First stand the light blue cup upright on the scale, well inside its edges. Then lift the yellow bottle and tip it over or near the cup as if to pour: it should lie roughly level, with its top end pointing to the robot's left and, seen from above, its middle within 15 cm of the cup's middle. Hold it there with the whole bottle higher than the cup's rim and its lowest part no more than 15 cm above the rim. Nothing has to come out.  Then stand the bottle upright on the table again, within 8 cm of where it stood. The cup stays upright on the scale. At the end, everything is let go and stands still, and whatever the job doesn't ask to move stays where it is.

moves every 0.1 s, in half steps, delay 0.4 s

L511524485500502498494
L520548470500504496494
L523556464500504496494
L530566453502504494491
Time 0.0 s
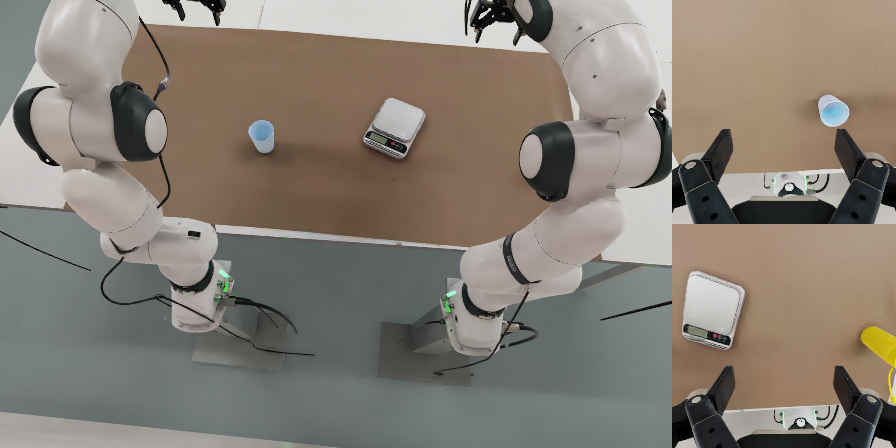C567 R603678447502600494599497486088e604628333 L417679463499600497599500483087e405628347

L534568443503504492491
L539572437505504490491
L531558441505504490500
L533560439505504490492
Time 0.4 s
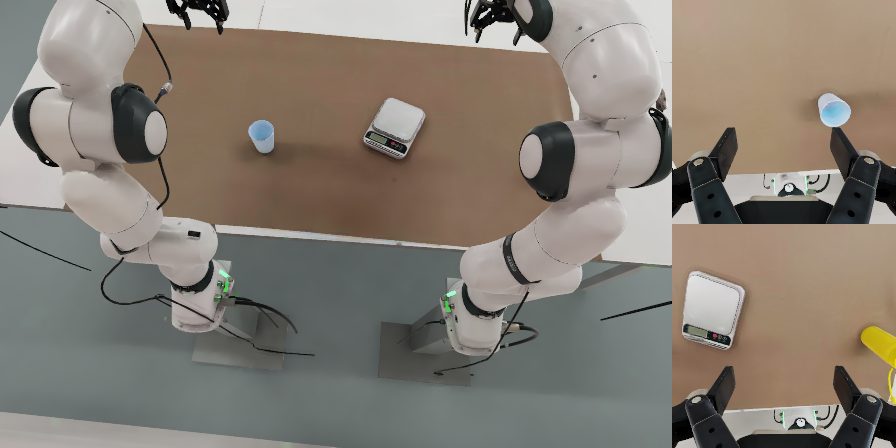C567 R603678447502600494599497486088e604628333 L418685461499600495598500482081e405628345

L535562439505506490492
L539570439505508490492
L534558447503506492500
L534560447503506492492
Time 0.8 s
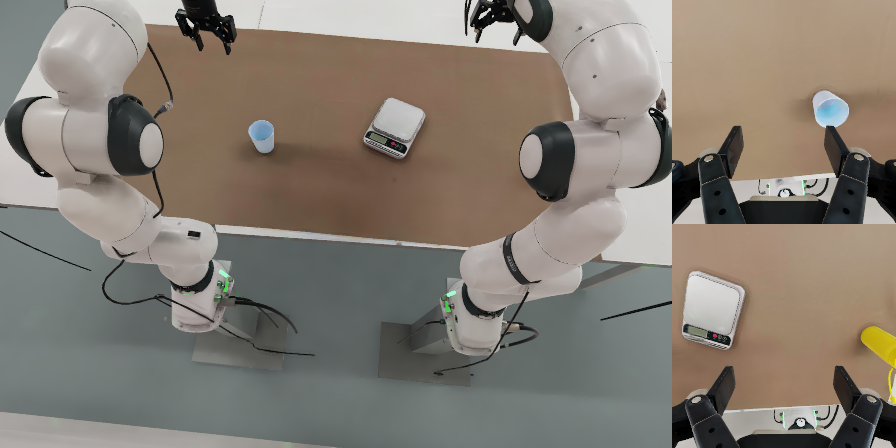C567 R603678447502600494599497486088e604628333 L422696455502600495598498480072e405627339

L534562447505506490492
L538570445505508488493
L532558449505506490500
L532560449505506490493
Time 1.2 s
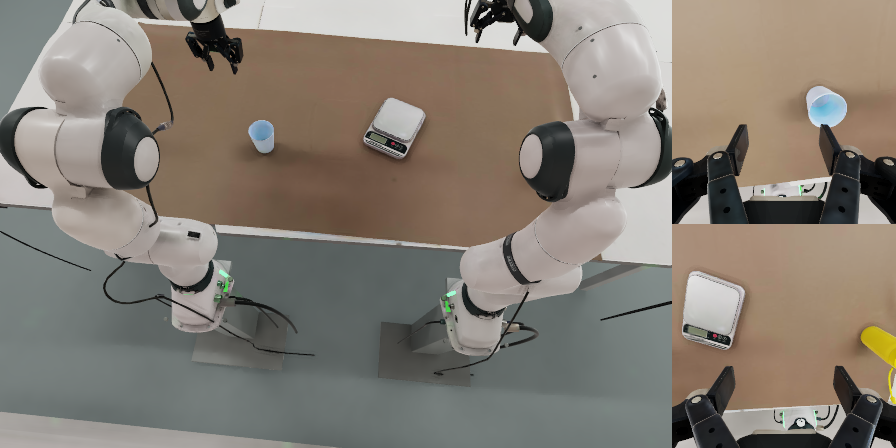C567 R603678447502600494599497486088e604628333 L427707448504600495598495478064e405626333

L534562451505506490493
L534564453505506490494
L531558455505506492500
L525550464505506492500
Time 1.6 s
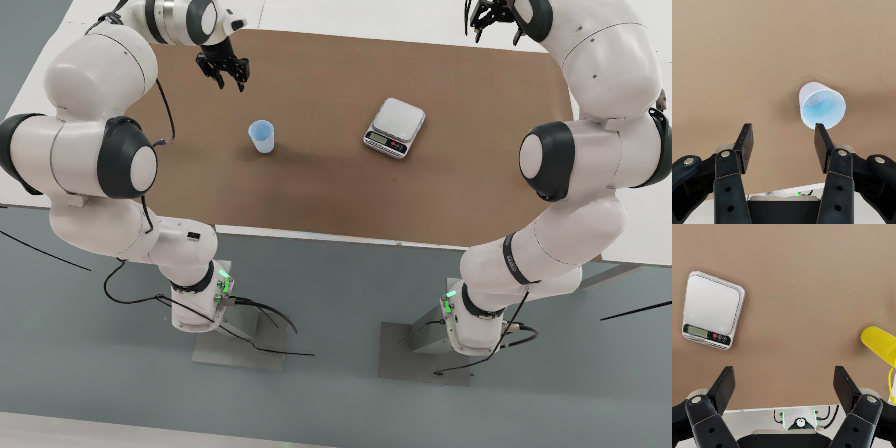C567 R603678447502600494599497486088e604628333 L431717442506600495597493477056e405626330

L522540472505504492500
L518532480505504492500
L517526485504504494500
L517522487504504494500
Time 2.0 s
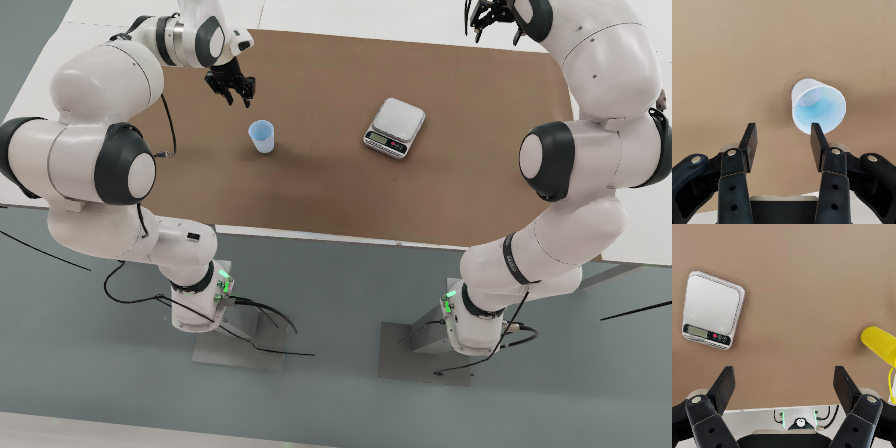C567 R603678447502600494599497486088e604628333 L434727438508600495596491475050e405626328

L519518488504504494500
L519518490503504492500
L519518492503502492500
L517518493504502494500
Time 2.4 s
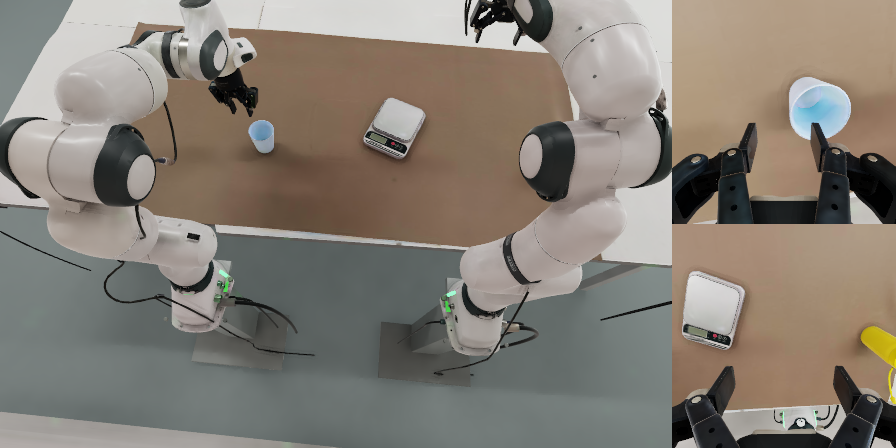C567 R603678447502600494599497486088e604628333 L435732436509599495596490474050e405626328

L518516495504502494500
L518510497504502494500
L516506499504502494500
L516502499504502494500
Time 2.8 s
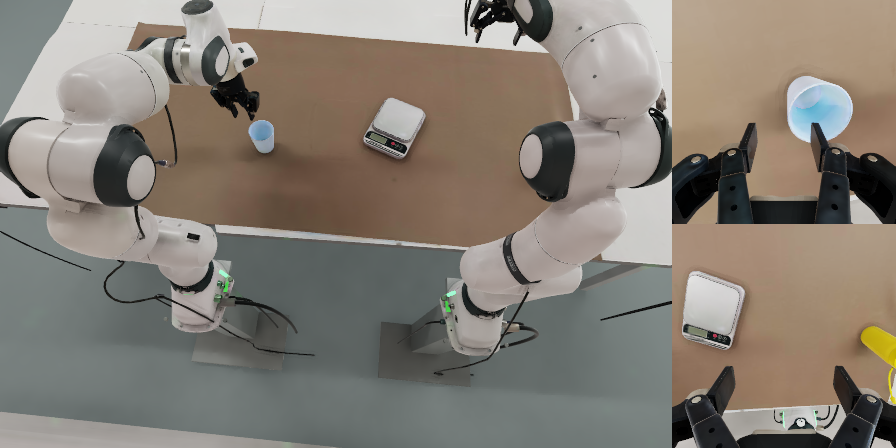C567 R603678447502600494599497486088e604628333 L435735435509599495596490474050e405626328

L516502499504502494500
L512502499502502496500
L506500498
hold
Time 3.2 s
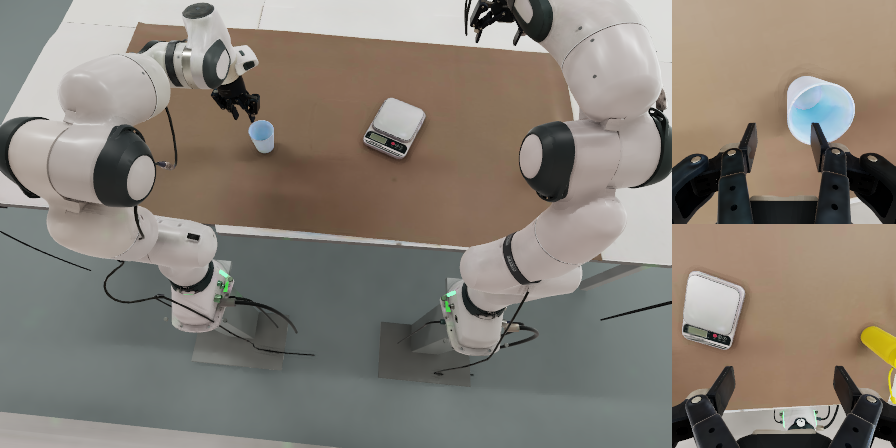C567 R603678447502600494599497486088e604628333 L436736434510599495596489473050e405626328

hold
hold
hold
hold
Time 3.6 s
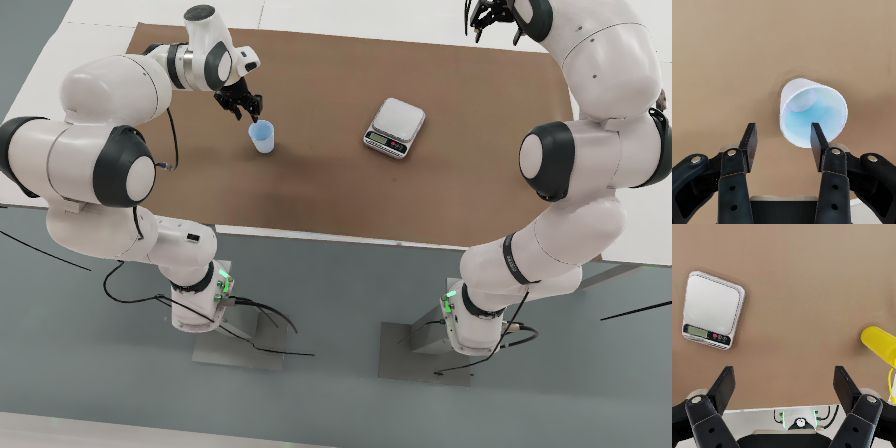C567 R603678447502600494599497486088e604628333 L438737434511599496595488473050e405626328

hold
hold
hold
L500518496
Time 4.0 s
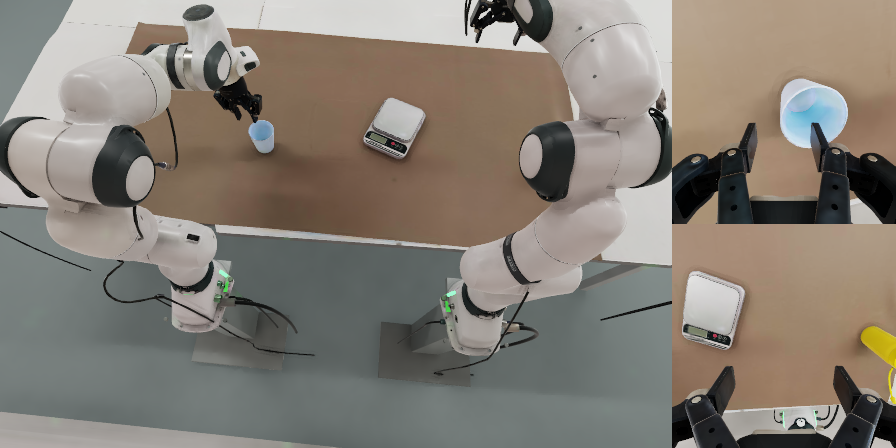C567 R603678447502600494599497486088e604628333 L437737434512599496595488473050e405626328

L497540492
L501562492
L505578494
L508574499
L508566503
L509546507
L509528509
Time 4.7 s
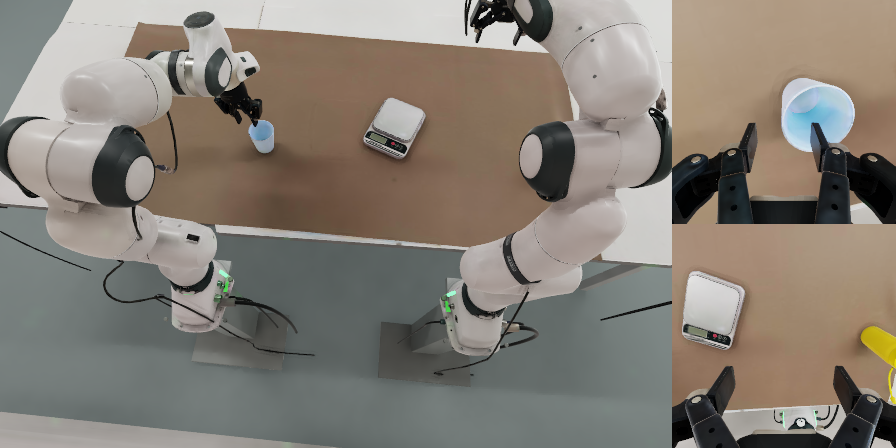C567 R603678447502600494599497486088e604628333 L437742433512599497595488473050e405626329

L509516511498502500460
L507512511498502498460
L507510511498502498460
L507510511498500500466
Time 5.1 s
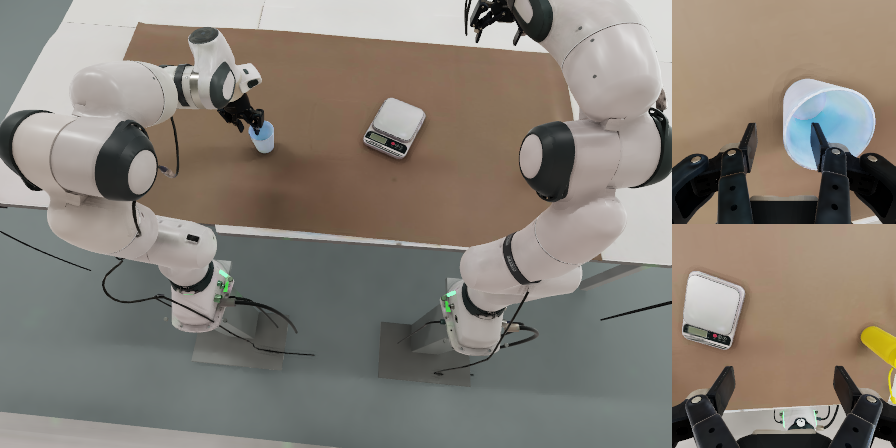C567 R603678447502600494599497486088e604628333 L437749432512599497595488473050e405626331

L505510512498500500481
L505508510500500500492
L505506510500500500495
L505506508500500500495
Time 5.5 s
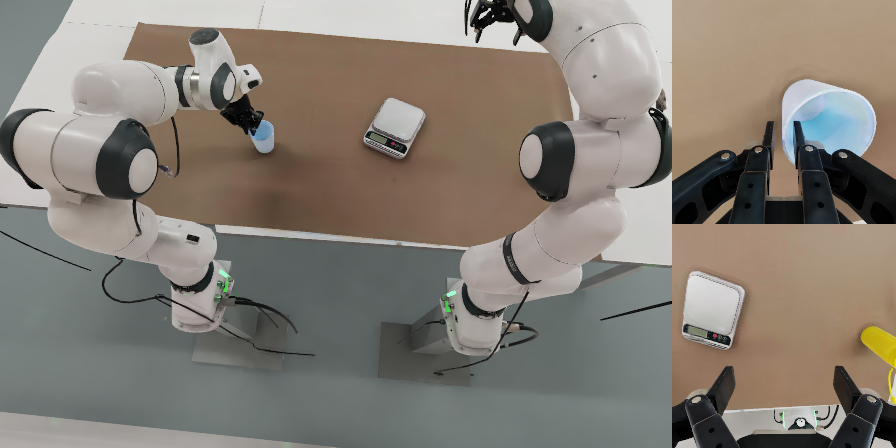C567 R603678447502600494599497486088e604628333 L437749432512599497595487472008e405626332

L504506506500500500495
L502506506
L502506504
L502506504
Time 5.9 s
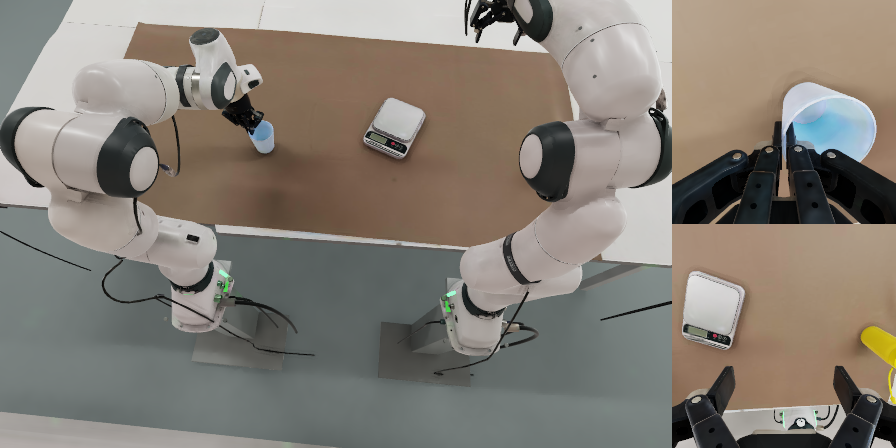C567 R603678447502600494599497486088e604628333 L438749432512599497595487472005e406626332

L502506504
L502470504
L502434504
L523398506
L542370503
L564386501
L580418498
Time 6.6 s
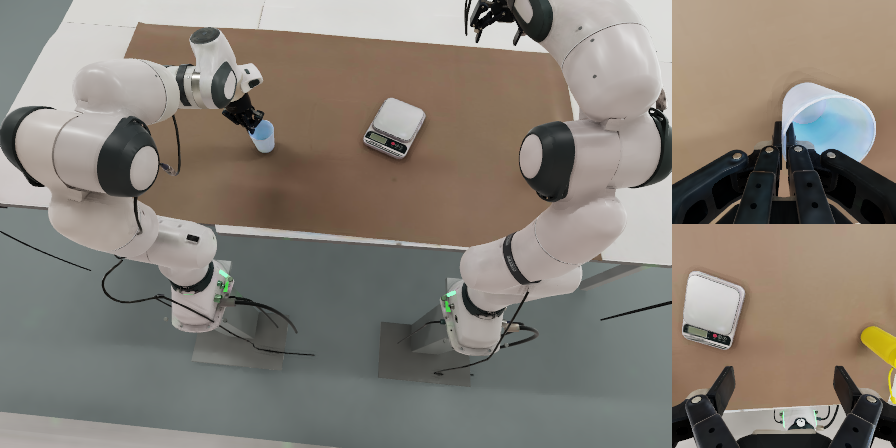C567 R603678447502600494599497486088e604628333 L438748434513599497595487472005e406626332

L588452497
L564474493496496504495
L564486499494496504495
L567492507494496504495
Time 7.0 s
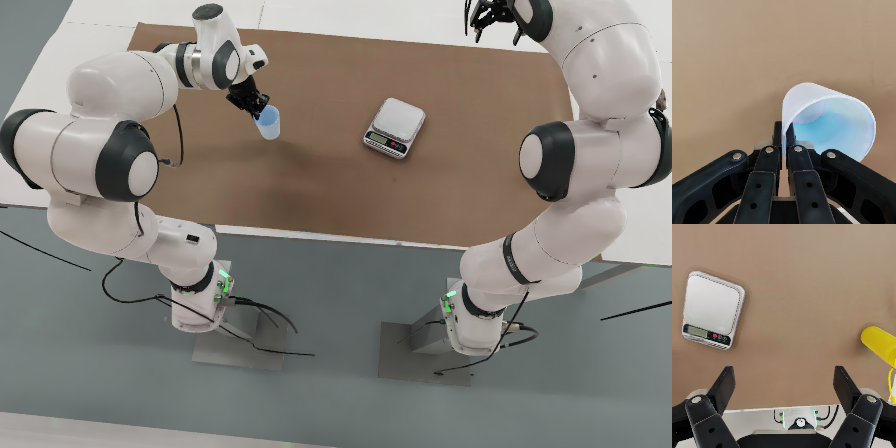C567 R603678447502600494599497486088e604628333 L447734437514599498595486470005e406626331

L579492514494496504495
L565492511496496504495
L567492513496496504495
L569490514496496506495
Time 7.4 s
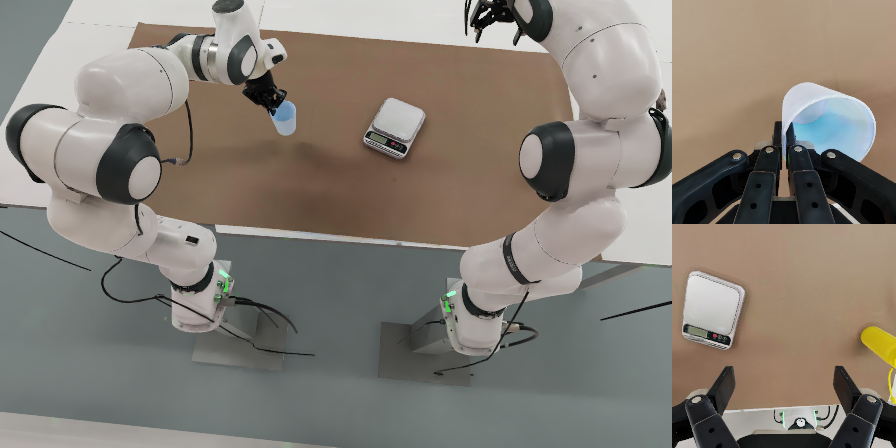C567 R603678447502600494599497486088e604628333 L459732437514599498594486470005e408626333

L578488518498496506495
L559488515499496508495
L560490517499496508495
L560490519501498510495
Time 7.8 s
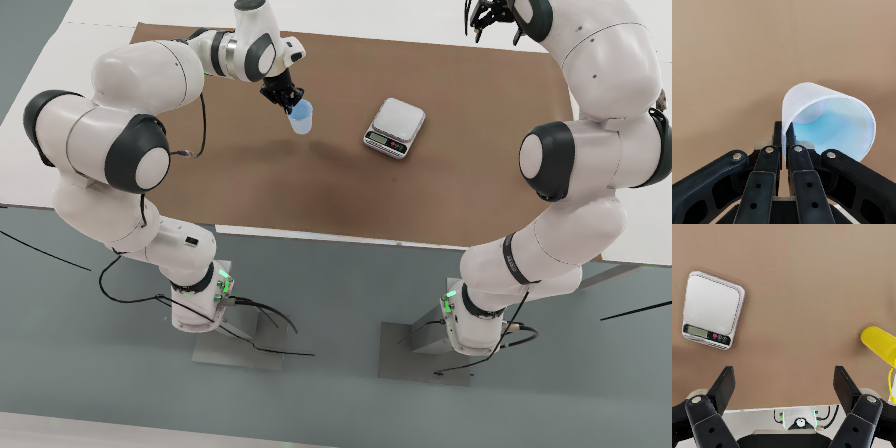C567 R603678447502600494599497486088e604628333 L470732439515599497594485471005e410627339

L570488522501498510495
L554488520501498512495
L558488521501498512495
L560488523501498512495
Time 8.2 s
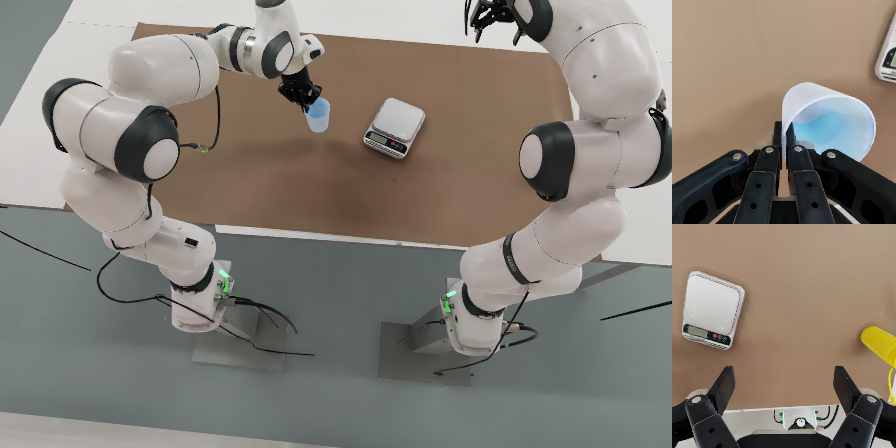C567 R603678447502600494599497486088e604628333 L482732440517598496594483471005e413628345

L570486524501496512495
L554486522501496510495
L558488523501496510495
L560488525503498510495
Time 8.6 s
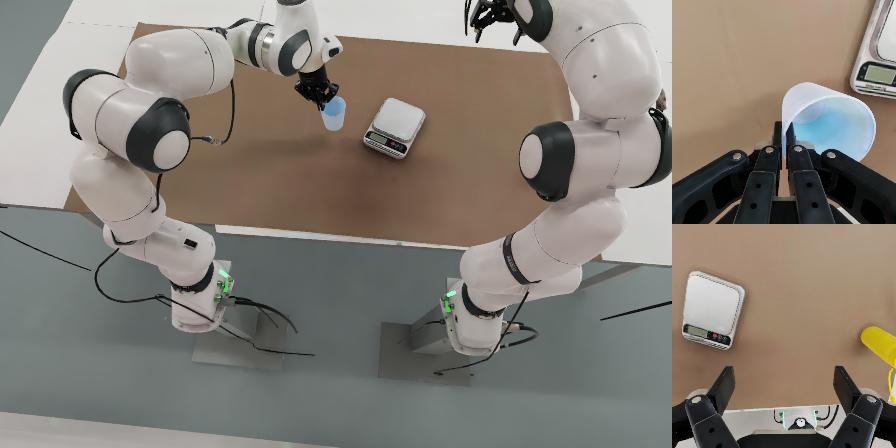C567 R603678447502600494599497486088e604628333 L494733442517599496594483471005e417631352

L569486529503498512495
L554484524503498512495
L558484525503496512495
L563484529503496510495
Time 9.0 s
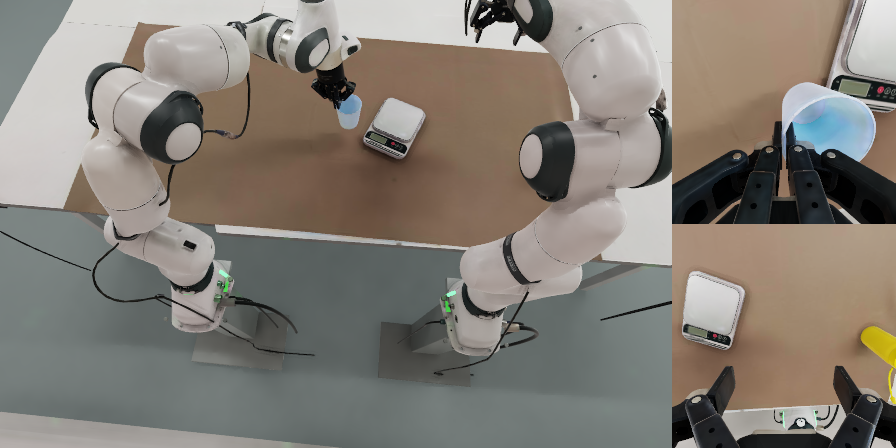C567 R603678447502600494599497486088e604628333 L506733444517598495594482471005e421634358

L571482532503496510495
L555482530503496510495
L559482531505496510495
L563482535505496510495
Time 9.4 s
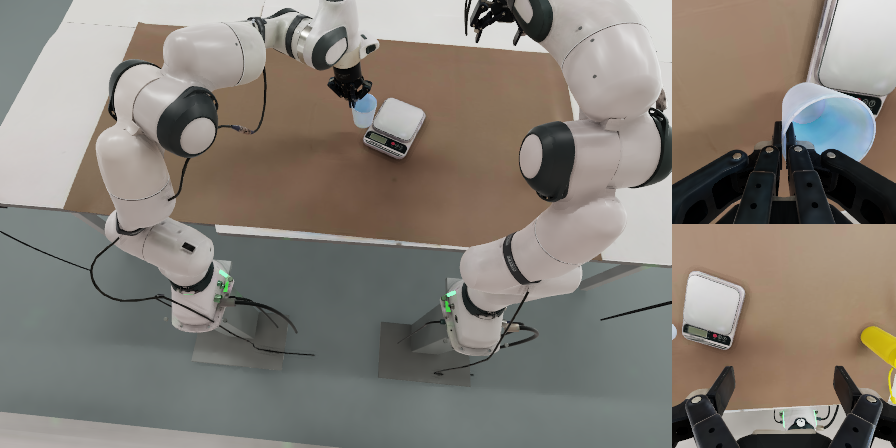C567 R603678447502600494599497486088e604628333 L519733446516599494594483471005e427640365

L573478536505496510495
L557478534505496510495
L555492534505494510495
L545502537507494509495
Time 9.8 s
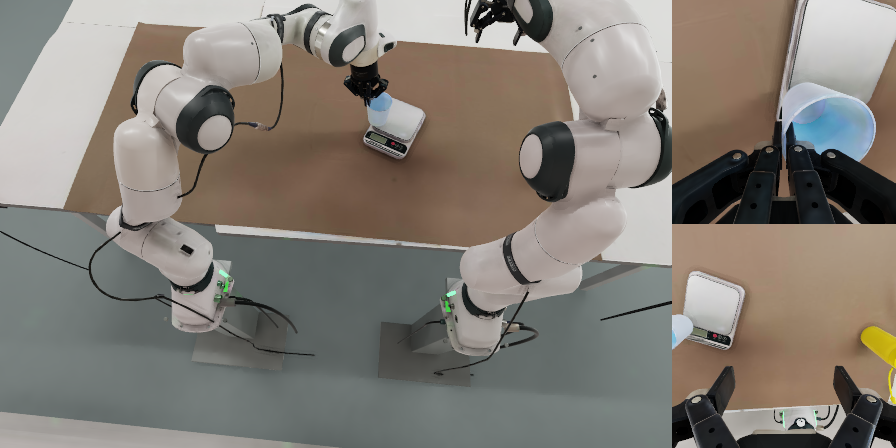C567 R603678447502600494599497486088e604628333 L530734448516598494594483471005e433646371

L539504537507494509495
L533502535507494509495
L517494533507494509495
L501494532507494509495
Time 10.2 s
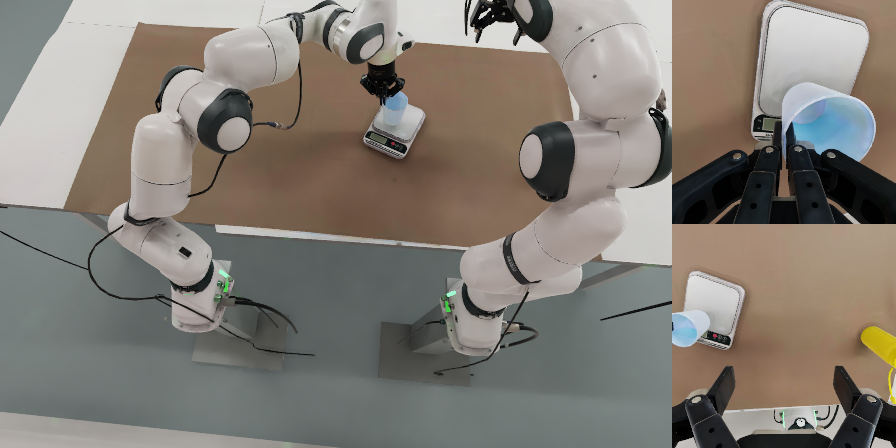C567 R603678447502600494599497486088e604628333 L541735449516598493594482470005e439653375

L488494529509494511495
L480494528509494511495
L478492524509494511495
L478494524509494509495
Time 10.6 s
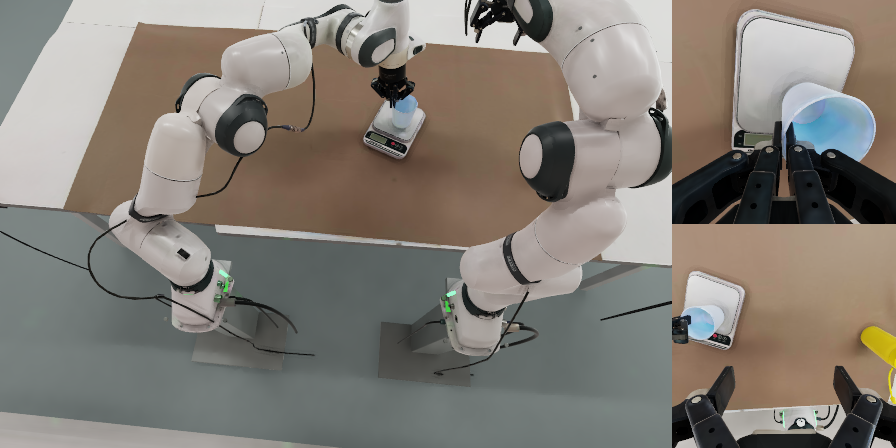C567 R603678447502600494599497486088e604628333 L548739450516598492594482470005e445660379

L478500524509494509495
L478506524509494509495
L480508524509494509495
L480508524509494509495
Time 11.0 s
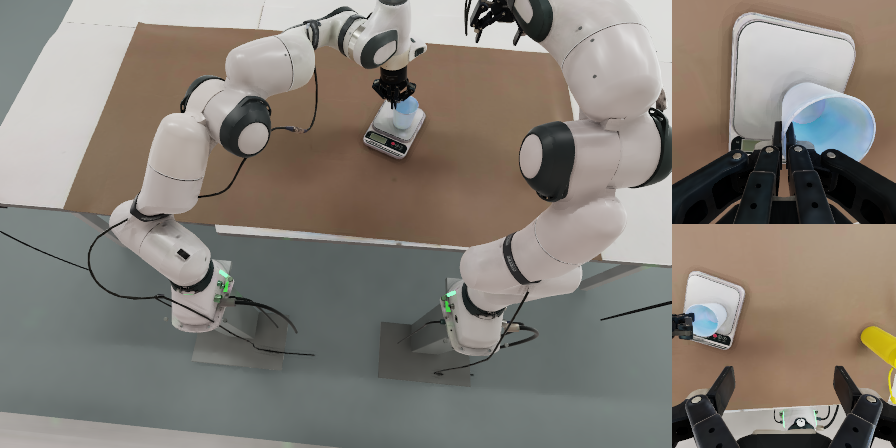C567 R603678447502600494599497486088e604628333 L549741451516598492594482470005e446663379

L480508524509494509495
L480508524509494509495
L480508524509494509495
L480508524509494509495
L480508524509494509495
L480508524509494509495
L480508524509494509495
R507512491494492495500 L480508524509494509540
R517526483487484489500 L480508524509494509540
R526540474478474482500 L476478524509494509540
R534550469474468478500 L476440524511494509531
R526542476476474482500 L480424520509494507519
R524538476478474482500 L473400512509494507507
R526534476478474482500 L462388505507496507500
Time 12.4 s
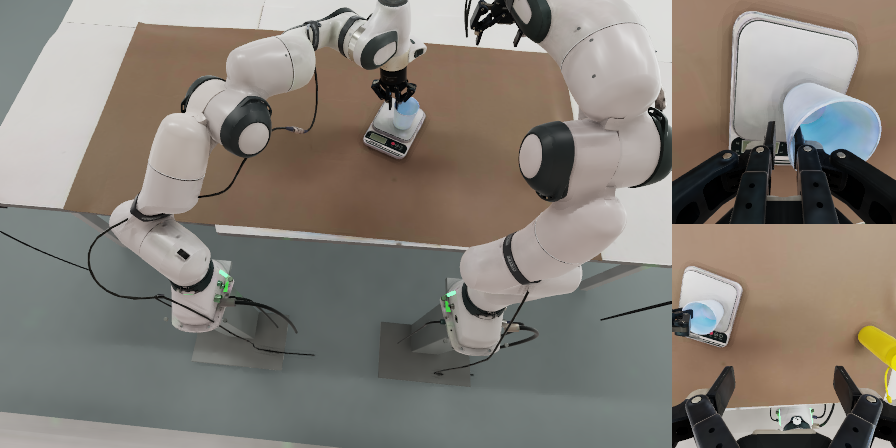C567 R604679446505600492599494490088e604628333 L548743451515599492594483470023e446663380

R528532472478474482500 L454378502507496507500
R528534472478474482500 L431382495505496508500
R528536472478472482500 L411392489505496508500
R528536472478472480500 L394406484503496508500
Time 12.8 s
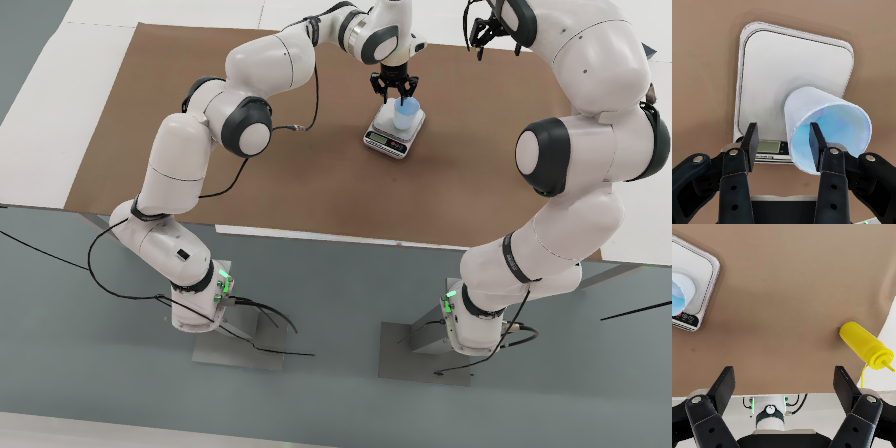C567 R608686442515597482599485504088e603629336 L548737453515599493594484471048e446663379

R528536470476472480500 L381420473500496506500
R528536470476472480500 L375430464498498506500
R528534470476472482500 L372434456
R530534470476472482500 L374436452
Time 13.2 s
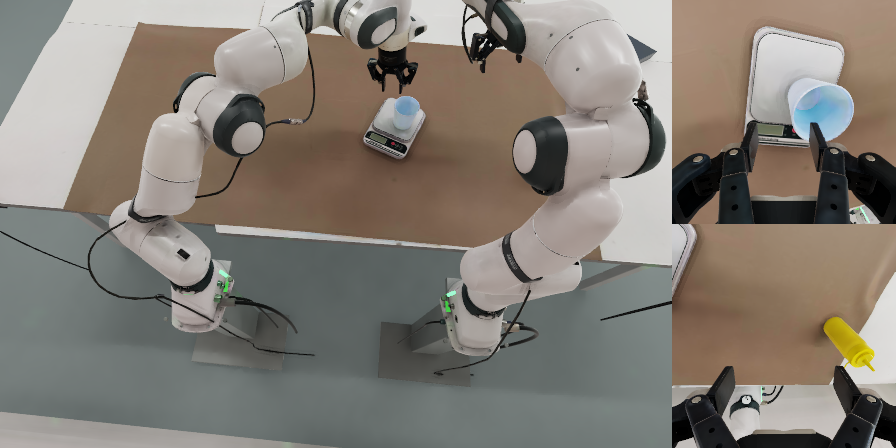C567 R612692439527593475595477519088e603629337 L543723454514599496595485472048e442656376

R530534470476472480500 L376438452
R530534470476472480500 L378440450
R531538467474470478500 L380440451
R533540467474468478500 L382442451
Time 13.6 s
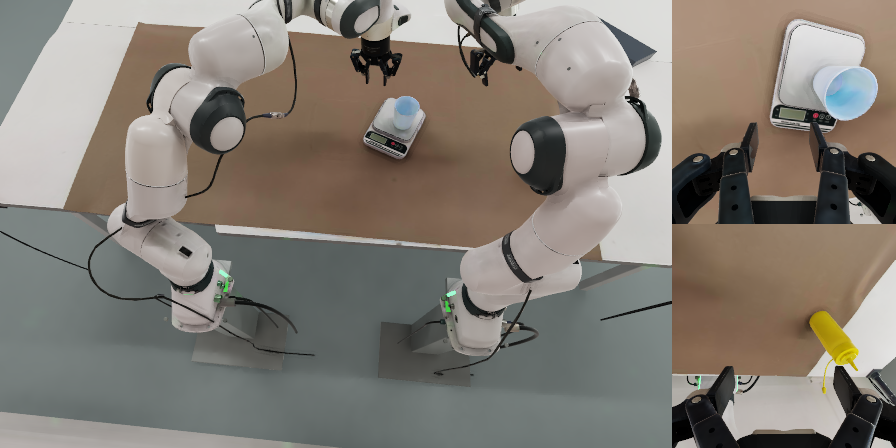C567 R615697435537588470591473532088e602630338 L531717453513599496595487473048e435648372

R530534472476472482500 L398450456
R532538471476470480500 L425464462
R534542471474466478500 L449476468
R538548469472462474500 L470484472
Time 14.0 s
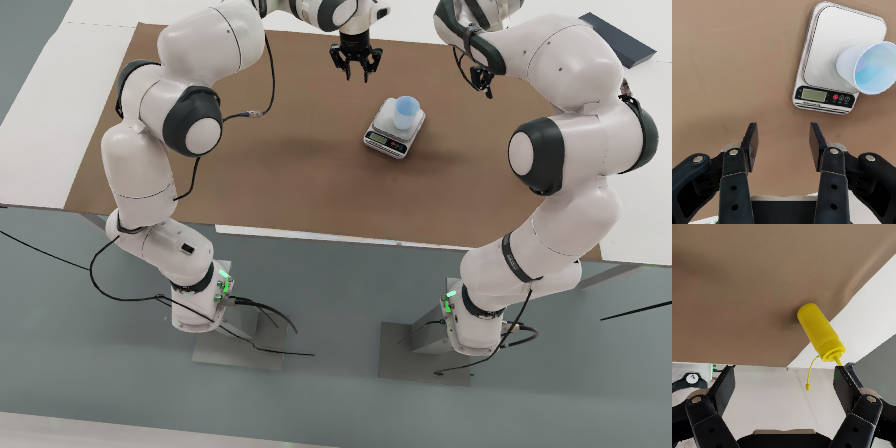C567 R619702432549580466583469547088e601630338 L517710449512599495595487473048e427639364

R537554467470458474500 L478488478
R539556467468458474500 L480486482
R539556467468458474500 L481484484
R541554467468458474500 L483484487
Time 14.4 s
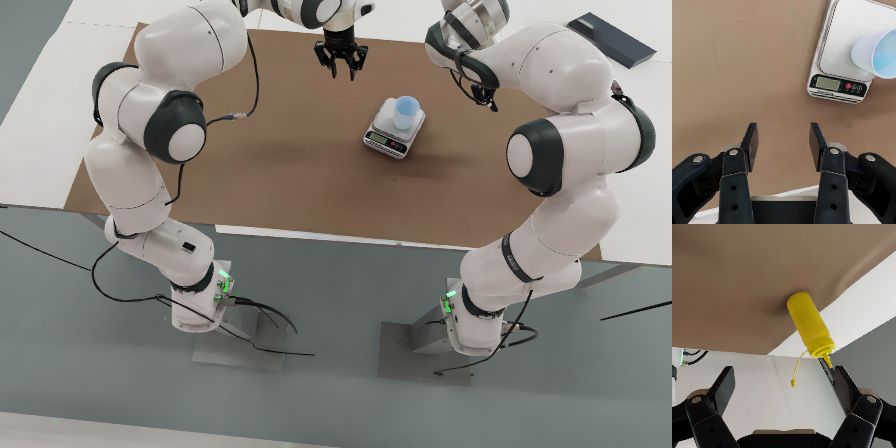C567 R624709426564568464570468563088e600630338 L508706446511599496595488473048e422634358

R540554469468456474500 L489490493
R540556469468456474500 L496496496
R540556469468456474500
R544560470468458474500 L504506504
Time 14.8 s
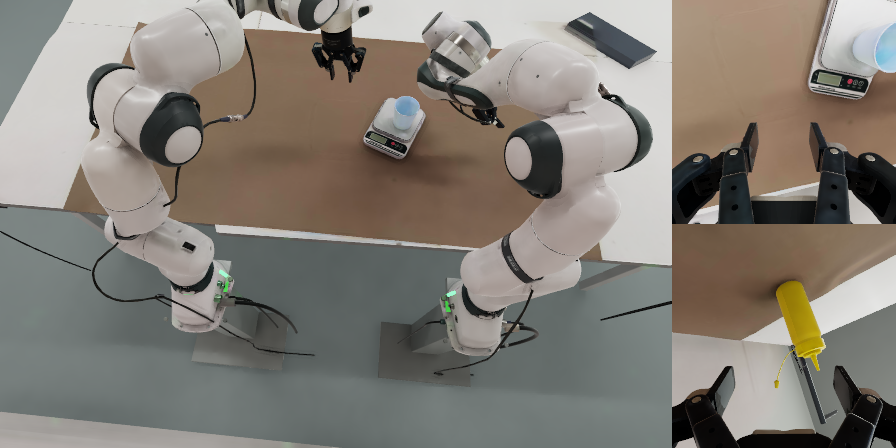C567 R628716422576555467555471578088e599630338 L507706445512599495595487473048e421633356

R548562472468458474500 L506504505
R552568476468460476500 L506502505
R553566482470464478500 L506502505
R547562486474468482500 L506502505
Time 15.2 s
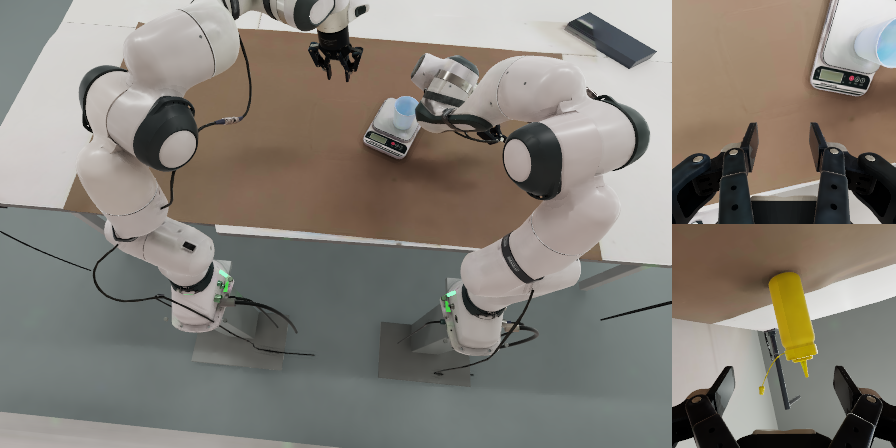C567 R634725417588540476535478591088e598630338 L505704444512599496595488473048e420632353

R544552494481476487500 L506502505
R540544499487484491500 L506502505
R536536503492488495500 L506500505
R533530505496490496500 L506500504
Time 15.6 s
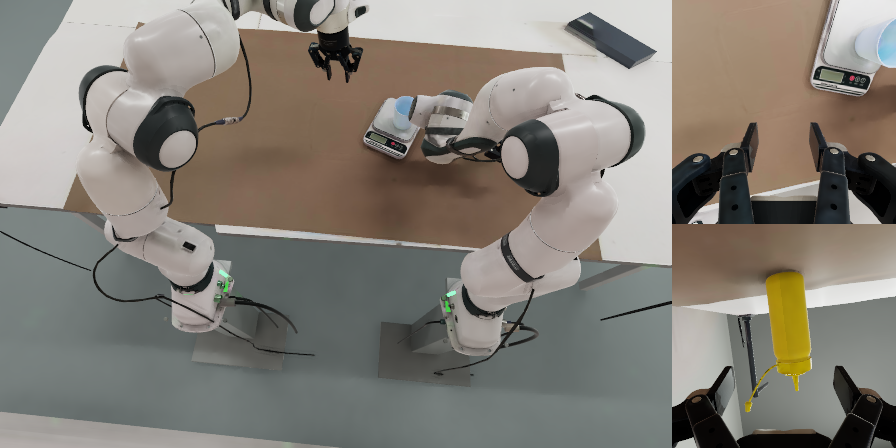C567 R641735412597524489513491599088e598631341 L505705443512599496595488473048e420632354

R529526506498492496500 L504498504
R524524504498494496500 L504496502
R522522504498494498500 L502496500
R522524504498494498500
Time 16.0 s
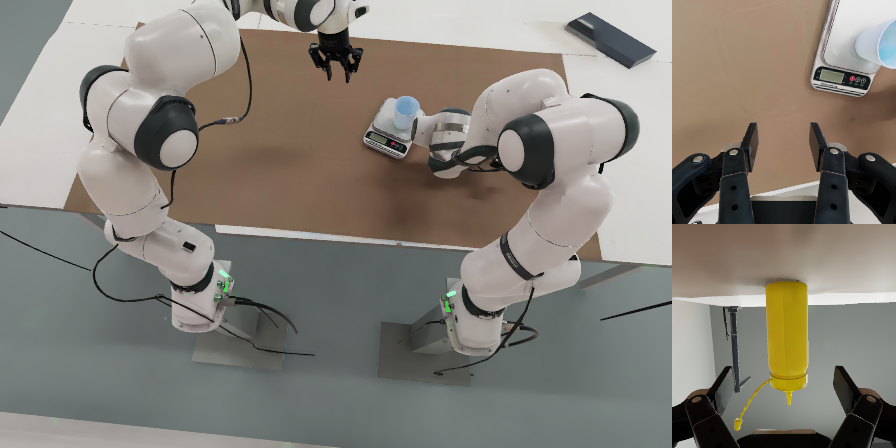C567 R645740411598520494507497600088e598632344 L505705444512599496595488473048e420632354

R522524504500494498500
R520520504500494498500 L500500496
R516516505 L500500496
R512512505 L500500496
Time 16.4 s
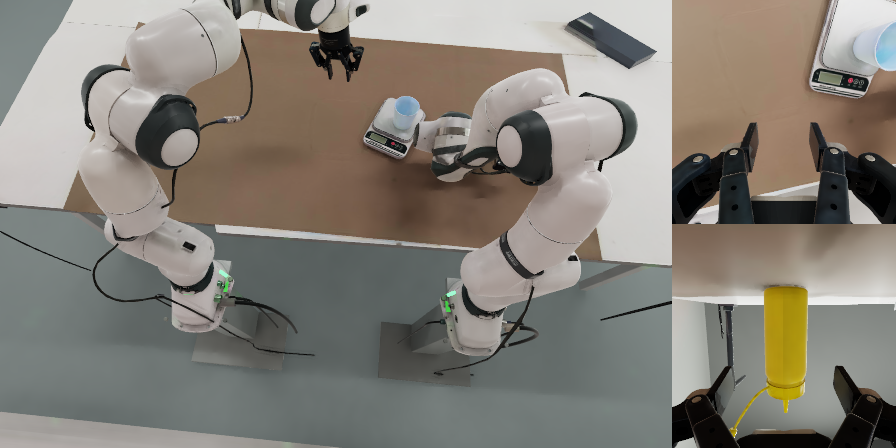C567 R648743412598518496505499600088e598633346 L506705445512599496595487473048e420633355

R510508505 L500500496
R510508505 L498500496
R508506503
R506506500
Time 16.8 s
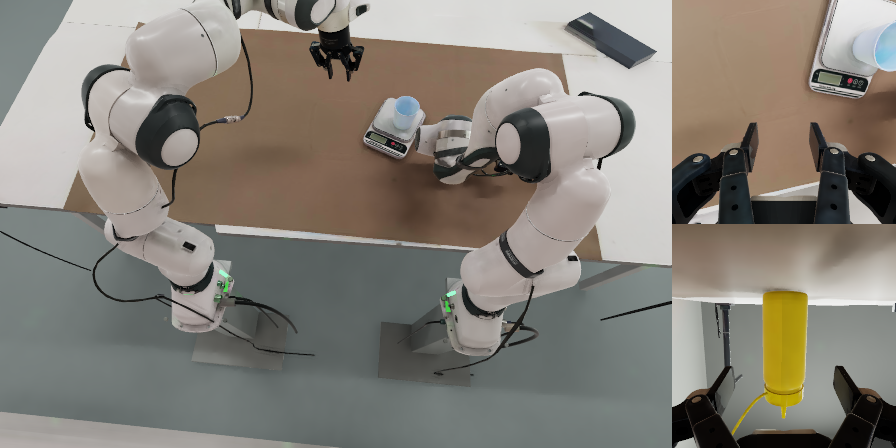C567 R649745412599516497503501600088e599634347 L506705445512599496595487473048e420633355

hold
hold
hold
hold
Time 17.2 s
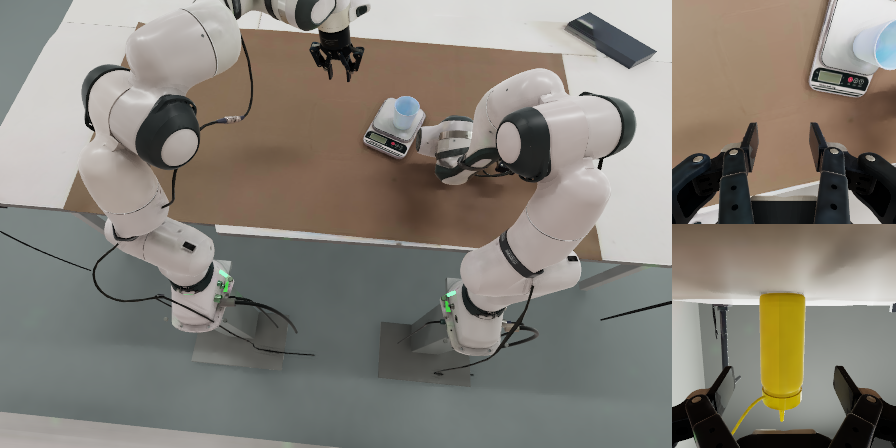C567 R650745412599517498502500600088e599634347 L506705444512599496595487472048e420633355

hold
R524498500
R552498498
R580500496
R598500490
R591496489
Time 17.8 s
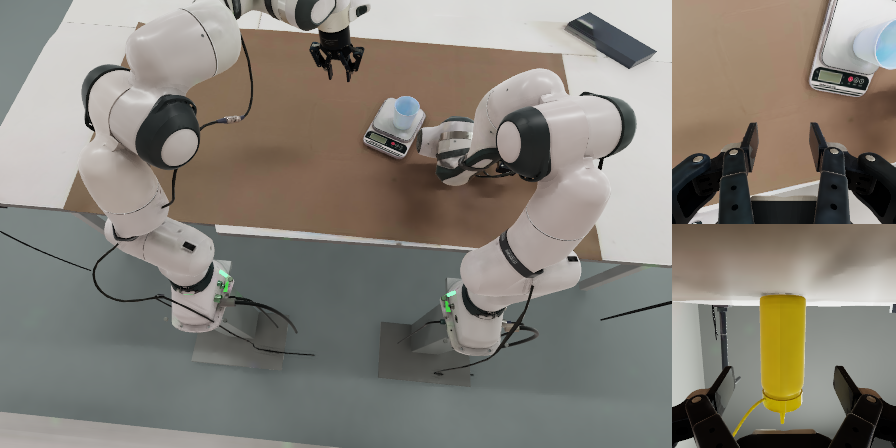C567 R651746412599517499502500600088e599634348 L506705444512599496595487472048e420633355

R588494491
R586492493
R562490495
R552490494
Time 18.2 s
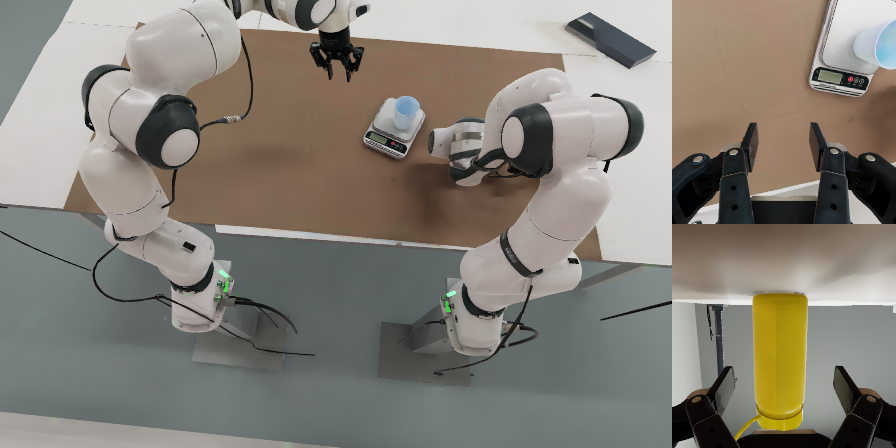C567 R664747412599516499501500600088e603634348 L506705444512599496595487472048e420633355

R542488495
R532488497
R526488496
R516488497
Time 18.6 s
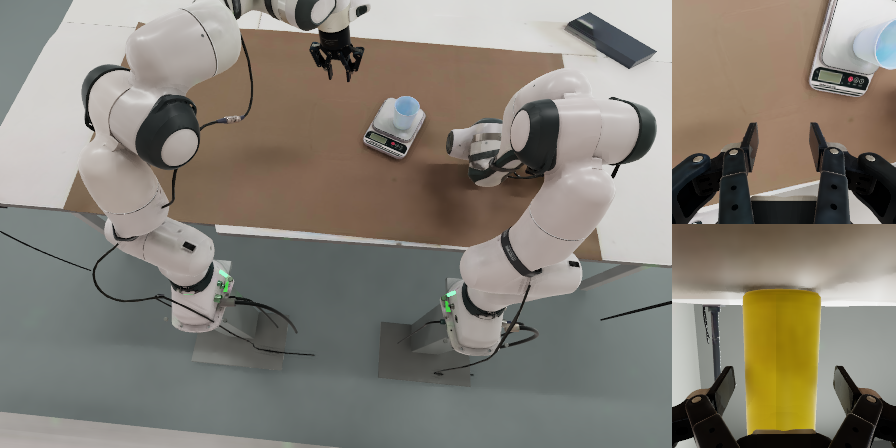C567 R674747412599516498502500600088e606634348 L506705444512599496595487472048e420633355

R508488497
R502488498502500502460
R502488498502500502460
R502488498502500502460
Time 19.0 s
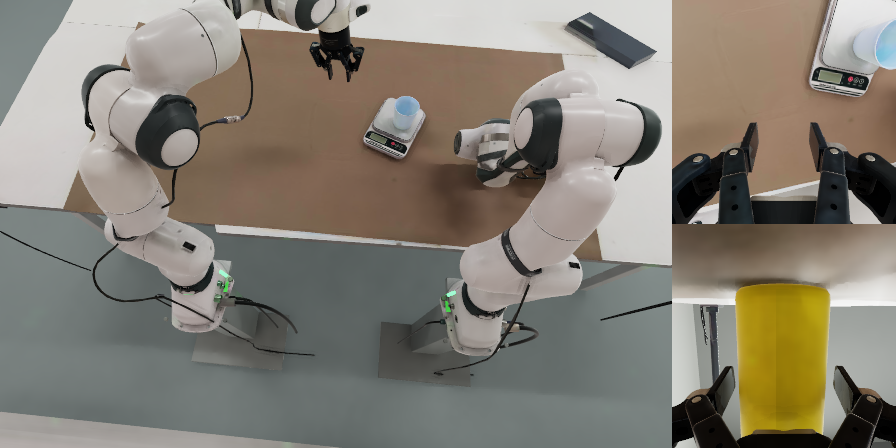C567 R679747411599516498502500600088e608634348 L506705444512599496595487472048e420633355

R502488498500500500460
R500490498500500500460
R500492498500500500460
R500496498498500500460
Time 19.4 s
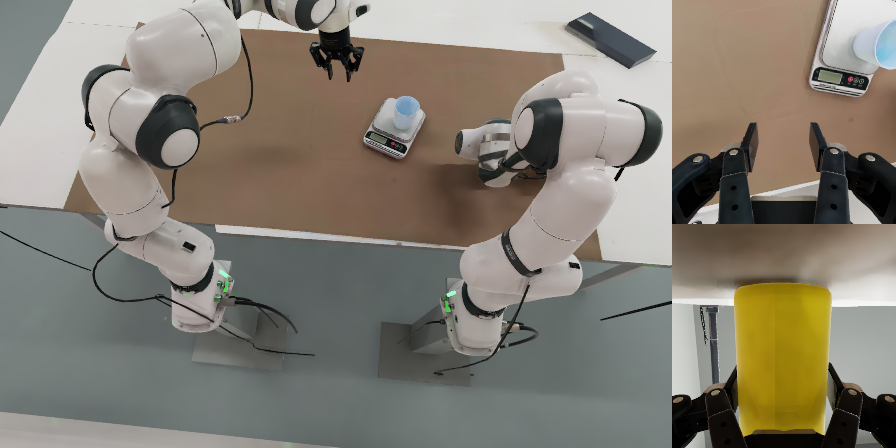C567 R680747411599517498502500600065e608634348 L506705444512599496595487472048e420633355

hold
hold
hold
hold
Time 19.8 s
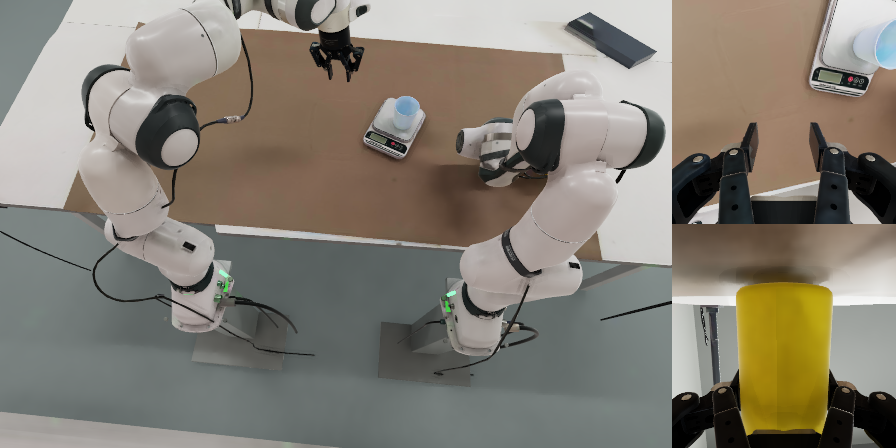C567 R680746411599517498502499600064e608633346 L506705444512599496595487472048e420633355

R498464502
R494430502
R477392510493494491490
R457368513489488485490
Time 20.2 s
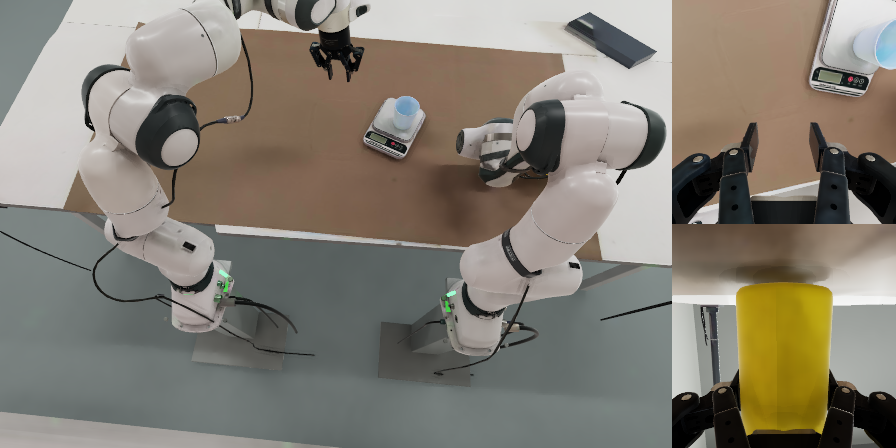C567 R680745411599517498502499600064e608633346 L506705444512599496595487472048e420633355

R431388518482482473490
R412418523477476468490
R427456518484480473490
R426476524481480469490
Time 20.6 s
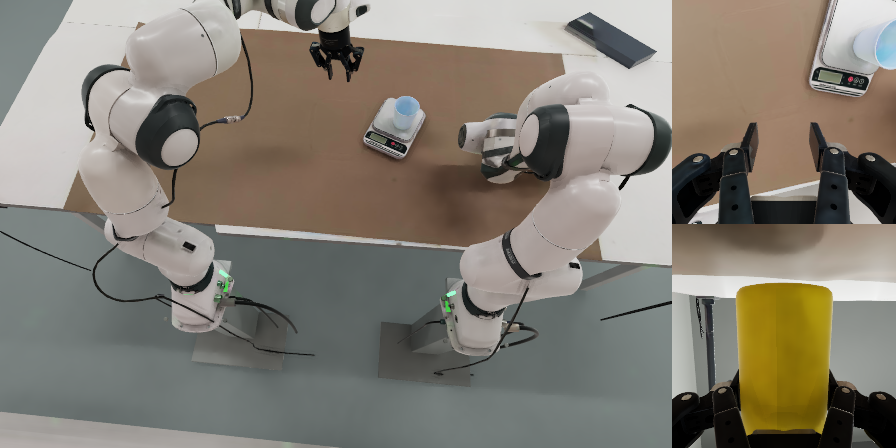C567 R679735413599515500499503600064e607630340 L506705444512599496595487473048e420633355

R426478530479478466490
R444484527482484471490
R432486534479480470490
R425486538477478468490
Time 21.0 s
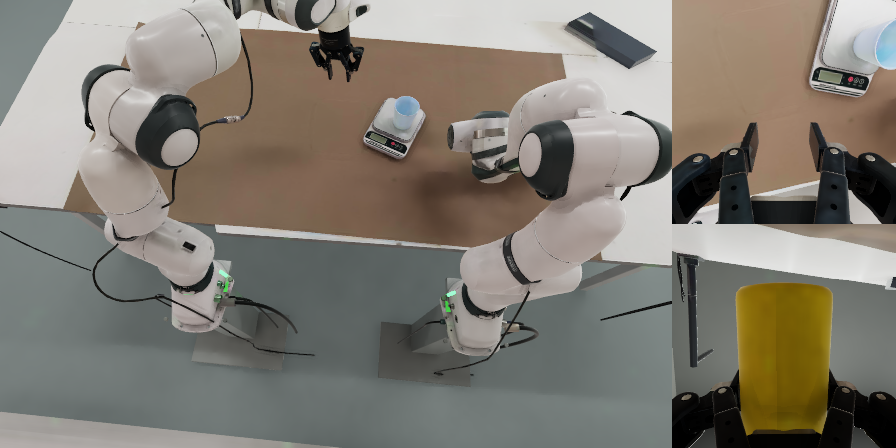C567 R668724416599504510489513599064e604628334 L506705444512599496595487473048e420633355

R440488531484482473490
R430488534481480469490
R423484538479478466490
R438490531484482471490
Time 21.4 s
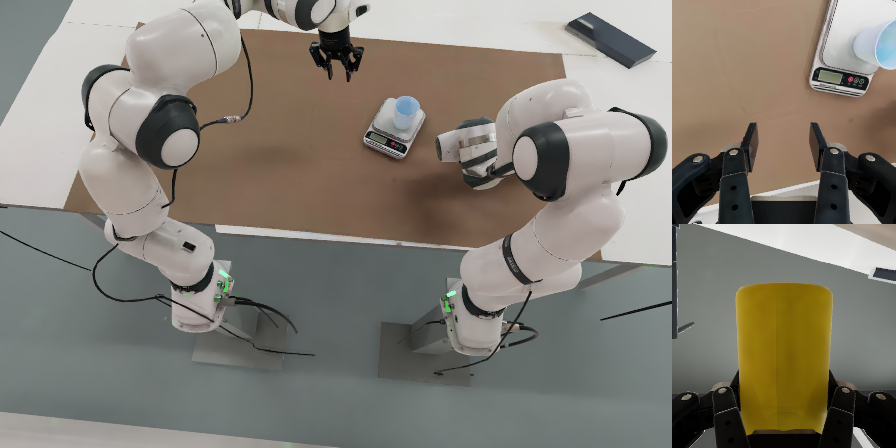C567 R661721419598493520482523596064e602628335 L506705444512599496595487473048e420633355

R428490532482480471490
R421488536479478468490
R434488529484482473490
R426486532483480469490
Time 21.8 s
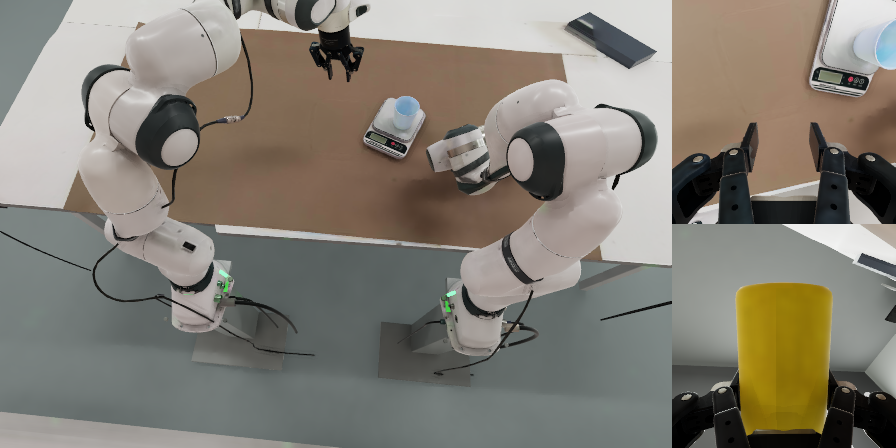C567 R651718424593482532476537590064e599629337 L506705444512599496595487473048e420633355

R419486535481478467490
R434490527486482473490
R426490530484480471490
R419486535481478467490
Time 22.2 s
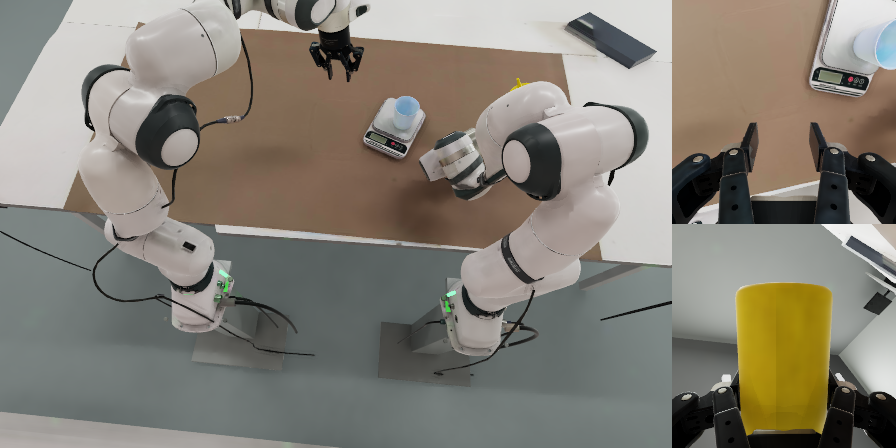C567 R643716428587476542473548584064e598630338 L506705444512599496595487473048e420633355

R432490528486482473490
R426488528484480471490
R416484531481478469490
R432486524486482475490
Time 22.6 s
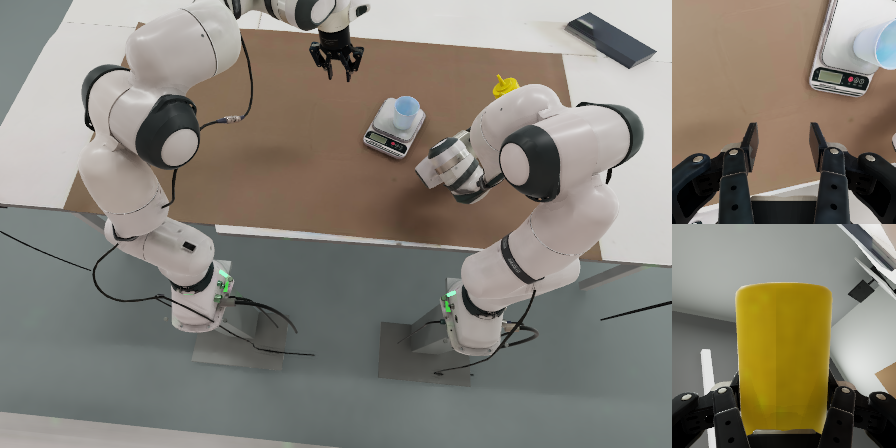C567 R634713433579470553472559576064e596630338 L506705444512599496595487473048e420633355

R426480524484480473490
R418474527482476471490
R433476519486480477490
R429474520484480477490
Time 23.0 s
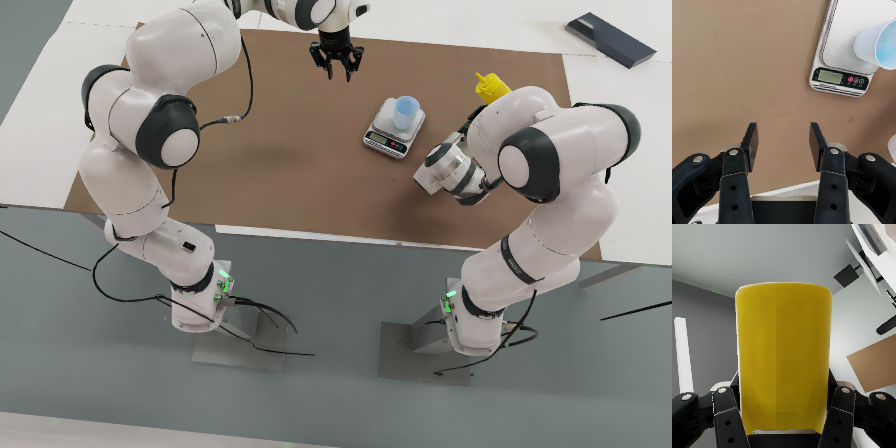C567 R624712438567466566474572564064e596630337 L506705444512599496595487473048e420633354

R420472525480476474490
R433478519484480479490
R429474520482480477490
R426474522482478475490
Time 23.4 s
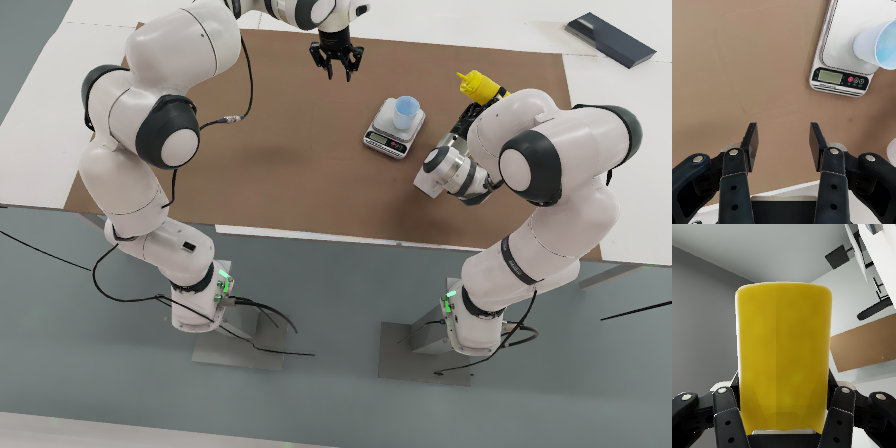C567 R615709442556464575478580555064e596629335 L506705444512599496595487473048e420633354

R437478519484482479490
R441476519486482481490
R445478518486482481490
R447480520486482481490
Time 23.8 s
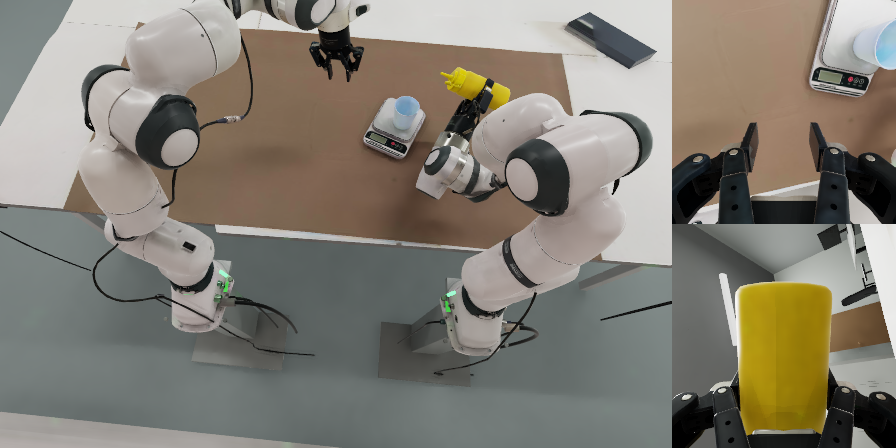C567 R606707446544465583483587546064e597627330 L506705444512599496595487473048e420633354

R461480515489486487490
R469482515491490489490
R473482512493490491490
R475484512495492492490
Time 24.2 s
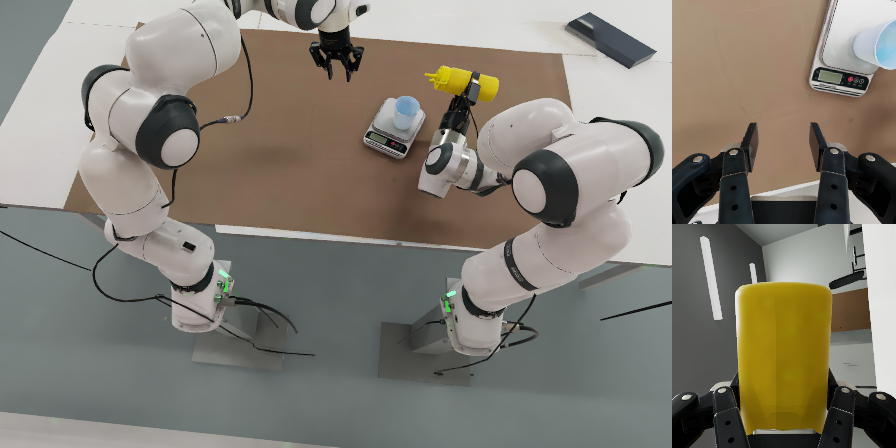C567 R597705449532469589490593536064e598626325 L506705444512599496595487472048e420633354

R479486514496492494490
R479486514496494494490
R479486516496494496490
R479484516496494496490
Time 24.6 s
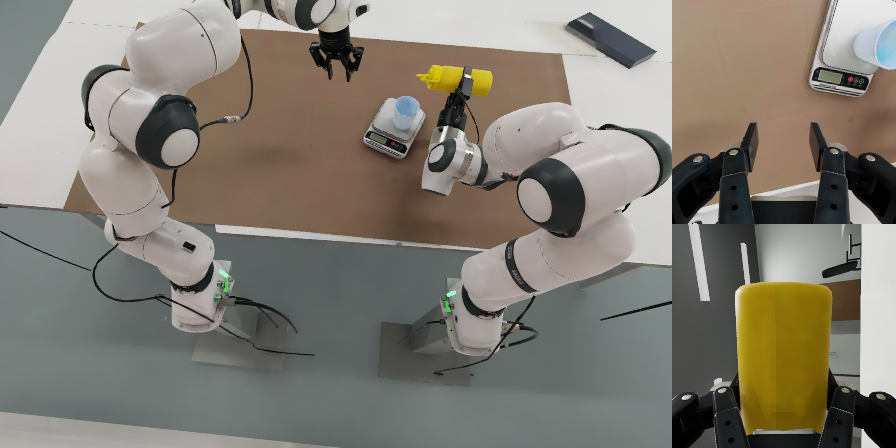C567 R591704451524472593495595530064e599625320 L506705444512599496595487472048e420633354

R483484515498494498490
R489486515
R493488513
R495490512
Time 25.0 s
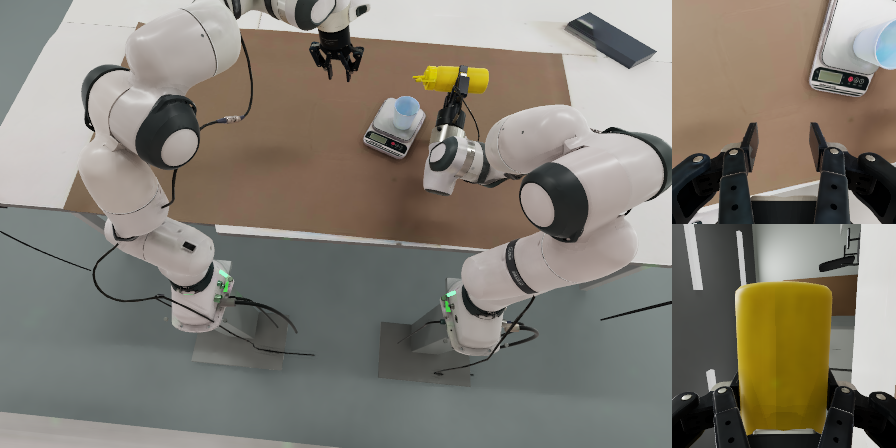C567 R589703451520474595498596527064e599625319 L506705444512599496595487473048e420633354

R495490512
R495490512
R497490512
R497494508
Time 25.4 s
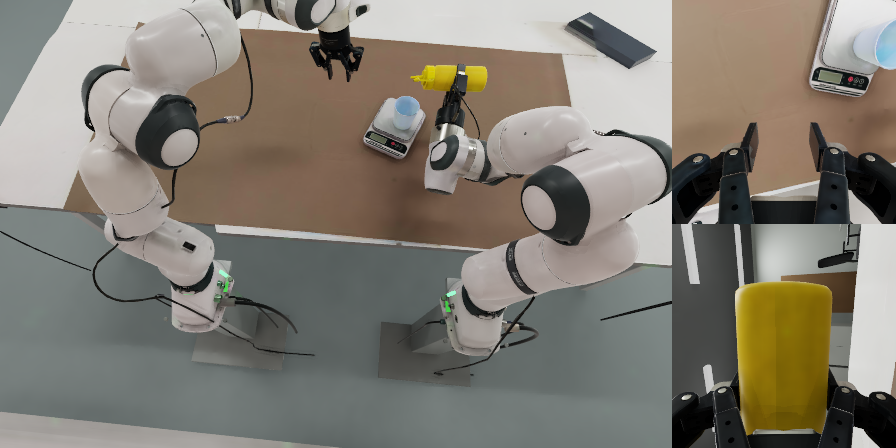C567 R588703451519475595499597526064e599625318 L506705444512599496595487473048e420633354

R498498504
hold
hold
hold
hold
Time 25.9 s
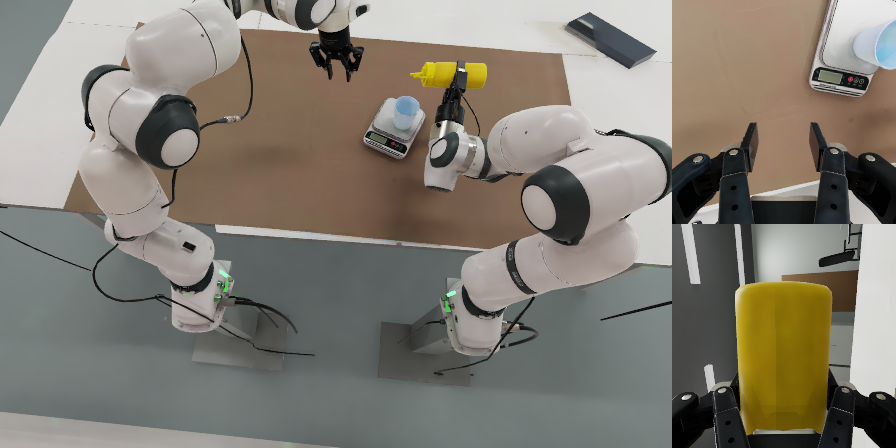C567 R588701453518474595499596526064e599625318 L506705444512599496595487473048e420633354

hold
hold
hold
hold
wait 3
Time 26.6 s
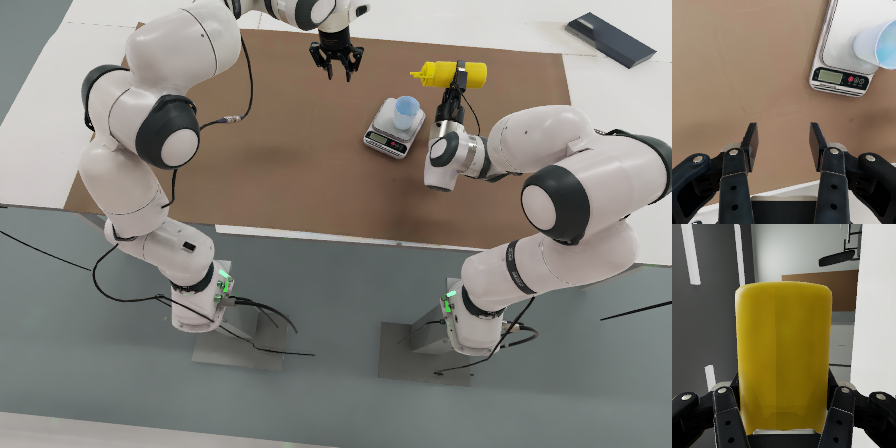C567 R587701453518474595498596526064e599625318 L506705444512599496595487473048e420633354

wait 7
R519506492507506507490
R539510485513512515490
R564516473520522524490
R583524465524528530490
R587528459527530534490
R585528457527530534490
R583528457527532534490
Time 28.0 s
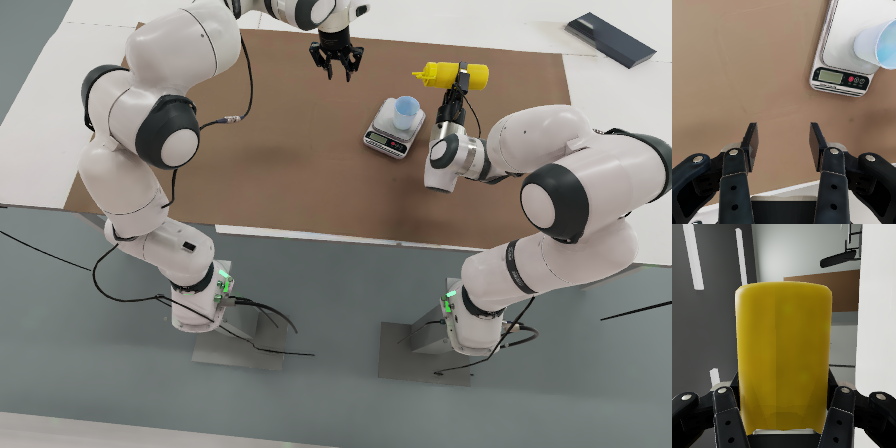C567 R590702452521472594494595530064e599625319 L505705444512599496595487473048e420633354

R583526457529532534490
R583524457529532534490
R581522461529532534490
R581522463529532534490
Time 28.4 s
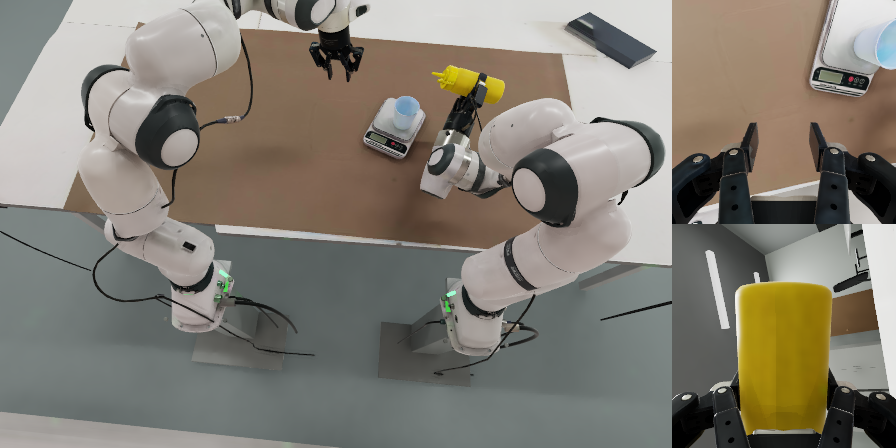C567 R605706445542466584481587545064e597627327 L505705444512599496595487473048e420633354

R581522463529534534490
R583522463529534534490
R587524463529534534490
R591524463529534534490
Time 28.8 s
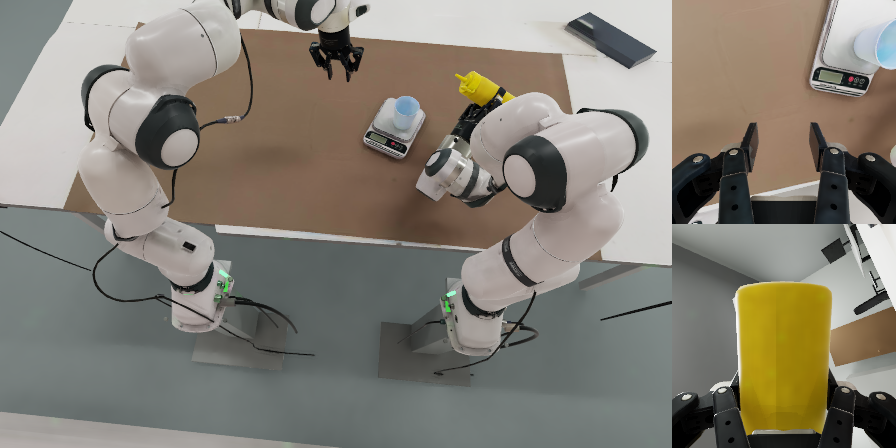C567 R617710440557464574474577558064e596628333 L505705444512599496595487473048e420633354

R595524460529536534490
R595524460527536534490
R593528460527536536490
R593530460527534538490
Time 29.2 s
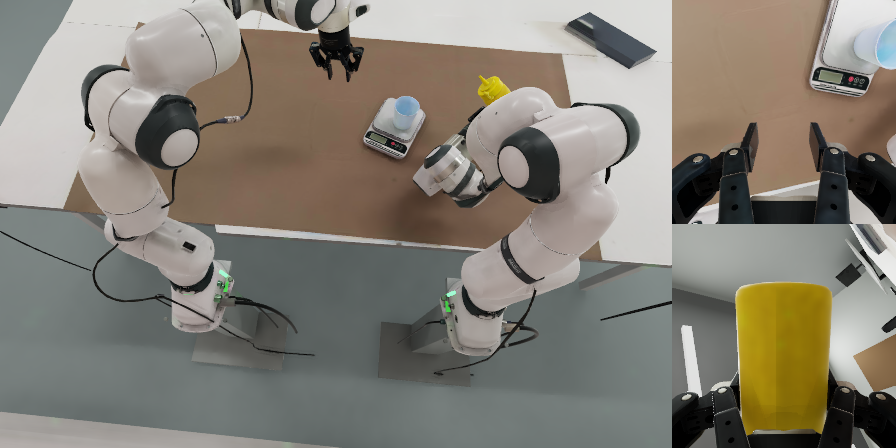C567 R630714433575468558470561573064e596630338 L505705444512599496595487473048e420633354

R593532460527534538490
R593530458527534538490
R591528457527534538490
R591526455527534540490
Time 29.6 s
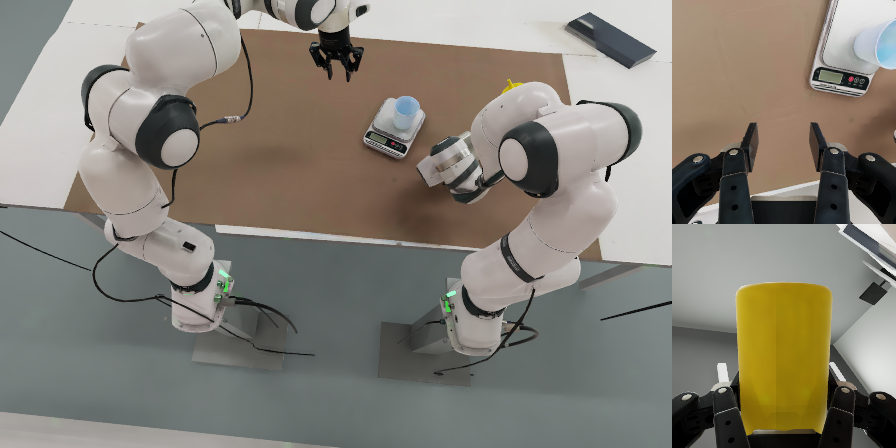C567 R642716428586473543472546584064e597631340 L505705444512599496595487473048e420633354

R588522453527534540490
R587518453527534540490
R584514451527534542490
R581524453527532540490
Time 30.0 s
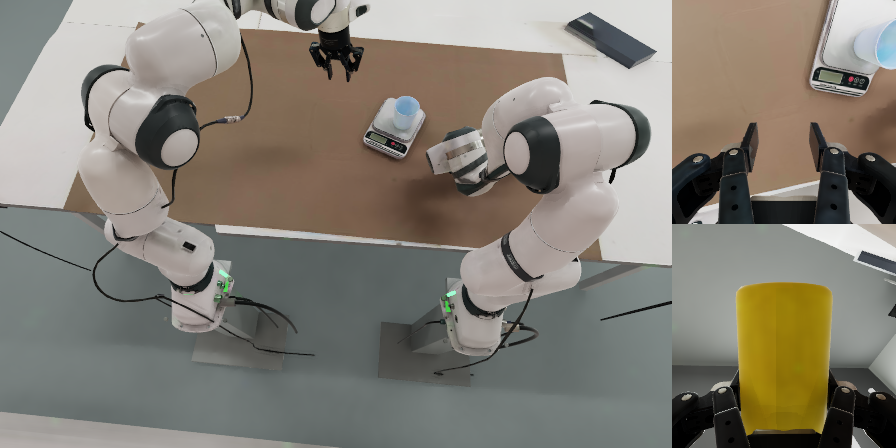C567 R655722423595484527478529593064e600630340 L505705444512599496595487473048e420633354

R577536454527530538490
R555532463520524528490
R534544473514518521490
R515550483507512515490
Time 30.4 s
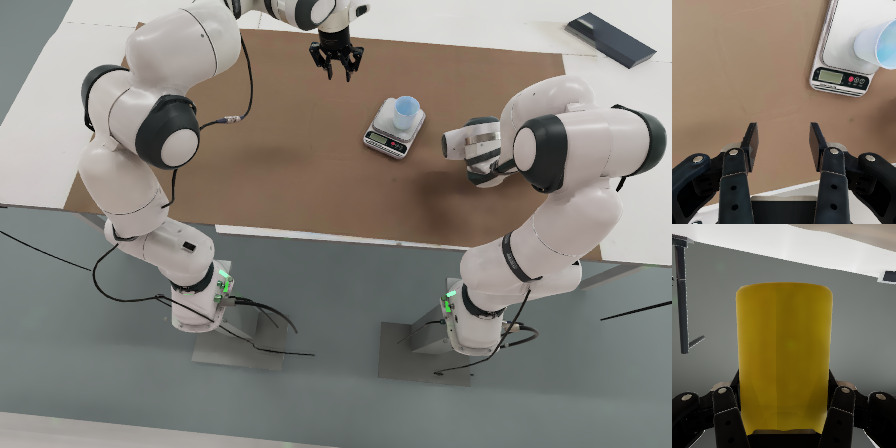C567 R669726417599500511489513599064e604629338 L505705444512599496595487473048e420633354

R505558490505510512490
R505560492503508510490
R504556494500508506490
R504550496500508506490
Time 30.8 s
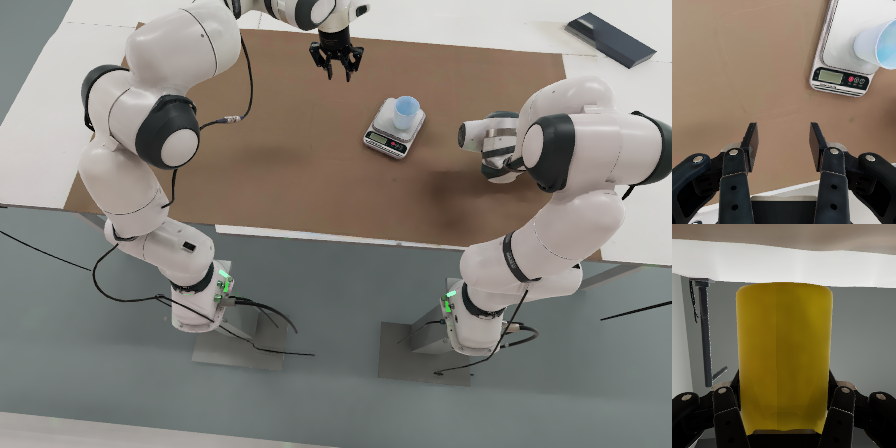C567 R679732412599513502498501600064e607629337 L505705444512599496595487473048e420633354

R504540500498506504490
R502534502498506504490
R502528502498506504490
R502526502500504504490
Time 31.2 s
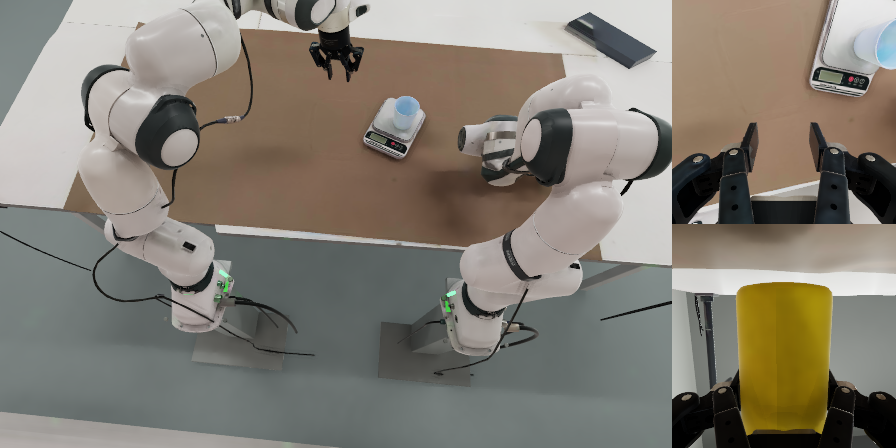C567 R679738411599515501499499600064e607630340 L505705444512599496595487473048e420633354

R502526502
R504524502
R504518502
R504512504
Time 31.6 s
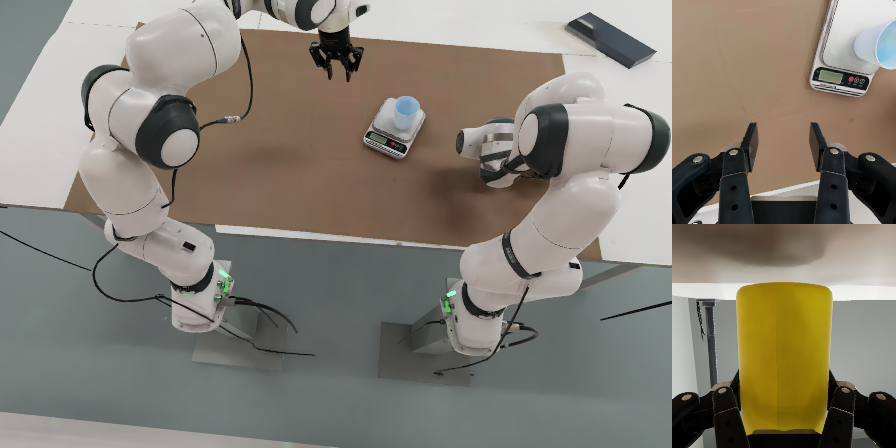C567 R679742411599516500500499600064e608632343 L505705444512599496595487473048e420633354

R504508504
R504506504
R504506504
R504506502
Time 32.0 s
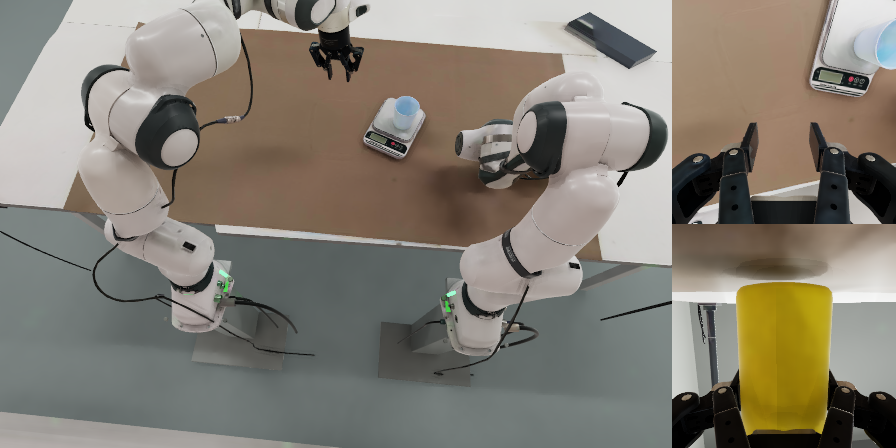C567 R679744411599516500500499600064e608632345 L505705444512599496595488473048e420633354

R502506500
R498504500
hold
R496500498
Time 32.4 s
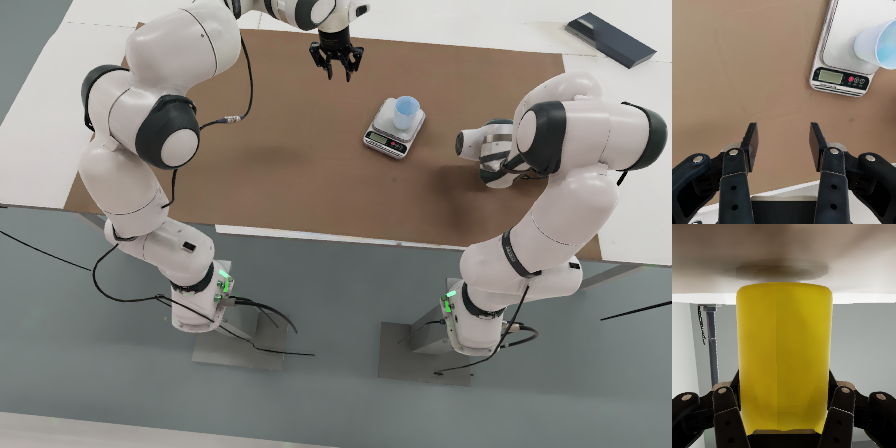C567 R679745411599517500500498600064e608633345 L505705444512599496595488473048e420633354

R496498498
R496496498
R496496500
R496496500
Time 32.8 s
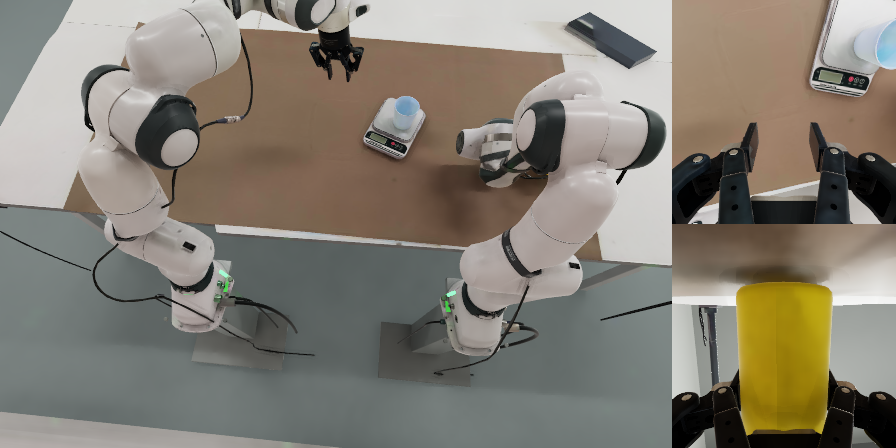C567 R680746411599517499501498600064e608633346 L505705444512599496595488473048e420633354

R498496500
R500496498
R500496498
R500496498
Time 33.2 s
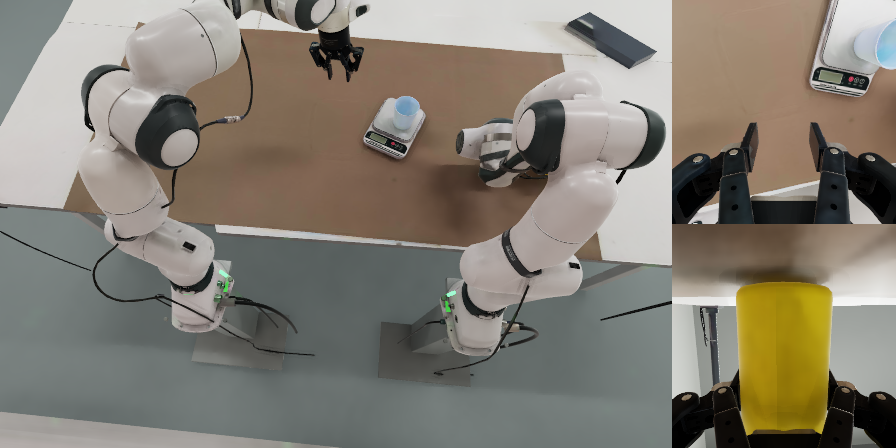C567 R679746411598517499501499600064e608633346 L505705444512599496595488473048e420633354

R500496498
R500496498
R500496498
R500496498
R500496498
R500496498
R500496498
R500496498500500498524
R500496498500500498524
R500496498500500498524
R500498498500500500518
R500500498500500500505
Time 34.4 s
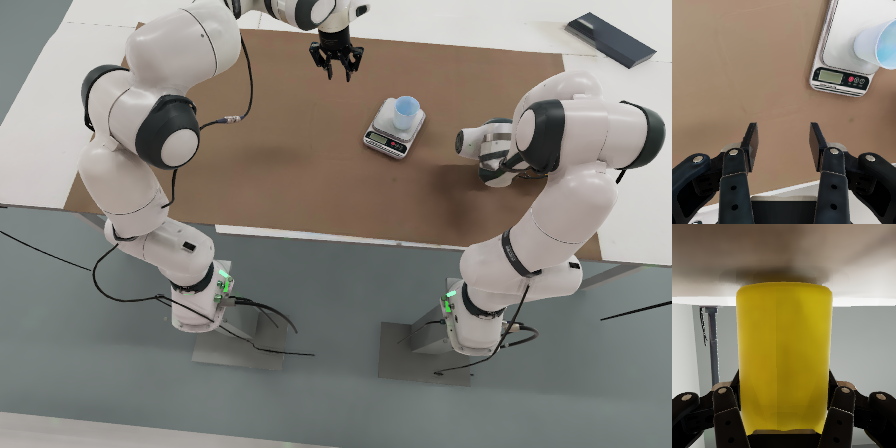C567 R679746411598517499501499600064e608633346 L505705444512599496595488473048e420633354

hold
hold
hold
hold
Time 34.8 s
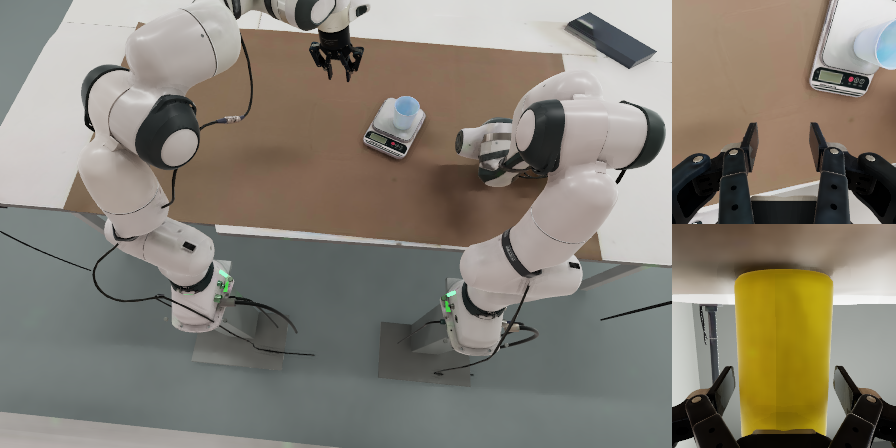C567 R679745411599517499501499600088e608633346 L506705444512599496595487473048e420633354

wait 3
R470498500
R440496501
R414490503
R404486506
R412486505
R432488503
R448490502
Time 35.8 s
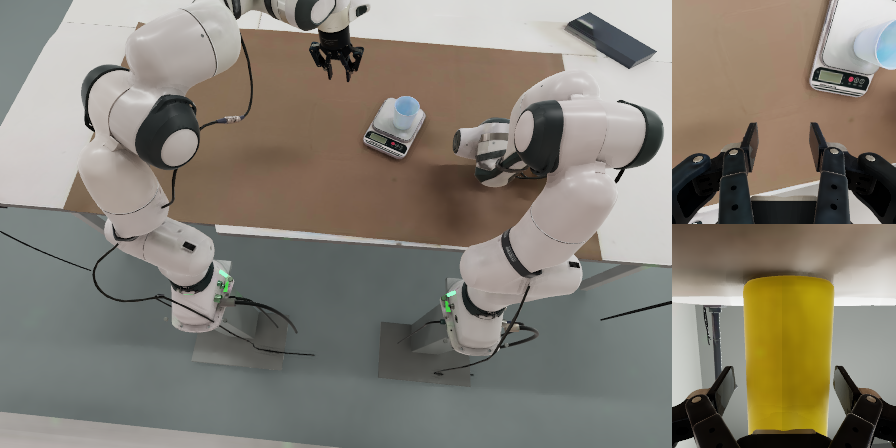C567 R674746410598517497503499600088e606633346 L506705444512599496595487473048e420633354

R460492501
R466492503
R470492504
R472492506
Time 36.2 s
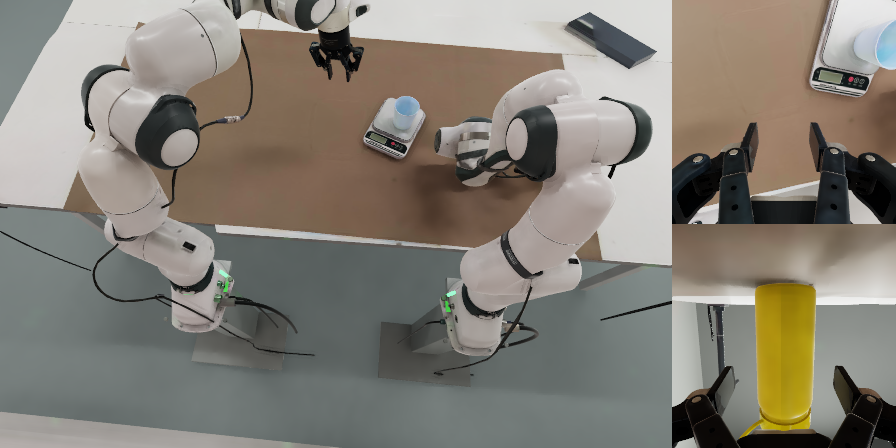C567 R662744411599517498502499600088e602633345 L506705444512599496595487473048e420633354

R474494506
R474494506
R475494508
R479494508
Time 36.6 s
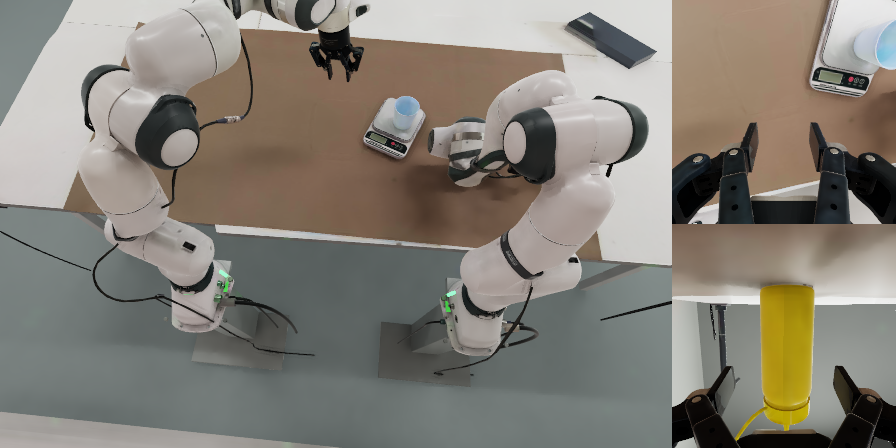C567 R658744410599517498502500600088e601633345 L506705444512599496595487473048e420633354

R483494509
R489494511
R493494511
R493494511
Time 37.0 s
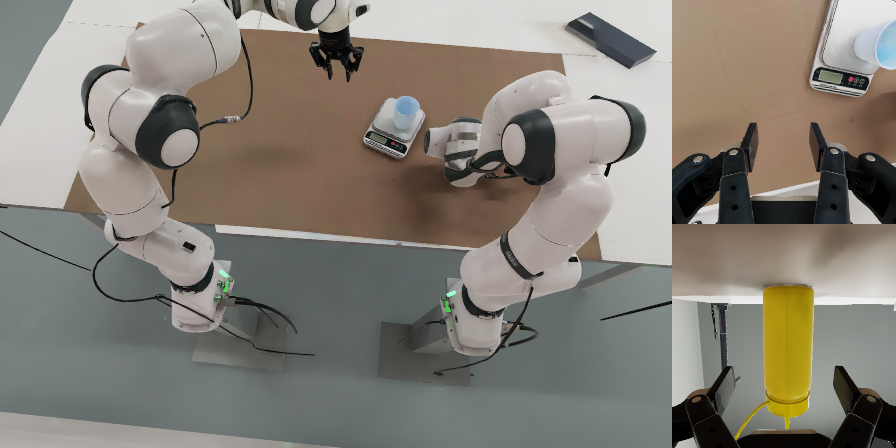C567 R655744410599517499502500600088e600632344 L506705444512599496595487473048e420633354

R495496510
R495496508
R498498506
R500502502
R504502500
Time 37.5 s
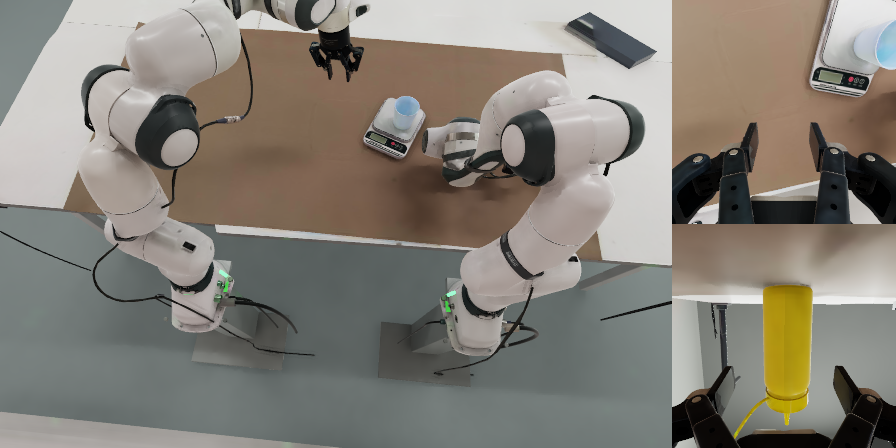C567 R654743411599517499501499600088e600632344 L506705444512599496595487473048e420633354

R504504500
R502504500
hold
hold
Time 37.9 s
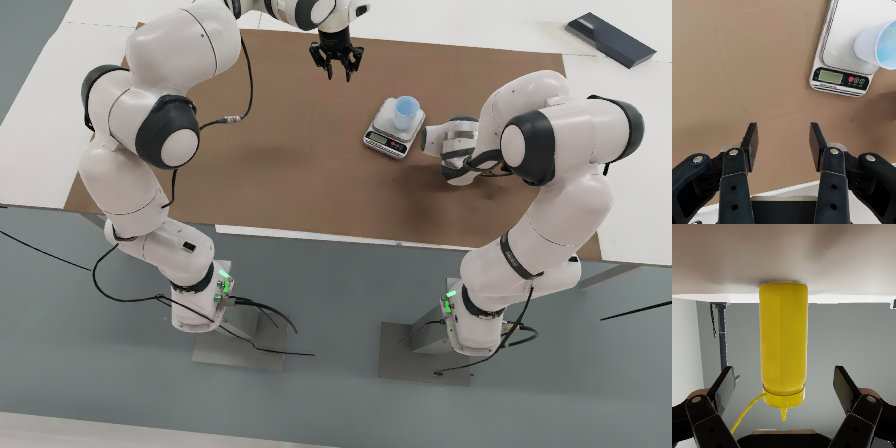C567 R653742411599517499501499600088e600632344 L505705444512599496595487473048e420633354

hold
hold
hold
hold
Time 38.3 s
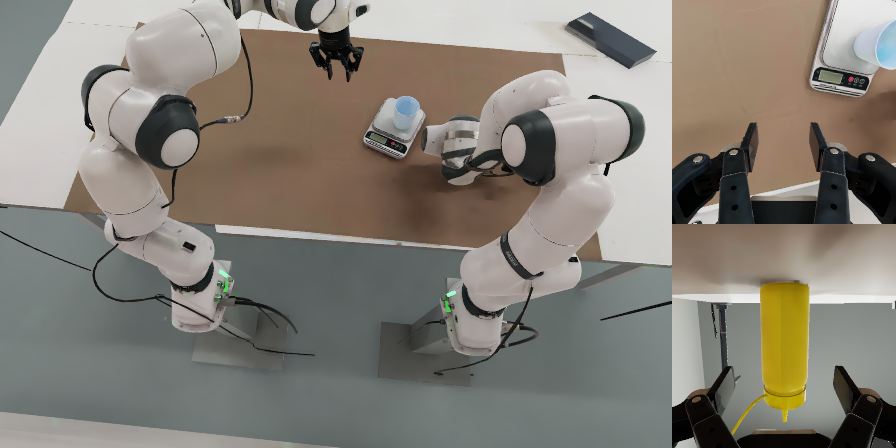C567 R653742411599517499502499600088e600632344 L505705444512599496595487473048e420633354

hold
hold
hold
hold
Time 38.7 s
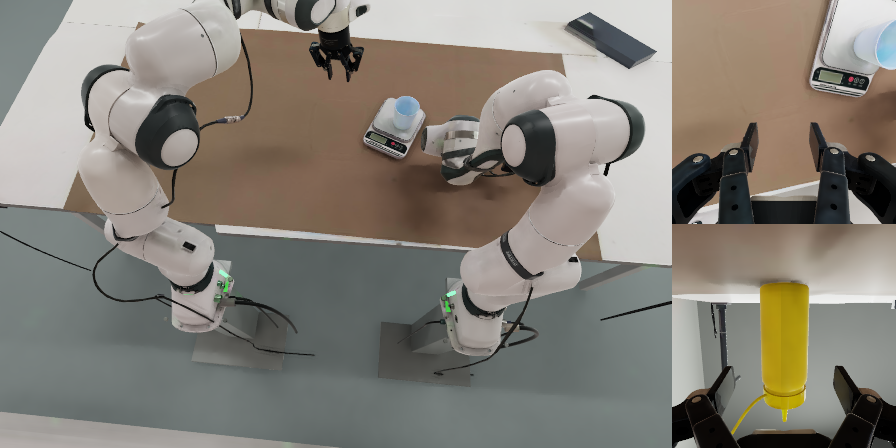C567 R653742411599517499502499600088e600632344 L505705444512599496595487473048e420633354

hold
hold
hold
hold
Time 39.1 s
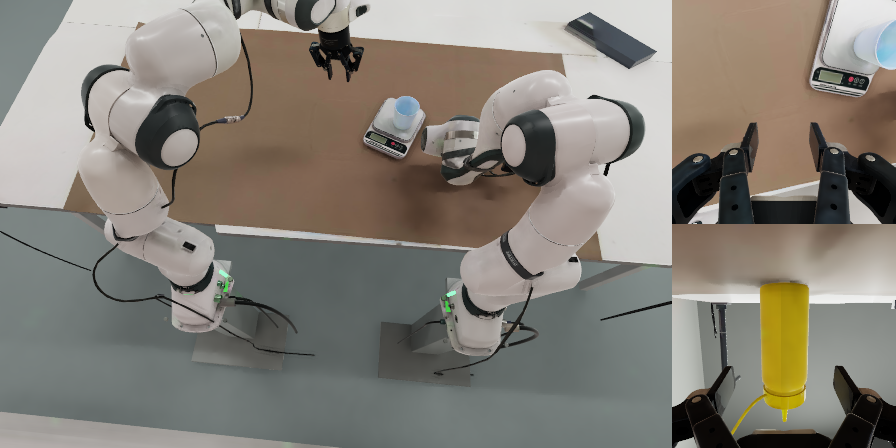C567 R653743411599517499502499600088e600632344 L505705444512599496595487473048e420633354

hold
hold
hold
hold
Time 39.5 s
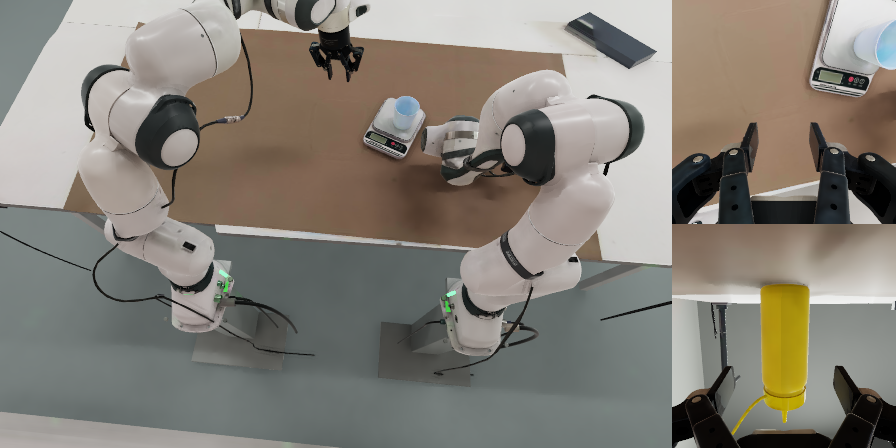C567 R653743411599517499502500600088e600633345 L505705444512599496595487473048e420633354

done
